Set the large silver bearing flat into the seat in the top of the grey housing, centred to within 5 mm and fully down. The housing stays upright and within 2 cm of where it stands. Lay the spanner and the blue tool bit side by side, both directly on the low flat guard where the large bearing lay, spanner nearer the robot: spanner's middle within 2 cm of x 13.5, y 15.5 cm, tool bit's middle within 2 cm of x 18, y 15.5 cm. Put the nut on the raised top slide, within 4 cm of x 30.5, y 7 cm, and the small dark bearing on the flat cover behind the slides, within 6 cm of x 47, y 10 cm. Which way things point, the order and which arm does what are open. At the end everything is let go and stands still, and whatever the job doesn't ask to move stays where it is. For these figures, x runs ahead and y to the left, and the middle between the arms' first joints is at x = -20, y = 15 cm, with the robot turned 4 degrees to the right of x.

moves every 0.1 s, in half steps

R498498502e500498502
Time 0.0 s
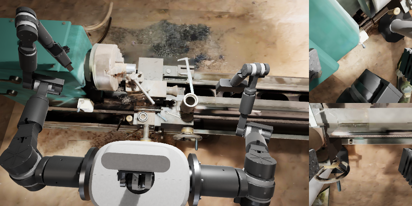C570 R605762359500600500600500493080e622749300 L395696371501600496572497431080e361698349

R488496507502502498500e500496504
R477492516506502498500e499492508
R467486522510500497500e497488514
R458480525512502495500e497482520
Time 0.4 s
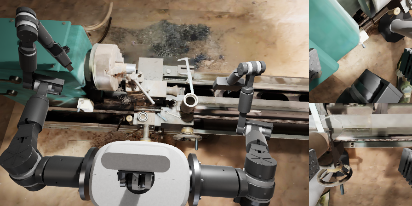C570 R600760363502600505600499492080e622747303 L395696371501600496572497431080e361698349

R446474530514502495500e498476526
R436470532516502495500e498470530
R430468531516502495500e496466532
R424466527518500495500e496462534
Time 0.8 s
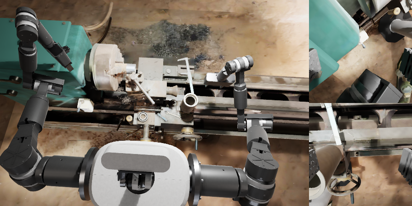C570 R586754369506599516599496489080e621740309 L395696371501600496572497431080e361698349

R417468524520502495500e498456536
R415470518520502497500e500452536
R416470510520502497500e500448536
R418476502520502497500e500446536
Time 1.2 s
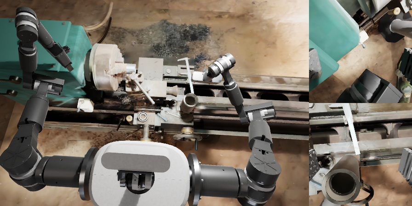C570 R568747373509595530599496485080e621730317 L395696371501600496572497431080e361698349

R420480496520502499500e502442536
R427488487518502499500e504438534
R438496480516502499500e506436532
R448504475514502499500e508434528
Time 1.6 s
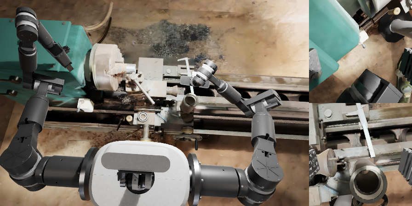C570 R553746369510590542598498482080e622717323 L395696371501600496572497431080e361698349

R460510473512504499500e506432526
R474514472512506499500e508432524
R486520469510506499500e507432520
R498526470508508499500e507434518
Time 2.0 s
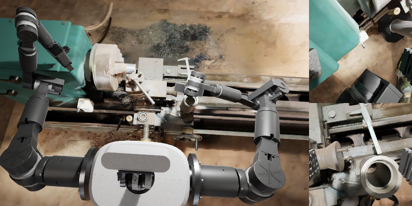C570 R548750363512587548597500476080e623703328 L395696371501600496572497431080e361698349

R508526471508508497500e505434516
R518526473506508498500e505438512
R524524476506510498500e505442510
R529522480506510498500e503448508
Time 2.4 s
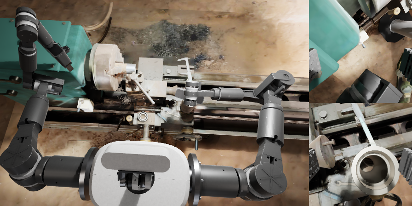C570 R552755358517584551595500468080e625690331 L395696371501600496572497431080e361698349

R529520484504508498500e504454506
R529518486502508498500e502462504
R525514488502508498500e502470502
R519510491e500478502
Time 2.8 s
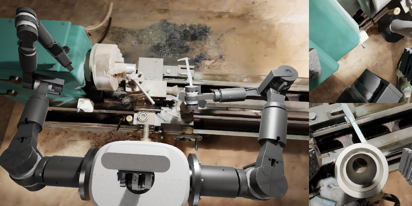C570 R557758356521583552593499463080e625682331 L395696371501600496572497431080e361698349

R510506493502502500500e502488500
R504502498e500498500
R498502498
R498504496
R498504496
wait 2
R484508499498494500500e488504505
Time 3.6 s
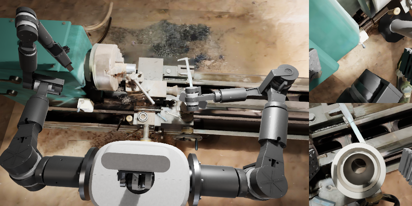C570 R558759355521583552593500463080e623681332 L395696371501600496572497431080e361698349

R438526496498480498500e453518517
R381546488500464496500e406534529
R334560469502448494500e368546531
R306562449502440494500e347552523
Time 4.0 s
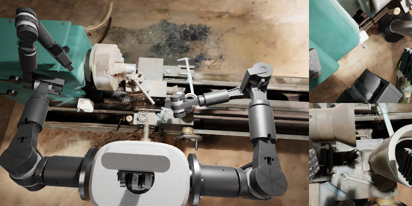C570 R531768352507581558600496492080e605687336 L395696371501600496572497431080e361698349

R295558432504438496500e340550509
R308546425506444500500e351544496
R347530426504456500500e381532490
R406516448502472500500e425520489
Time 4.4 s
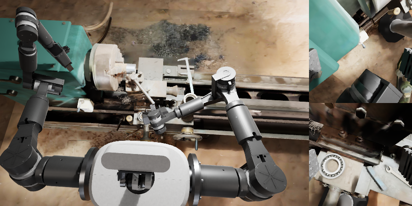C570 R496777339487579559596494529080e579695336 L395696371501600496572497431080e361698349

R460506477502488500500e470508494
R492502495
hold
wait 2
R482536501496498502500e502530494
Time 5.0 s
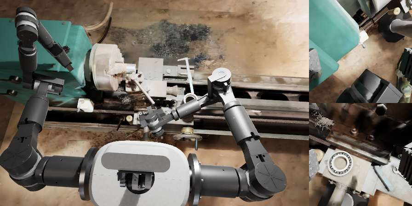C570 R492778338484579559595495532081e575699335 L395696371501600496572497431080e361698349

R444614504490488507500e498590474
R430670497488482505500e495630454
R455648487492488501500e493610454
R485572483494496500500e496552476
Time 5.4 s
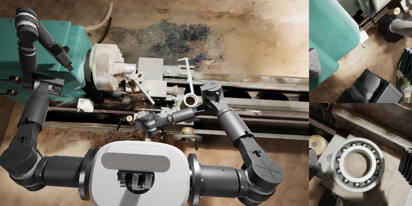C570 R481806337476582553591499542081e574718328 L395696371501600496572497431080e361698349

R497516490
hold
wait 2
R500508504
R498514506
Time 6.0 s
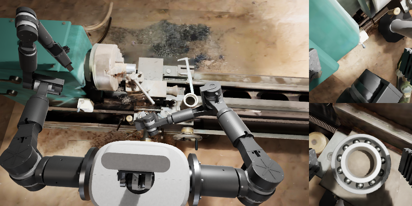C570 R480807337476582552591500542081e574719328 L395696371501600496572497431080e361698349

R500514506
R498512504e511532485
R498512504e515538481
R500516500
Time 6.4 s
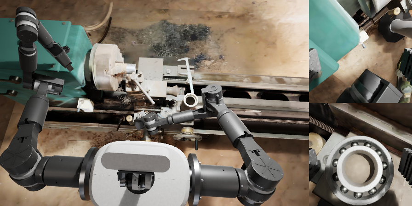C570 R480810339476582552590499543081e576724325 L395696371501600496572497431080e361698349

R500512502
R500510504
R500506502500500500475e505518490
R500502500500500500475e505516492
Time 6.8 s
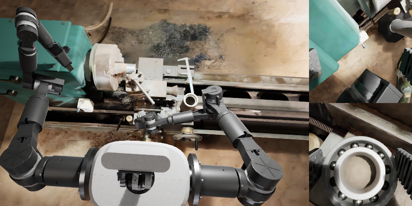C570 R480811340476582552590499543068e576726324 L395696371501600496572497431080e361698349

R502502498500502500488
R500500500500500500488
R498500498500500500488
R502492498
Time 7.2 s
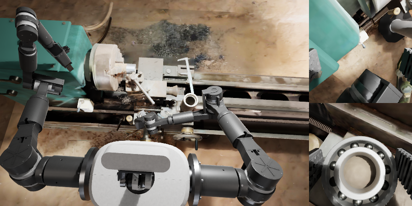C570 R480811340476582553591499542068e577726324 L395696371501600496572497431080e361698349

R502482494
R504478494
R503480492e514510495
R502490494e512514493
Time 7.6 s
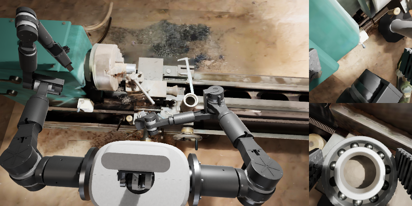C570 R481807338476582553591499542068e578726324 L395696371501600496572497431080e361698349

hold
hold
hold
hold
R506484504e501486508
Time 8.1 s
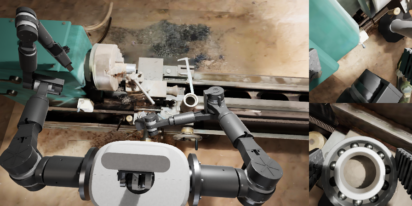C570 R481807337476582552591499542068e578725325 L395696371501600496572497431080e361698349

R525446512508502495490e502454528
R552398526519506491490e499412546
R576364531527506488490e500376556
R594344532533506486490e500352554
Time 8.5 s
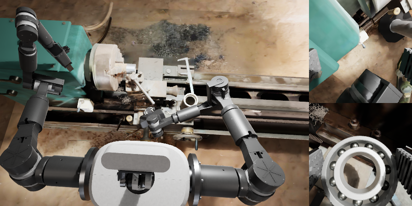C570 R495785341486575564593487535068e579708332 L395696371501600496572497431080e361698349

R610340530537506485490e499344542
R610352527537506485490e498352528
R592378520531504488490e497380514
R555422512522502493490e498426506
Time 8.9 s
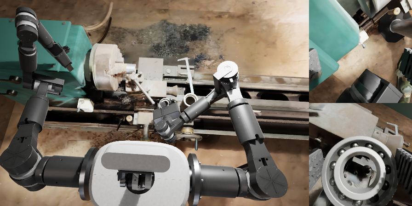C570 R516757345496559581592471526068e578682338 L395696371501600496572497431080e361698349

R521468507510500495490e498470502
R502494502
hold
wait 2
R514506505494506502490e518502501
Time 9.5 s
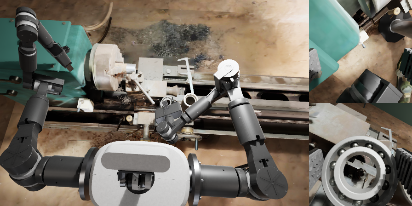C570 R518755346497557582592469525068e578678338 L395696371501600496572497431080e361698349

R547522517482520505490e556504504
R588536530471540510490e602506501
R618542532461554517490e640510494
R628538529455562523490e663508481
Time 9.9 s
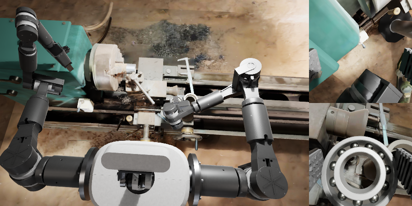C570 R533762349510573567598480507068e597679338 L395696371501600496572497431080e361698349

R622526524458564529490e664506467
R606512519466560530490e649504458
R581502516474550526490e617502458
R551496513485532517490e572500469
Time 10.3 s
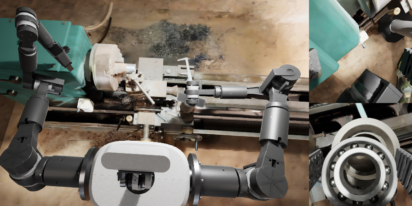C570 R555766352515592536594498466068e627680331 L395696371501600496572497431080e361698349

R522498506496512506490e529500486
R506500502
hold
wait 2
R502504504
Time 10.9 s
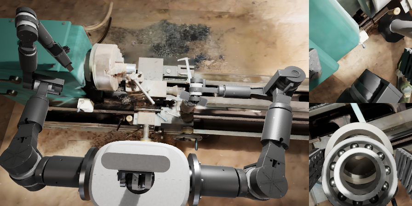C570 R557766353514593535593499463068e630680329 L395696371501600496572497431080e361698349

R503508508
R502508506
R502508504
R502508504e496484502
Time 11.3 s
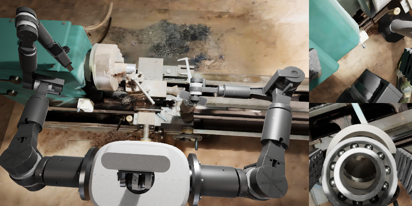C570 R557768354514593535593500464068e630681329 L395696371501600496572497431080e361698349

R502508506e494480504
R504502506
R502502504
R500504506
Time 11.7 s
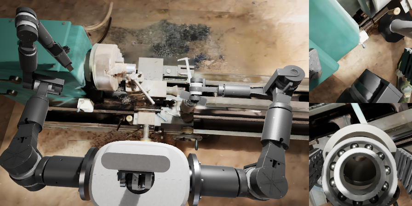C570 R557769355514593535593500463068e630679329 L395696371501600496572497431080e361698349

R500502504
R502502504e498484502
R502502504e496482502
R504500506
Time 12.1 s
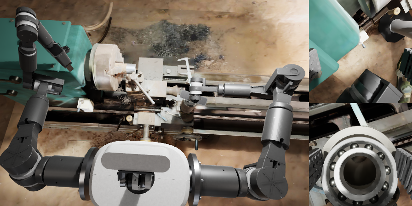C570 R558770355514593535593499464068e630677329 L395696371501600496572497431080e361698349

R502502504
R502502504
R502502504
Re494484502
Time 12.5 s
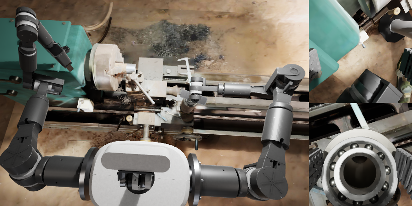C570 R558770356514593535593500463068e629677330 L395696371501600496572497431080e361698349

R500502502508500497490e483482509
R500500502518500493490
R498502496519498491490
R496502496510498495490
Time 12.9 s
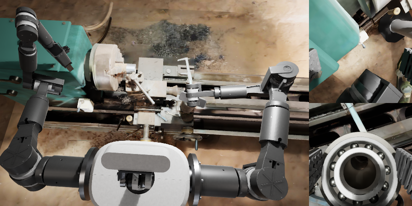C570 R558770356518588544593500463068e625675332 L395696371501600496572497431080e361698349

R496502494508498497490
R500502498514500495490e467490512
R498504496516498493490e457490515
R496500498512498493490
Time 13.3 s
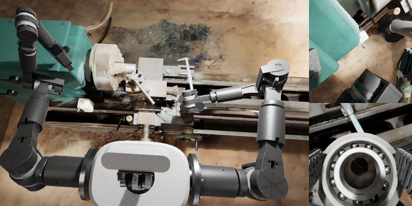C570 R558770356521583552593500463068e620674334 L395696371501600496572497431080e361698349

R496500496
hold
hold
hold
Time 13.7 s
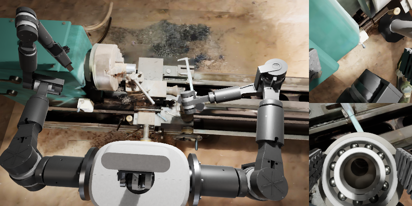C570 R558770356521582553593500463068e618674334 L395696371501600496572497431080e361698349

R500500500500500500514
R500500500500500500513
R500500500500500500505
hold
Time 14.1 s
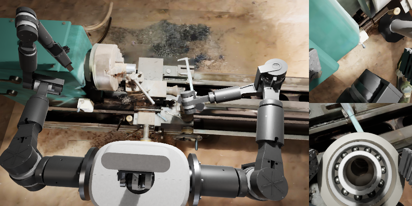C570 R558770356521582553593500463080e618674334 L395696371501600496572497431080e361698349

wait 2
R500490500
R500482500
R500486502500500500460
R500496502500500500460
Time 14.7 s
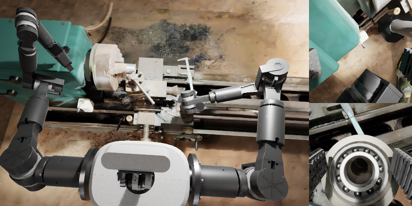C570 R558768356522582553593499463054e618673334 L395696371501600496572497431080e361698349

R500500500500500500471
R500500500500500500489
R500500500500500500495
hold
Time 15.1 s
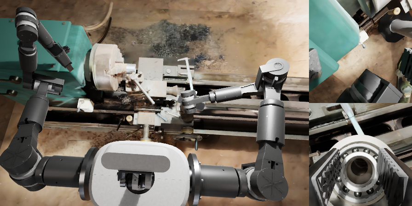C570 R558768356522582553593499463036e617673334 L395696371501600496572497431080e361698349

hold
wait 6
R476498496506492498500e474510508
R419490482522478494500e413534522
R371482465532470496500e368552527
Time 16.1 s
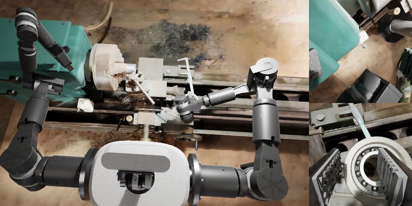C570 R552766356520576562595500469036e611675336 L395696371501600496572497431080e361698349

R383484460524474500500e387544518
R440496474508486503500e446520506
R485502489
hold
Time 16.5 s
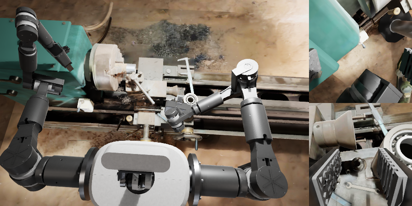C570 R536764350511570571598503481036e596681338 L395696371501600496572497431080e361698349

hold
hold
R498512504500504500500e492514501
R494548506500512498500e480550497
R492592507502520498500e463594491
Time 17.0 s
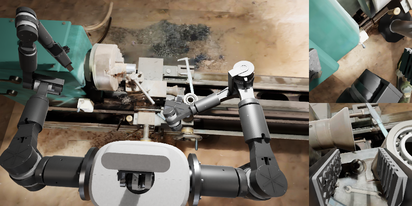C570 R536768352515569571597503477036e595685338 L395696371501600496572497431080e361698349

R492628497502524496500e452626479
R495646480502526494500e444642466
R496646464503526492500e441642452
R497630454505520492500e444626446
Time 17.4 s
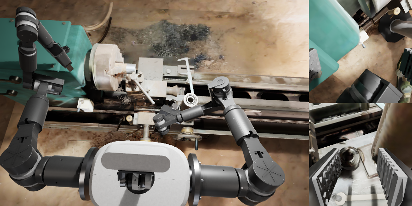C570 R536798350533563570590501456036e583714331 L395696371501600496572497431080e361698349

R497604452504514494500e454598449
R498564464502508494500e471560464
R499526482e487526485
R498506494
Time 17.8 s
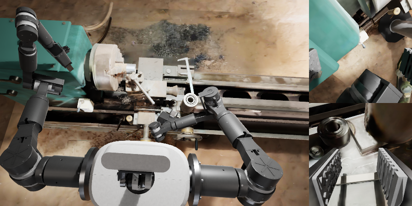C570 R536810344539562568588498452036e578726324 L395696371501600496572497431080e361698349

hold
hold
hold
R500506498500500500465
R502514498500500500465
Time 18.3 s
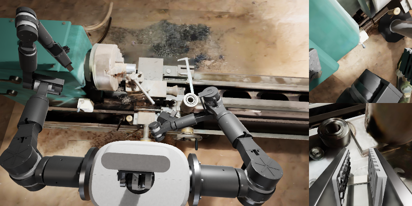C570 R536810345539561569587499452009e578727324 L395696371501600496572497431080e361698349

R502516496500500500482
R500516496e511526485
R500516496e515528483
R503520492
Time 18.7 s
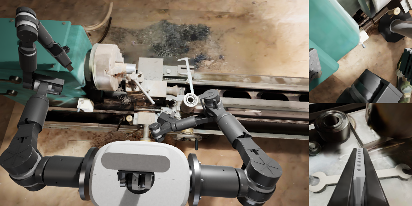C570 R535813344539561569588499452000e579731322 L395696371501600496572497431080e361698349

R502516496
R500512500
R500510500e511518487
R500510498e513522485
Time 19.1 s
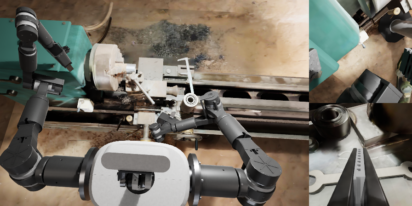C570 R535815344538561570588499452000e579733320 L395696371501600496572497431080e361698349

R501510488
R501502484
R499502480
R498502478
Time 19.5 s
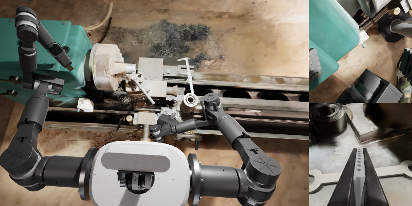C570 R535816342539560569587499451000e580735318 L395696371501600496572497431080e361698349

R496502478e509520483
R497502482e511522483
R501504486
R502494494
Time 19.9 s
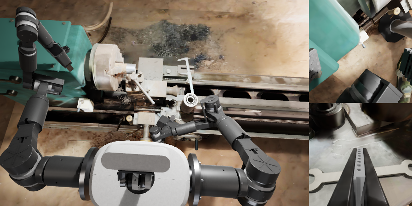C570 R535816339539561569587499451000e581738316 L395696371501600496572497431080e361698349

R500486496
R502482494500500500523
R505482488498500500523e516508495
R507482487500500500524e518510493
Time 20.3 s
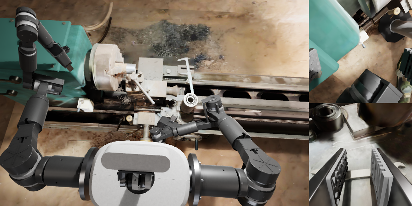C570 R535812337539561569588499452023e582738316 L395696371501600496572497431080e361698349

R509484485500502502513
R503492490
hold
hold
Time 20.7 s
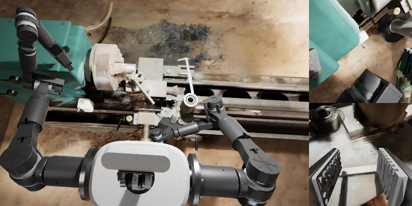C570 R536811335539561569587499452036e584739316 L395696371501600496572497431080e361698349

hold
R500500500498498498500e502500500
R502502500494494494500e504498502
R502502500489490491500e508494505
R500502502483484487500e513492507
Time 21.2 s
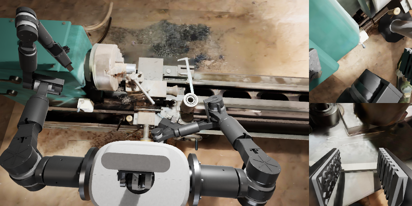C570 R537812334538564567590491457036e585738316 L395696371501600496572497431080e361698349

R500502502479480483500e517490507
R502500502477476482500e519490509
R502500502475472482500e523488510
R502500502473470480500e525486510
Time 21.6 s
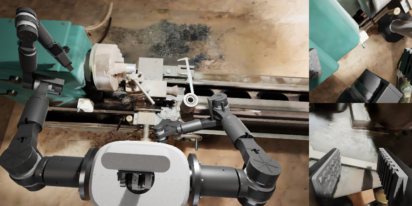C570 R537812334535571561594471480036e589736318 L395696371501600496572497431080e361698349

R500498502473468480500e523486510
R498496502473466482500e525486510
R498494502475464484500e527484510
R498492502477466486500e525484510
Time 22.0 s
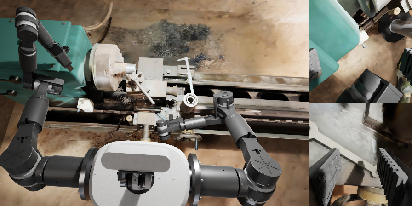C570 R536812333530579554589457513036e593733320 L395696371501600496572497431080e361698349

R498492502479468487500e523486508
R496492502481470489500e521488507
R496492502483472489500e517488507
R496492502487478493500e512490505
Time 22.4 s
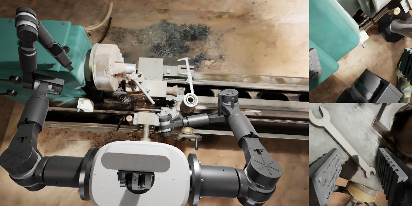C570 R535810333525584549580453539036e597731321 L395696371501600496572497431080e361698349

R498492502492484497500e510492503
R500496500496490496500e506496502
Re500500500
hold
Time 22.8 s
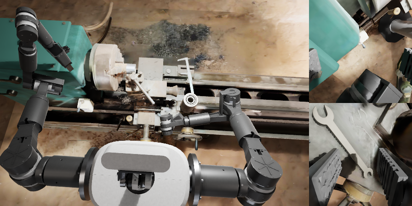C570 R535810333524585548576453545036e598730322 L395696371501600496572497431080e361698349

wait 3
R500500502498500500500e502500500
R500502504494498496500e502500500
R502504504489494493500e500500500
R504506504485492491500e502500500
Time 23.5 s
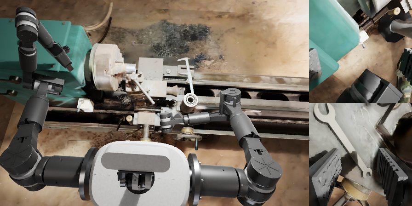C570 R535810334525586544574453549036e598730322 L395696371501600496572497431080e361698349

R505506508481490489500e502500500
R505508508475486490500e502502498
R503508508473486490500e504502498
R503504508471486490500e500502500
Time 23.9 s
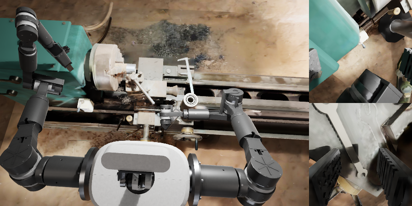C570 R536811335529590532563457564036e599730322 L395696371501600496572497431080e361698349

R498504506470482494500e502500500
R496502506468482498500e504500500
R496500506468482500500e504500500
R493498509470482502500e502500500
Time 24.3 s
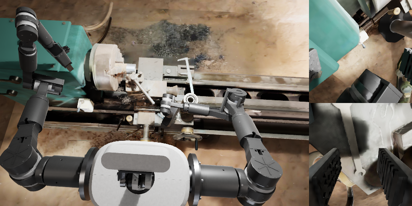C570 R535812336528595511549476584036e599730322 L395696371501600496572497431080e361698349

R490496507472484504500e502502500
R490496505476486508500e504500500
R492496505481486509500e506500500
R494494506482490507500e502500500
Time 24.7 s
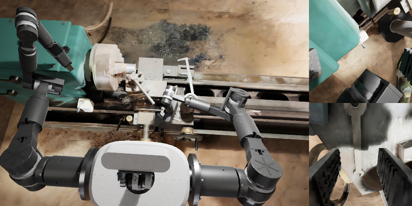C570 R533811337523597497539494592036e600730322 L395696371501600496572497431080e361698349

R494496504486494505500e500500500
R494498504494496504500e500500500
Re500500500
hold
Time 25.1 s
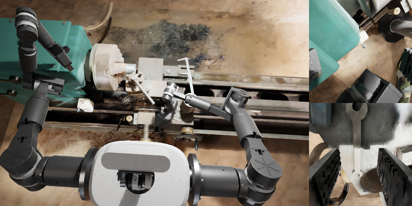C570 R532810337521598493537499593036e600730322 L395696371501600496572497431080e361698349

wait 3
R502510496498500498500
R506520494
R504514496
R502514496500502500500
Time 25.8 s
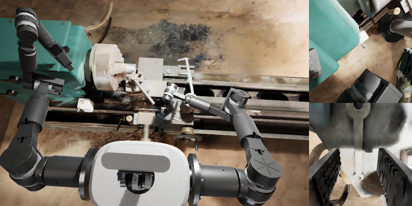C570 R533813337521597492537499593036e600731321 L395696371501600496572497431080e361698349

R504518498
R504514498
R504514498
R504516498
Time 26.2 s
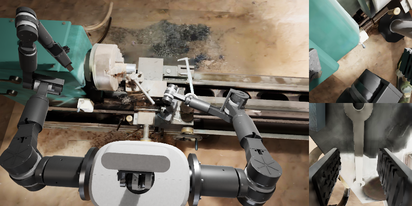C570 R533815337521598492538499593036e600732320 L395696371501600496572497431080e361698349

R504514498
R504510498
R504510498
R502506498498500500472
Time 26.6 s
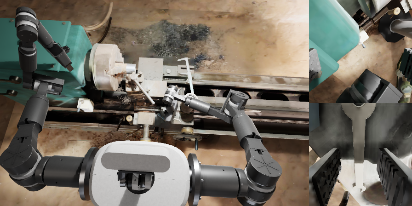C570 R534818336521598492538499593036e600733319 L395696371501600496572497431080e361698349

R500502500498500500472
R500500500500500500488
R500500500500500500489
R500500500500500500489
hold
R500488500
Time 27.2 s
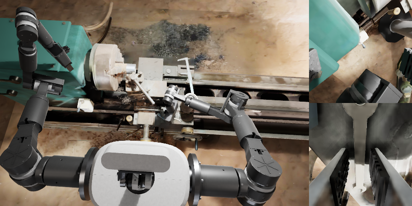C570 R534818336521597491537500593020e600733319 L395696371501600496572497431080e361698349

R500478500
R500474502
R500472502
R500484502
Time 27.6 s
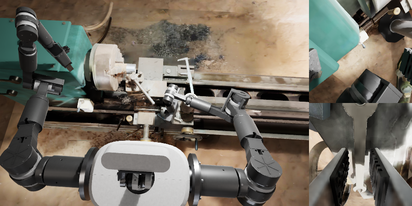C570 R534814335521597491537500593020e601732320 L395696371501600496572497431080e361698349

R500496502
hold
hold
R498498502504496498490e498496502
R497494508514484497490e497486510
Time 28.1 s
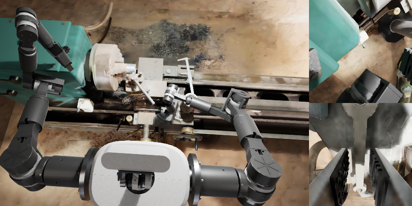C570 R534813336522597495535497594020e601730321 L395696371501600496572497431080e361698349

R493486517528468496490e499472518
R491478519538454495490e498460526
R487470515542442495490e496448532
R484462507544434495490e494438534
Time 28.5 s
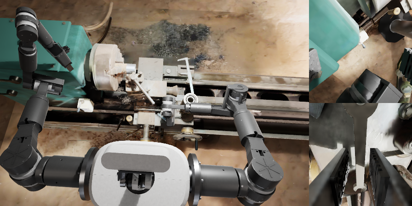C570 R532809339522594525505473596020e601723325 L395696371501600496572497431080e361698349

R485458493542430495490e492432537
R490460477536428496490e492428535
R497464462528428496490e494428530
R507468457522436496490e494432526
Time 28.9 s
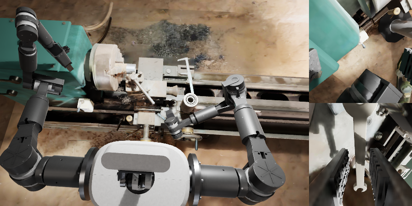C570 R529801335501583556457449575020e599709332 L395696371501600496572497431080e361698349

R515476455516448497490e493442521
R515482461510460495490e493456515
R512488475506476496490e495472508
R505496492502492500490e498488504
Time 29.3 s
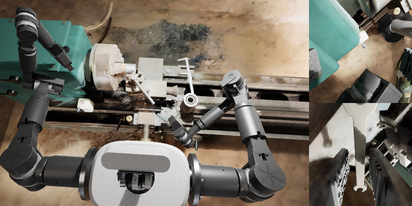C570 R532797328484578561436445554020e598700336 L395696371501600496572497431080e361698349

hold
hold
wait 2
R488500505e494506498
R461504517502508502490e480524495
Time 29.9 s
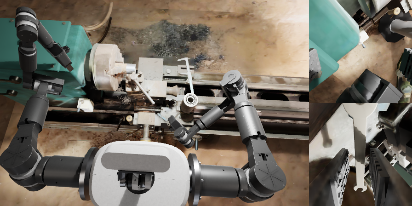C570 R531797329485577562437444554020e597701335 L395696371501600496572497431080e361698349

R426508531502518506490e459550489
R396512535499524508490e442570480
R384514534494532506490e430584469
R383516524488540505490e417592458
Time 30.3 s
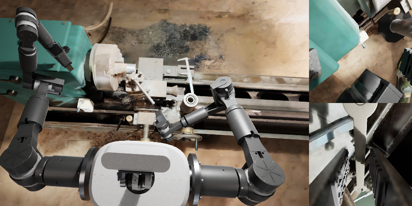C570 R510799338495577563451443566020e585714330 L395696371501600496572497431080e361698349

R392522505478544506490e412590448
R407530486470544502490e412582442
R424534469464544498490e414574438
R439536452460538497490e422562437
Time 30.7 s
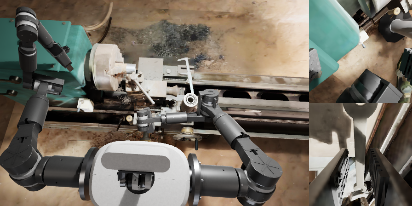C570 R493805335514589543476461589020e568730319 L395696371501600496572497431080e361698349

R454532445462530497490e434548444
R466526448470522498490e451534457
R479516463480514499490e470518474
R491506485492506501490e487508489
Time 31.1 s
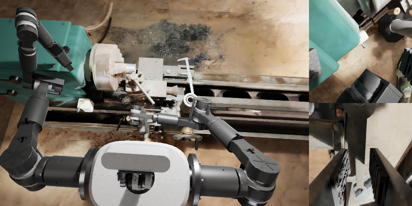C570 R487810327520595523489479597020e559737312 L395696371501600496572497431080e361698349

R498500496
hold
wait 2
R498504504
R498508506
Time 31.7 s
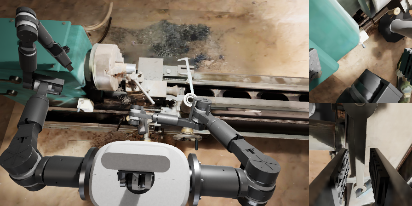C570 R487810327520595523490479597020e559737311 L395696371501600496572497431080e361698349

R501508508
R499508508
R498506504
R500504504e497512488
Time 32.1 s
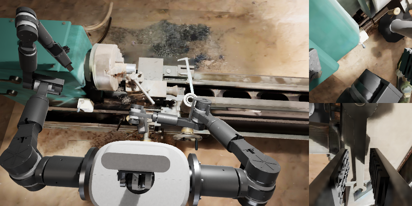C570 R487811328520595523489479597020e558737311 L395696371501600496572497431080e361698349

R500504504e499514488
R498504498
R500502500500500500514
R500500500500500500510
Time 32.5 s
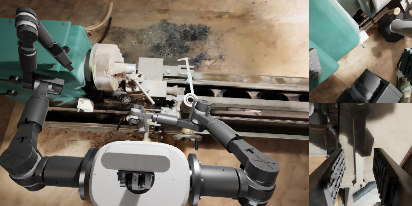C570 R487812329520595523489479597030e558739310 L395696371501600496572497431080e361698349

hold
hold
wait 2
R500494500
R500488498
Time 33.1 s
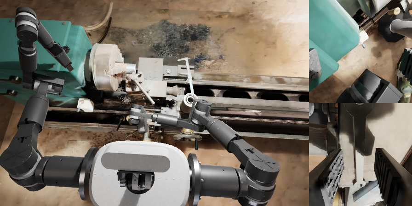C570 R487811328520595523489479597030e558739310 L395696371501600496572497431080e361698349

R500484498
R500484498
R500490498e500506494
Re499508492
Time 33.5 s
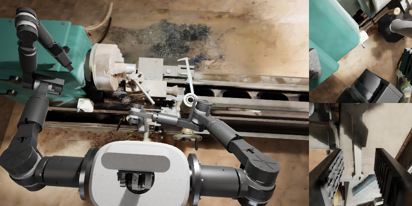C570 R487808328520595523490479597030e558739310 L395696371501600496572497431080e361698349

hold
hold
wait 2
R501498508504498502500e505494508
R504488522517494507500e524484524
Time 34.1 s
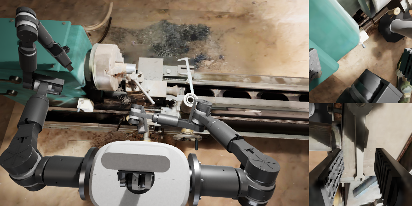C570 R486808328518595526489476596030e560738311 L395696371501600496572497431080e361698349

R510480529529490516500e549470543
R522478527533484520500e570452559
R543482511531480520500e579438565
R561490490523478518500e582430562
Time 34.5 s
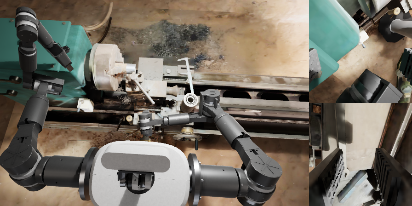C570 R491804330498588547485454587030e573729322 L395696371501600496572497431080e361698349

R578498473513478513500e578428555
R578504469505484508500e563438540
R557504480500490502500e540460523
R524500494e515482509
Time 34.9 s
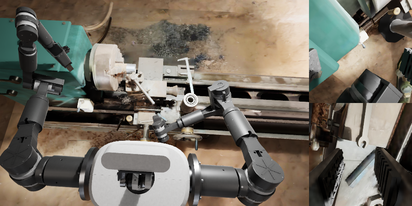C570 R504805325489587549478450584030e585718329 L395696371501600496572497431080e361698349

R506500502
hold
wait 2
R504506502494510506500e516506497
R514524503475532520500e559520490
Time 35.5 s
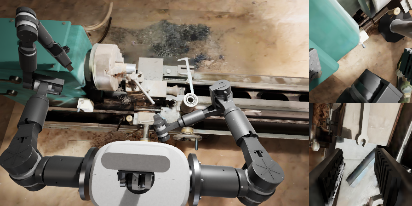C570 R504805325488587548482451585030e586718329 L395696371501600496572497431080e361698349

R527538514456558537500e609532476
R541534537451578547500e640536462
R552522559453582547500e643530452
R557510570465572541500e623520451
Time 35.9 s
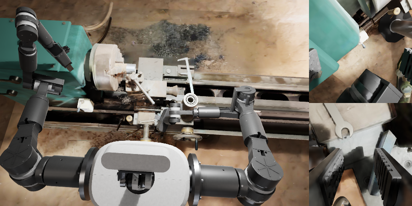C570 R510811333473593523546491589030e612724322 L395696371501600496572497431080e361698349

R546504557480548525500e580510464
R526504524493520509500e533504484
R508502505
hold
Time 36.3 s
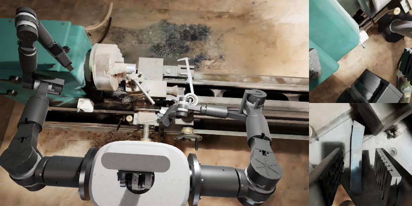C570 R515812338469593522559500581030e621726318 L395696371501600496572497431080e361698349

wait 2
R498510498500502500500
R496520494500506500500
R498524494
R500522494
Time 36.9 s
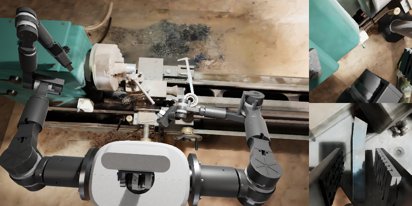C570 R514814337470592523561501579030e620728317 L395696371501600496572497431080e361698349

R500516498
R500512498
R500506500500500500470
R500502500500500500470
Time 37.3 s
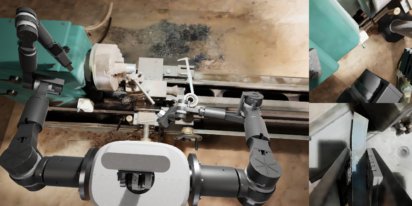C570 R514817337469592523562501579014e620729316 L395696371501600496572497431080e361698349

R500502500500500500487
R500502500500500500487
R500500500500500498487
R502490498
R500480496
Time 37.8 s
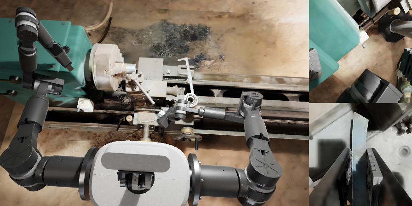C570 R514816336470593523561500579014e620729317 L395696371501600496572497431080e361698349

R500476496
R500474496
R500474494
R500476496
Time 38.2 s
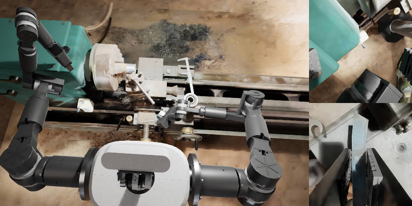C570 R514812335470593522561500579014e620727318 L395696371501600496572497431080e361698349

R500476496
R500474496
R500476494
R500476494
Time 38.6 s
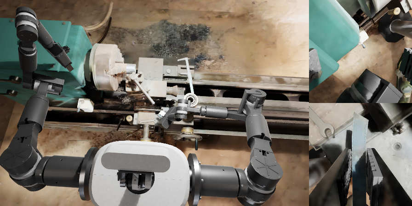C570 R514806333470593522561500579014e621725319 L395696371501600496572497431080e361698349

R500486498e503482510
R500494502e501486508
hold
hold
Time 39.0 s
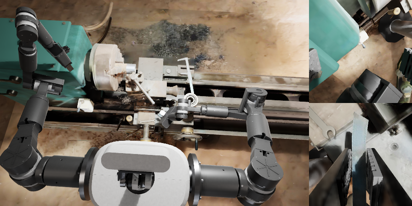C570 R514805334470593523561500579014e621723320 L395696371501600496572497431080e361698349

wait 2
R488504503502492500490e490498505
R458510507508476497490e463490521
R427516513516458495490e428478537
R405516521524446492490e407468543
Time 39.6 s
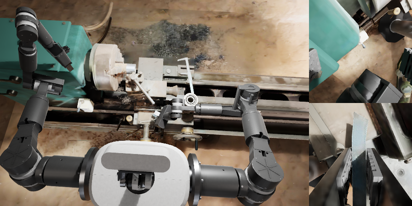C570 R506807335468592523546494589014e613721324 L395696371501600496572497431080e361698349

R403512525525444490490e399464541
R417508522524452492490e412464532
R447502516516472495490e443476518
R478500506506488498490e476490508
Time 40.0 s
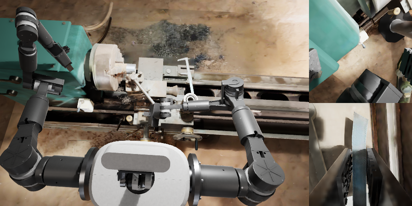C570 R489809340464590526513477597014e596714330 L395696371501600496572497431080e361698349

R494500500
hold
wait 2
R496506500
R492512503
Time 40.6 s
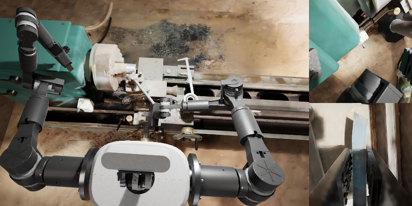C570 R489810340464590526512477597014e595714331 L395696371501600496572497431080e361698349

R492510501
R494508498
R494506498
R496504500500500500514
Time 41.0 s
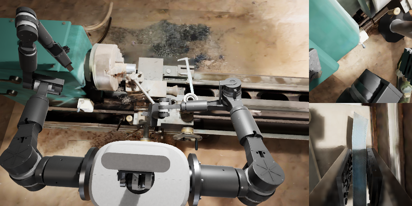C570 R487811341464590526512477596017e594715330 L395696371501600496572497431080e361698349

R498502500500500500510
hold
hold
hold
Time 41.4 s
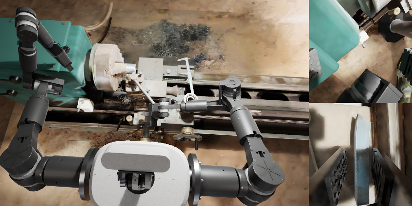C570 R487811341464590526512477596025e594715330 L395696371501600496572497431080e361698349

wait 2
R504492498
R510484495
R512482495
R514482495
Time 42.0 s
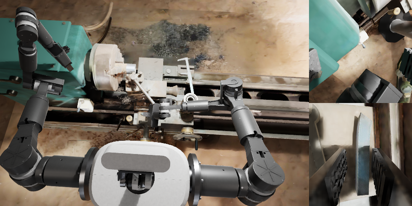C570 R489809339464590526512477597025e595714331 L395696371501600496572497431080e361698349

R514482495500500500510
R512482495500500500510
R508490499
hold
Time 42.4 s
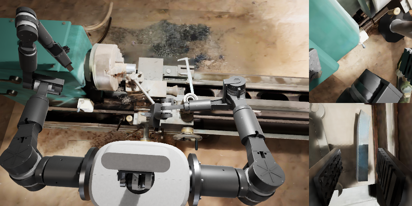C570 R491806338464590526512477597034e597712331 L395696371501600496572497431080e361698349

hold
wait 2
R502500500500502500500e500500500
R508502497500508500500e500502500
R516504499500514498500e502504498
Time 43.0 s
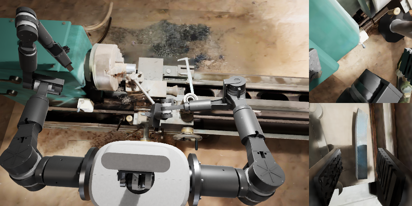C570 R491806338465590527515477596034e598712331 L395696371501600496572497431080e361698349

R522504498498520498500e504504498
R528506498498524500500e506504498
R534504500500528500500e508504497
R538502499502532500500e506506498
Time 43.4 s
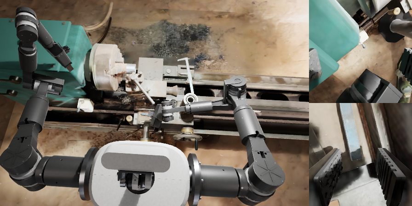C570 R498806339471590532533477592034e599713331 L395696371501600496572497431080e361698349

R538500501502536502500e508506497
R540500501504538504500e508506495
R540496503506538506500e510506495
R538492503505536508500e510506495
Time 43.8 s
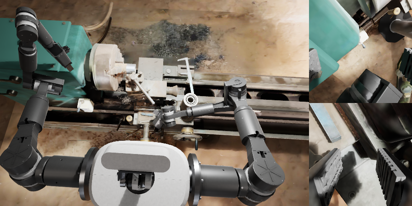C570 R507806340480588544562476575034e600714330 L395696371501600496572497431080e361698349

R534490504507536510500e510506497
R532490506509536511500e508506495
R528488504507530512500e508504497
R524488502507526510500e508504497
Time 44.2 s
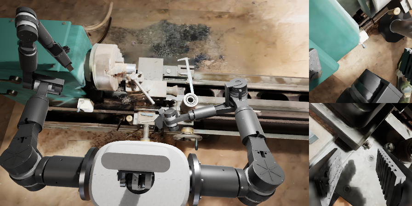C570 R514803342486583553581478555034e602715330 L395696371501600496572497431080e361698349

R520490503505522510500e506504498
R512492501503516508500e506502498
R508496501502508504500e502502500
Re500500500
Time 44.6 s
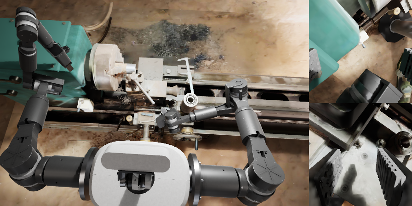C570 R517802342488582556587481546034e603715329 L395696371501600496572497431080e361698349

hold
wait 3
R502500504502504500500e498502498
R509506509504512504500e496508496
R515514515507520508500e496516494
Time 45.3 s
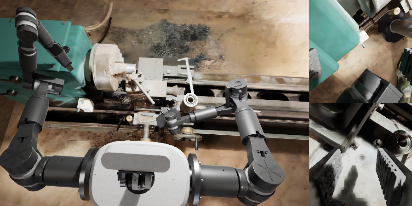C570 R518802344489580559590482540034e602717329 L395696371501600496572497431080e361698349

R521518519511526509500e493524490
R526522522513532511500e489530487
R528524524517538515500e487534485
R530520524519540519500e487538481
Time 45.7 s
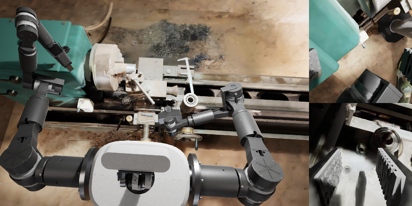C570 R524806349498572569598488516034e601722326 L395696371501600496572497431080e361698349

R529518518522540523500e489538479
R529516518524540524500e487540479
R527514514526536526500e486538477
R525510508526532526500e487536479
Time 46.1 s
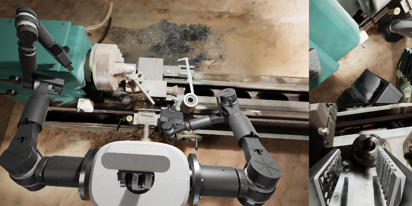C570 R530808355508558581598509485034e598730322 L395696371501600496572497431080e361698349

R520506505524526524500e489532479
R516502503522522525500e491528481
R514500499519518521500e491524483
R508500497515512515500e491518487
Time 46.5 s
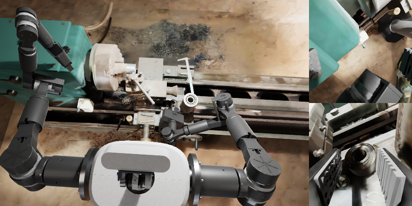C570 R534808356513545588591531471034e596736318 L395696371501600496572497431080e361698349

R504502498507506508500e495510492
Re498504498
hold
hold
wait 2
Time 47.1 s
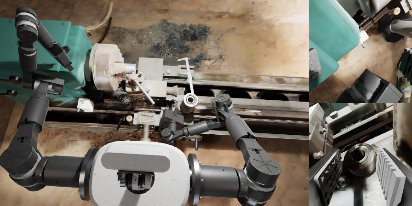C570 R535808356514543589589534470034e596737317 L395696371501600496572497431080e361698349

R500502506500500502466
R503502512500500500466
R505502514500502500483
R503502514
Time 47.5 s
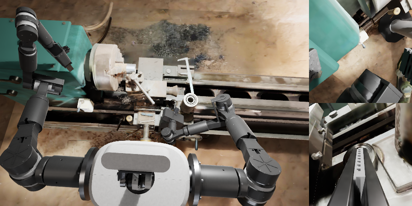C570 R535809357514543589589535469000e596737317 L395696371501600496572497431080e361698349

R503502514
R505504514
R505504514
R505504514
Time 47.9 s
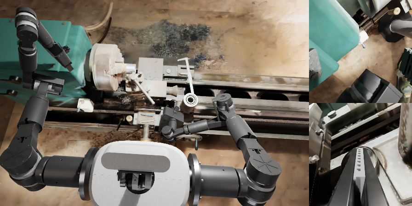C570 R536810360514543589588535469000e597736318 L395696371501600496572497431080e361698349

R505506514
R503506514
R503506510
R502506506
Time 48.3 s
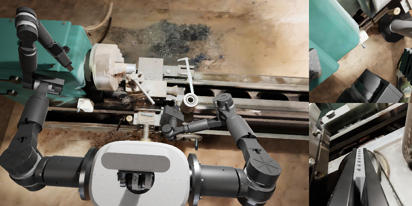C570 R536811362514543589588535469000e597736318 L395696371501600496572497431080e361698349

R502508504
R502508500
R499506490
R497502482
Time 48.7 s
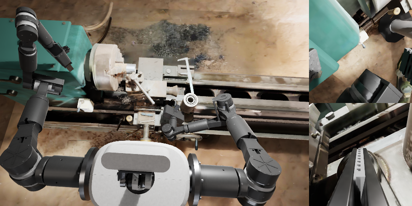C570 R537811363515542589588535469000e597736318 L395696371501600496572497431080e361698349

R496502478
R496502478
R496502478
R496502476
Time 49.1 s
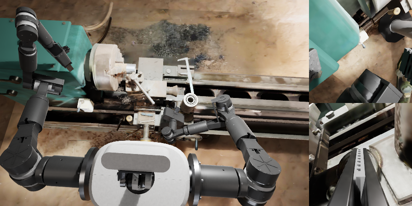C570 R536811358515542590588535469000e596738316 L395696371501600496572497431080e361698349

R494502478
R493502478
R493502478
R491504479
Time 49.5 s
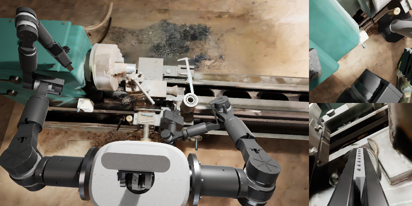C570 R535811355515542590588535469000e595739315 L395696371501600496572497431080e361698349

R493502486
R495502486
R495502484
R493502486
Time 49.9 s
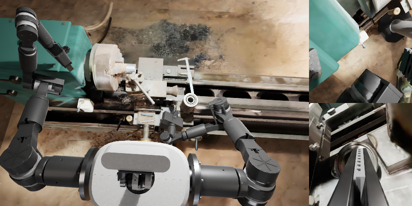C570 R534812352515542589588535469000e594741314 L395696371501600496572497431080e361698349

R493502486
R495502486
R493502488
R495500490
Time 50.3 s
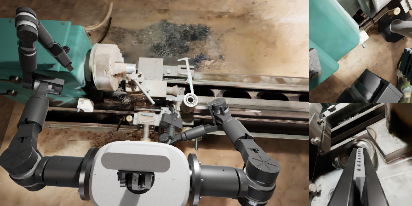C570 R533812349515543589588535469000e593742314 L395696371501600496572497431080e361698349

R498492496
R498486500
R498486500496496496537
R498488500490492495537
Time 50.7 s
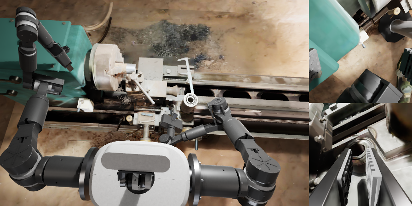C570 R532811347514544588589533469014e593741314 L395696371501600496572497431080e361698349

R496492502479490493527
R498496502473486490507
R500494506475486490506
R500494506475486488505
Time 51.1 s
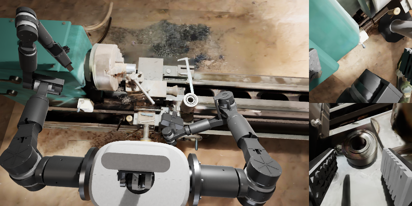C570 R531811346509562578595519474044e598732320 L395696371501600496572497431080e361698349

R498496506473486488506
R498496506473486490505
R498494506473486490505
R501494508473486490500
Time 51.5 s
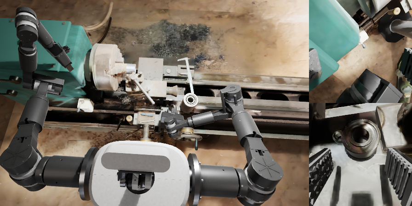C570 R531811346507575565598507482052e601724325 L395696371501600496572497431080e361698349

R499496508475486490506
R498496506475486490505
R500496506486492495500
R503496508
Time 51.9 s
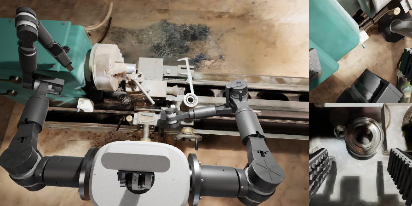C570 R530810347506585553600498491058e603717328 L395696371501600496572497431080e361698349

hold
hold
hold
R500502506514498493500
R503504512525498488500
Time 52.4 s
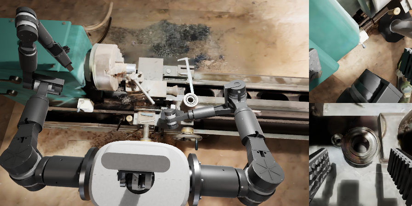C570 R531810349509580559599495491058e601718328 L395696371501600496572497431080e361698349

R498508504527496488500
R500510506527494486500
R500510504525494486500
R498510506527494488500
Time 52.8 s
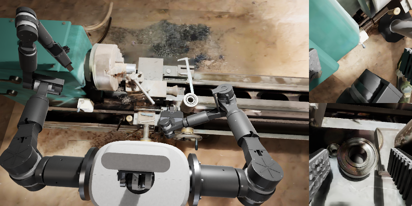C570 R532811352514564575599487492058e593724326 L395696371501600496572497431080e361698349

R499512508516496493500
R501516508
R500508506
R503506508
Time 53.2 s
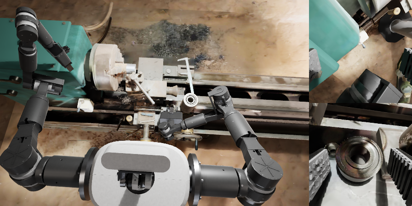C570 R532814353515562577599486492058e590726325 L395696371501600496572497431080e361698349

R503508512
R503506510
R503504508e510508493
R501506508e510510493
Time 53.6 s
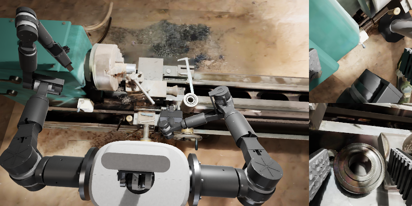C570 R532814355514561578599486493058e591726325 L395696371501600496572497431080e361698349

R502506502498500500463
R502502500500500500463
R500500500500500500480
R500500500500500500486
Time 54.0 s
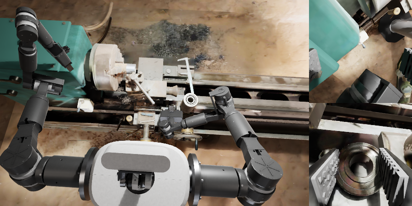C570 R532815356514561578599486493037e592727325 L395696371501600496572497431080e361698349

R500500500500500500486
R500500500500500500486
R500492498
R500484496
R500482496
R500482494
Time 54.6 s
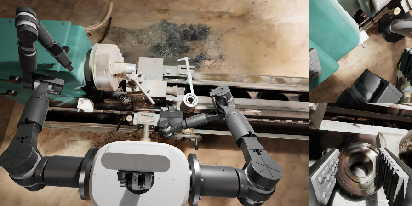C570 R532813354515562578599486493037e592726325 L395696371501600496572497431080e361698349

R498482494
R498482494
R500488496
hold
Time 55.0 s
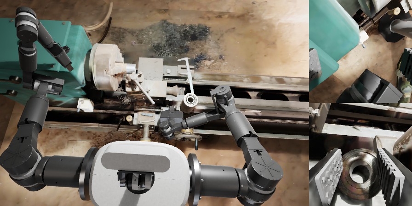C570 R532810353514561578599486493030e592725326 L395696371501600496572497431080e361698349

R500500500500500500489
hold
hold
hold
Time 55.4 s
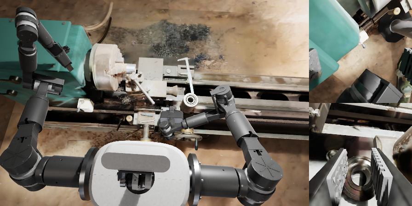C570 R532810353514561578599486493023e592725326 L395696371501600496572497431080e361698349

hold
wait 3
R502502498501504510478
R504504496499506520478
R508508495499504512495
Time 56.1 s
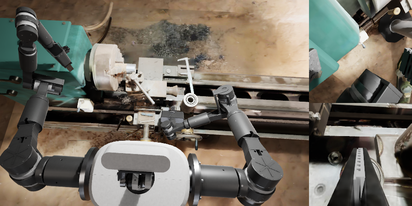C570 R533810353511562577599494490000e595725325 L395696371501600496572497431080e361698349

R508510497
R502512496
R502510498
R502508500
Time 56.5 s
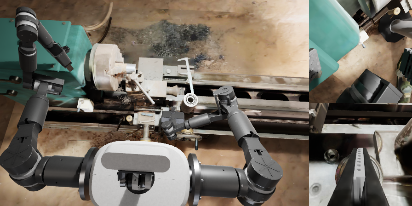C570 R533812353511562577599494490000e596726325 L395696371501600496572497431080e361698349

R500508500
R495506492
R491502487
R489502483
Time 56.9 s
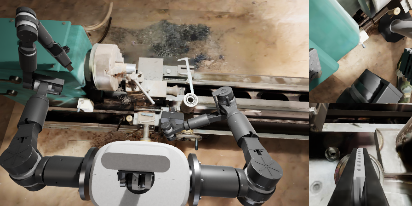C570 R533812352512562578599494489000e595727324 L395696371501600496572497431080e361698349

R489502483
R493502488
R493502490
R493502486
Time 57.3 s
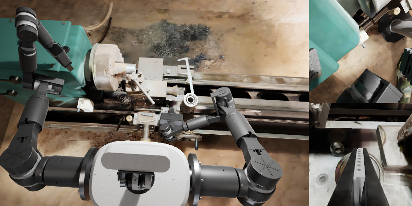C570 R531812350512562578599494489000e593728324 L395696371501600496572497431080e361698349

R493502488
R493502488
R493502488
R493502488
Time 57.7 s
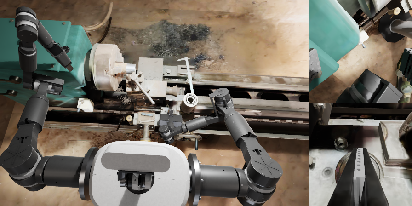C570 R530812348512562578599494489000e592729323 L395696371501600496572497431080e361698349

R495502490
R498494494
R500484498
R500484498492500501538
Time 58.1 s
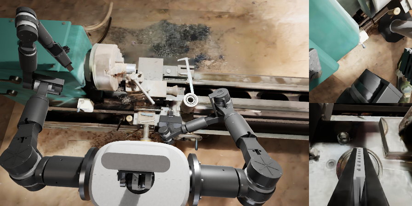C570 R529811345511564576599494490007e592729323 L395696371501600496572497431080e361698349

R502488496484500503538
R502492500474500506531
R504498500466502506510
R506494504466504506509
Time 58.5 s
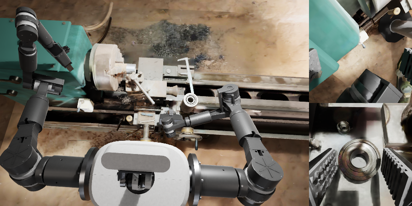C570 R529811343509577563599496491044e598724326 L395696371501600496572497431080e361698349

R504496502466502506507
R504498502466502506508
R506498502464504504507
R506496506480504503500
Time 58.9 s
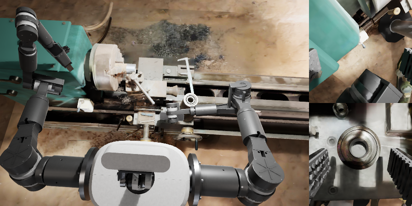C570 R529811342506592538600497492058e606718327 L395696371501600496572497431080e361698349

R503496510
hold
hold
hold
R500508500498498500500
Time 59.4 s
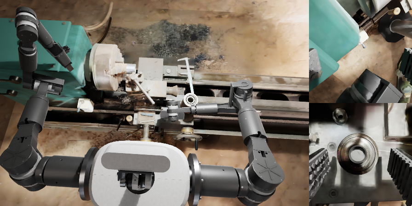C570 R529810344505593537600498491058e607717328 L395696371501600496572497431080e361698349

R500518502496496498500
R500512504
R498510502498498500500
R498514502
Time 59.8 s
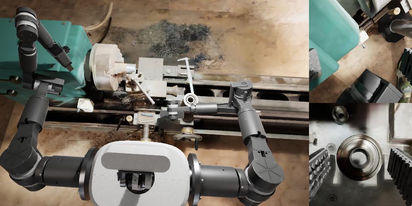C570 R529813344505593536600497493058e607718327 L395696371501600496572497431080e361698349

R502510502
R502510500
R500512502
R500512500
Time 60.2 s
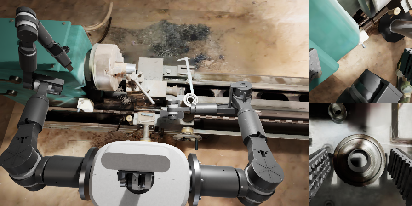C570 R529815345505593535600498492058e607719327 L395696371501600496572497431080e361698349

R500510500
R500508500
R500506500498500500463
R500502500498500500463
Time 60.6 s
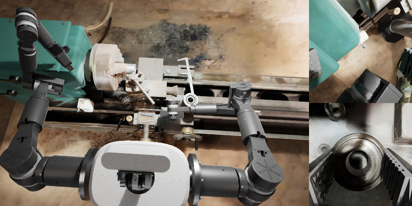C570 R530817345505594535600497493038e607719326 L395696371501600496572497431080e361698349

R500500500500500500480
R500500500500500500487
R500500500500500500487
R500500500500500500487
R500492498
R500484494
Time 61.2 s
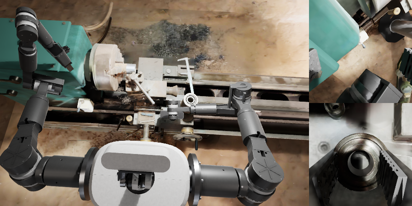C570 R530816344505594534600497493035e607719327 L395696371501600496572497431080e361698349

R499480492
R497480490
R498490494
hold
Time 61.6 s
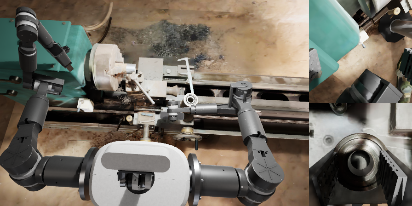C570 R529814342505594534600497493035e607718327 L395696371501600496572497431080e361698349

hold
hold
R492470507498502504490e508486505
R473392522495508516490e527454514
R458306535494510530490e548418523
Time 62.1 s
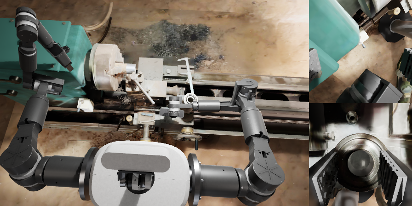C570 R526804343501595531599502490035e609714328 L395696371501600496572497431080e361698349

R458254537498508536490e558396522
R472264528504502532490e553400514
R487338517507498520490e537432508
R499432510505500508490e516470501
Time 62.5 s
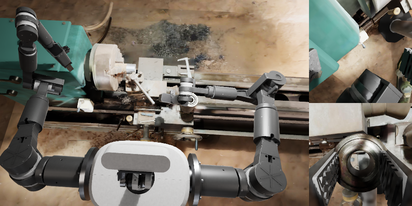C570 R520758348481593532596524488035e619695332 L395696371501600496572497431080e361698349

R500488504
hold
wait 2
R497498508e498500500
R484494529504502502490e488504503
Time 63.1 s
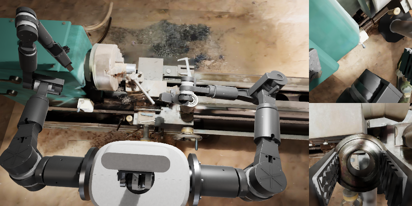C570 R519757349481593533596524488035e619695332 L395696371501600496572497431080e361698349

R468490554506504506490e476510506
R453486577509504507490e466516506
R447484600511506507490e455520509
R442484616511508507490e444524508
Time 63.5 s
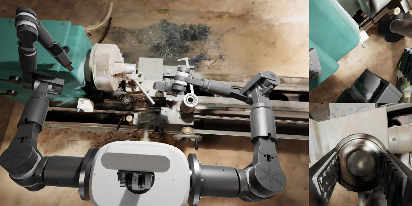C570 R510754369478589540594530487035e611698333 L395696371501600496572497431080e361698349

R443484626511510507490e436526508
R449490630510512505490e430528505
R459500629508512503490e424528503
R468512624504512502490e422530499
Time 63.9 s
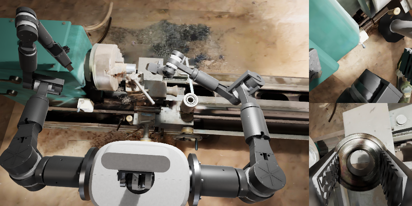C570 R501753398479584549592534482035e597704334 L395696371501600496572497431080e361698349

R480528614502512498490e418528496
R489546597500512494490e417526494
R495562577495510492490e417524490
R500576554489508491490e419522486
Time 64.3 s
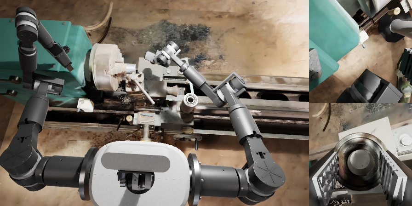C570 R500763419488586550592528475035e580709333 L395696371501600496572497431080e361698349

R506590532487506489490e423520483
R505598508485502489490e431516483
R503600490483500487490e435512482
R502594478483498487490e441510482
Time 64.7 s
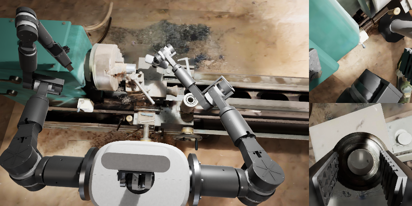C570 R503783421497591541594516471035e566712329 L395696371501600496572497431080e361698349

R498584466483498491490e451508483
R498572464485498493490e463506487
R496552470490496495490e471504490
R497530480494498496490e483504493
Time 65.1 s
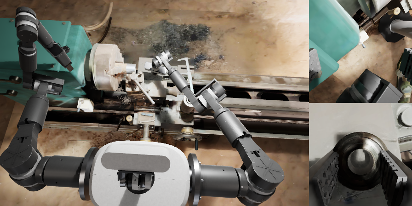C570 R503796415501594533596508472035e558713327 L395696371501600496572497431080e361698349

R497510492e494502496
R496502496
hold
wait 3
R500506500
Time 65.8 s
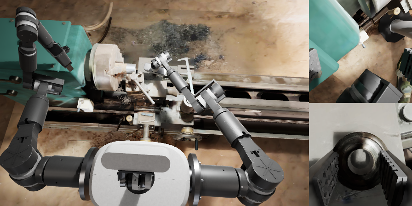C570 R502797414502595532596508472035e557714326 L395696371501600496572497431080e361698349

R502512502
R500512500
R500510498
R500504500500500500523
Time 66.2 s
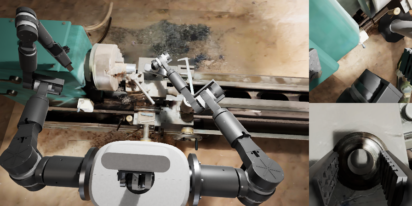C570 R503799414502595533596508472041e556714326 L395696371501600496572497431080e361698349

R500502500500500500523
R500500500500500500511
hold
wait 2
R500492502
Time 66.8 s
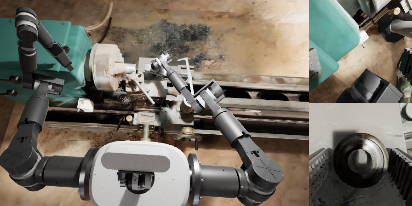C570 R503800414502595532596508472057e556713326 L395696371501600496572497431080e361698349

R502484504
R502480506
R505480508
R505482508
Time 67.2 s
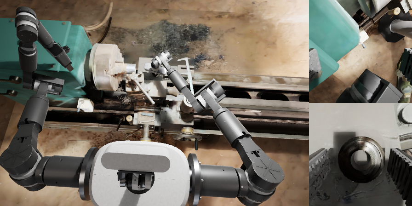C570 R503797415502595532596508472057e557713327 L395696371501600496572497431080e361698349

R505480508
R502488504500500500472
R500496502500500500472
R500500500500500500487
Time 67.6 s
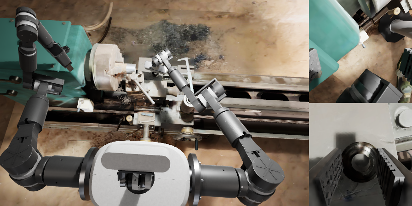C570 R503794416502595532596508472032e557712327 L395696371501600496572497431080e361698349

hold
hold
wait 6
R500498502e504502500
R500492504500500504500e512506501
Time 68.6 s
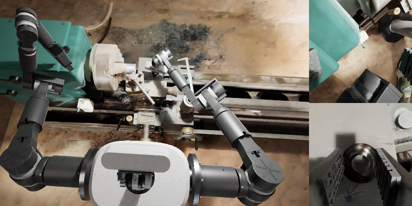C570 R503793416501595532596509472030e558712327 L395696371501600496572497431080e361698349

R498484502503502508500e524512502
R504476506505504508500e532518502
R506470506503504510500e538520501
R504464502503504514500e546522501
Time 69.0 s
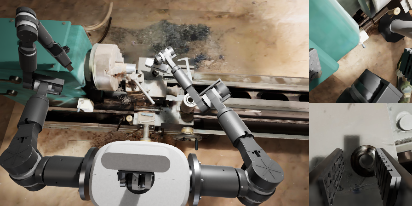C570 R502787417494594535594517470030e565716328 L395696371501600496572497431080e361698349

R508458497503502516500e556528500
R511454489503502516500e562530498
R514454477503502516500e568530495
R518454465503498514500e574532493
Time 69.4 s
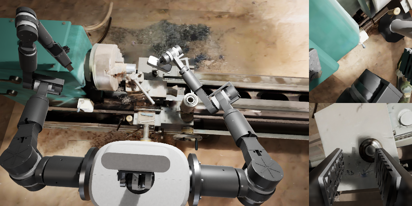C570 R503776412483592536591529470030e578721327 L395696371501600496572497431080e361698349

R519454453503496514500e575530489
R522456438501494512500e577530485
R525460426501492510500e577528483
R526464414501492510500e579526479
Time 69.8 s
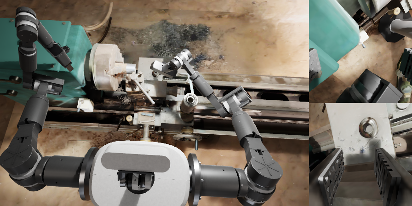C570 R506767399473590535589537474030e592727325 L395696371501600496572497431080e361698349

R531472404499490508500e577524477
R533476397498488504500e572520475
R535482395498488502500e568516475
R535486395498488502500e564514474
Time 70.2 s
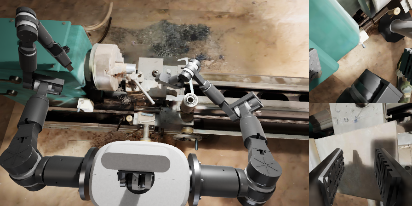C570 R512761373465589530590541482030e608731319 L395696371501600496572497431080e361698349

R535488399498488500500e558512474
R534492407498488498500e551508476
R531496420498490498500e543506479
R528498434498492500500e535504482
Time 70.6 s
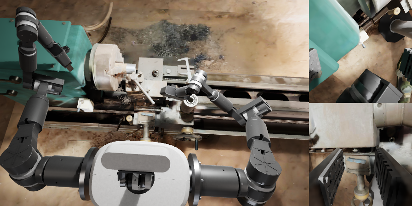C570 R518760353464590524591540489030e618733315 L395696371501600496572497431080e361698349

R521498452498494500500e527504486
R514500475e514502493
R506498494e504500498
hold
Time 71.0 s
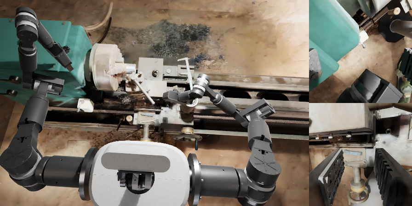C570 R521760348463590522591540490030e622733313 L395696371501600496572497431080e361698349

hold
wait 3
R500506502502500498500e498500500
R498526502502504494500e494502500
R498550502503508488500e488504503
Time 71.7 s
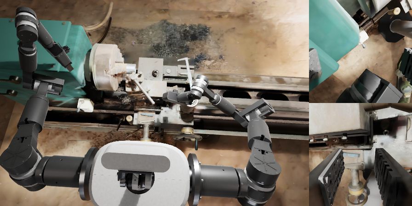C570 R521764349467591525592536488030e621734313 L395696371501600496572497431080e361698349

R498570502505508484500e484504503
R500586502507510481500e480506501
R504598504512510477500e476506504
R508604501518508473500e472506504
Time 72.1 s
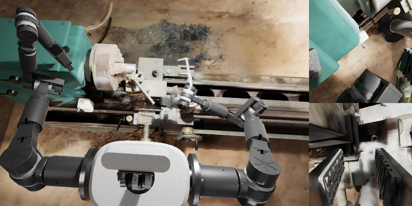C570 R522784350485593535596523482030e617735314 L395696371501600496572497431080e361698349

R512602501524504472500e470506504
R514596503528500474500e472504506
R517586507532496476500e472502506
R515572511537492477500e472502506
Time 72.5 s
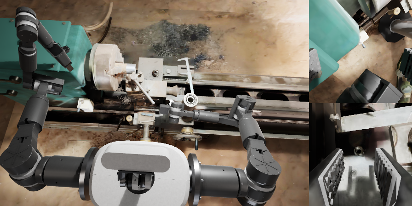C570 R526803353502583556598509485030e611736315 L395696371501600496572497431080e361698349

R509558511537488481500e472500508
R501544512535484486500e474498508
R495532510533480490500e476498508
R491520509532480492500e480498507
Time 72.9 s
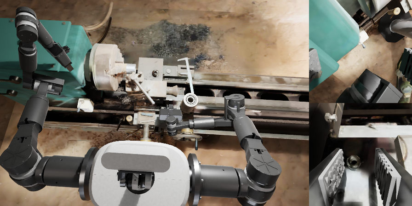C570 R527811356501566575600503496030e606736316 L395696371501600496572497431080e361698349

R490514507526482494500e482498505
R488508503518486497500e486498505
R494504500510492497500e492498503
Re498498502
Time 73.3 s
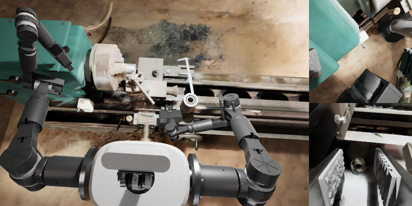C570 R525813357495555583600500506030e603736317 L395696371501600496572497431080e361698349

hold
hold
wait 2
R498506504
R499512508
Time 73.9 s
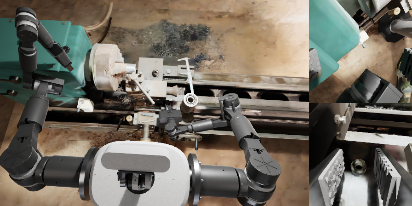C570 R525813358495555584600499506030e603736317 L395696371501600496572497431080e361698349

R498512506
R498510504
R498510504
R500510504
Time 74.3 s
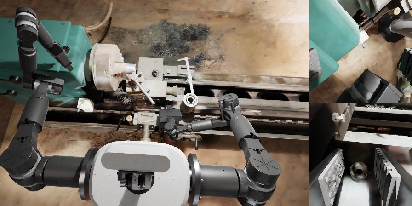C570 R524815360495554584600499506030e602736317 L395696371501600496572497431080e361698349

R500510504
R500510504
R500506502500500500477
R500500500500500500477
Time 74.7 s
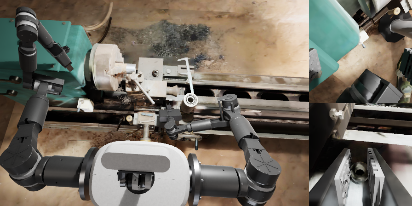C570 R524817360495554584600499506016e602737316 L395696371501600496572497431080e361698349

R500500500500500500492
R500500500500500500493
R500500500500500500493
R500492498
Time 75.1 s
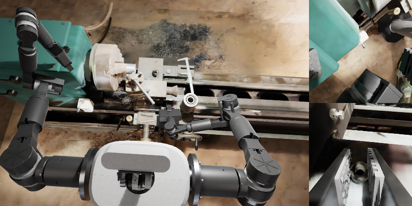C570 R524816360495554584600499506016e602737317 L395696371501600496572497431080e361698349

R502484494
R499480492
R499482490
R500490494
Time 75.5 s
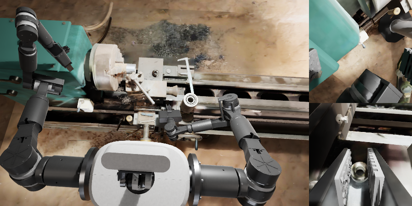C570 R524813358495555584600500506016e603736317 L395696371501600496572497431080e361698349

hold
hold
hold
R502488502e500494504
R502454504500508500490e495482514
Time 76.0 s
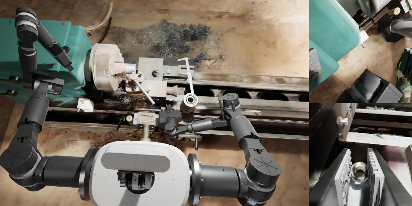C570 R525811358496555584600499505016e603734318 L395696371501600496572497431080e361698349

R502412506502514500490e486470525
R502380504504516498490e482456533
R508360495502516498490e479448538
R511354485502514498490e479442538
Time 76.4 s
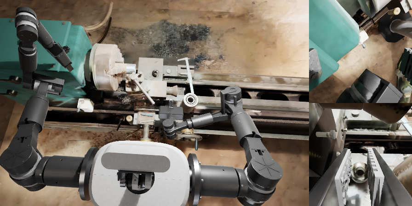C570 R528786356509554584600496492016e600726324 L395696371501600496572497431080e361698349

R518360477502512494490e478442534
R520378473502508494490e478448530
R514404477504504496490e484456523
R509442487502502496490e489474513
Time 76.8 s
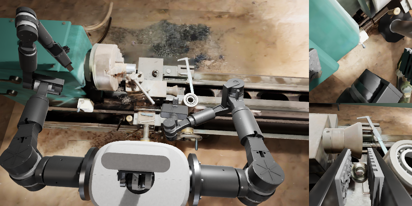C570 R533764351517553583599492486016e596716330 L395696371501600496572497431080e361698349

R502478496e496490504
R500496500
hold
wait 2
R487504511500498502490e500500500
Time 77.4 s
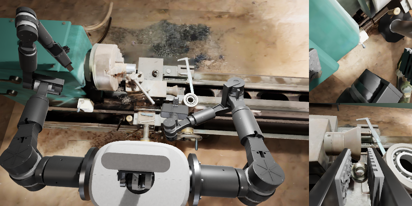C570 R532762351517553583599491486016e596715330 L395696371501600496572497431080e361698349

R456510535500490506490e498498500
R428516563501484508490e496496502
R413518582501482508490e494496502
R416514584503480508490e492496503
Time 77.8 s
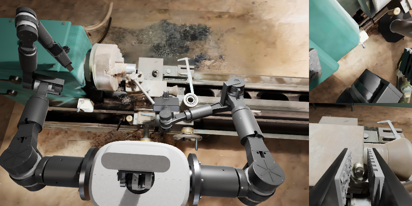C570 R516765365502553585600497500016e595714331 L395696371501600496572497431080e361698349

R431508573504482506490e494494502
R459502547502490504490e496496502
R487500519e498500500
R498500504
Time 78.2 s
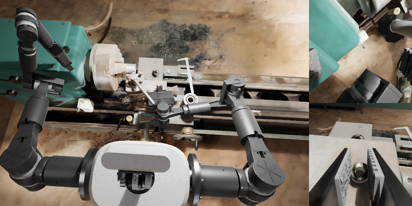C570 R508766373494552585600500507016e594714331 L395696371501600496572497431080e361698349

hold
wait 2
R502506502
R500512500
R500512500
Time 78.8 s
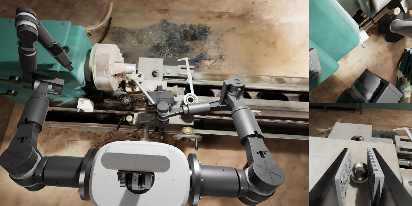C570 R508766374495551586600500506016e594714331 L395696371501600496572497431080e361698349

R500512500
R500506500500500500520
R500502498500500500520
R500502498500500500509
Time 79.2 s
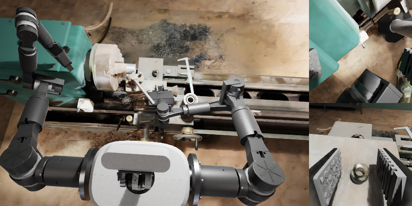C570 R508767374495551586600500506035e594714331 L395696371501600496572497431080e361698349

hold
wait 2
R501494490
R501488482
R500486478e490484507
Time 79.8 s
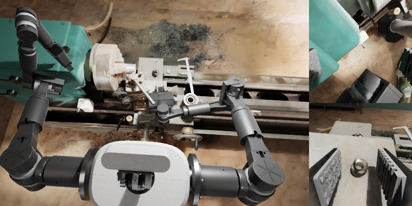C570 R508767371495552585600500506035e594714331 L395696371501600496572497431080e361698349

R500486478e491482509
R499484480
R500486478
R500486476
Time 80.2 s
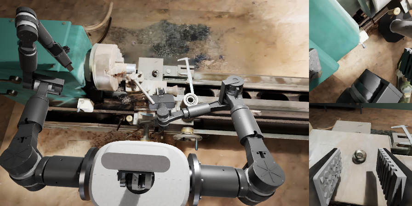C570 R509764366495552586600500506035e592712332 L395696371501600496572497431080e361698349

R500486478
R498486478e486482507
R498486478e485478509
R499484480
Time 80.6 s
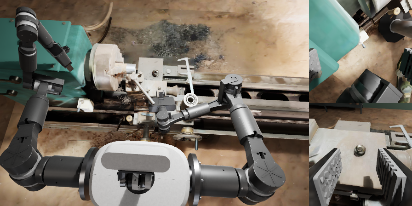C570 R509761361495552585600500506035e590710333 L395696371501600496572497431080e361698349

R500486478
R499492486
R498498496
hold
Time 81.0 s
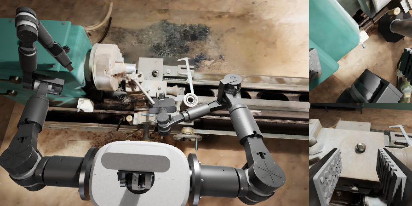C570 R509759359495552585600500506035e590709333 L395696371501600496572497431080e361698349

hold
hold
hold
hold
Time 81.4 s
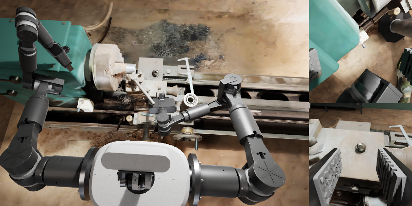C570 R509759359495552585600500506035e590709333 L395696371501600496572497431080e361698349

hold
hold
hold
hold
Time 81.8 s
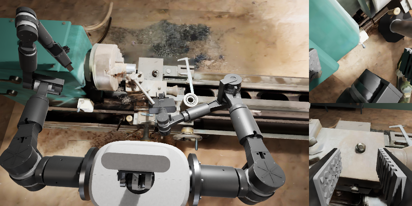C570 R509759359495552585600500506035e590709333 L395696371501600496572497431080e361698349

hold
hold
hold
hold
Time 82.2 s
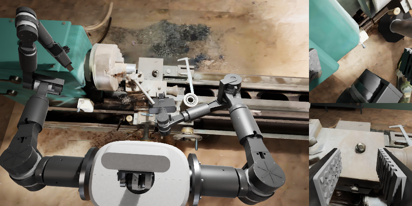C570 R509759359495552585600500506035e590709333 L395696371501600496572497431080e361698349

done
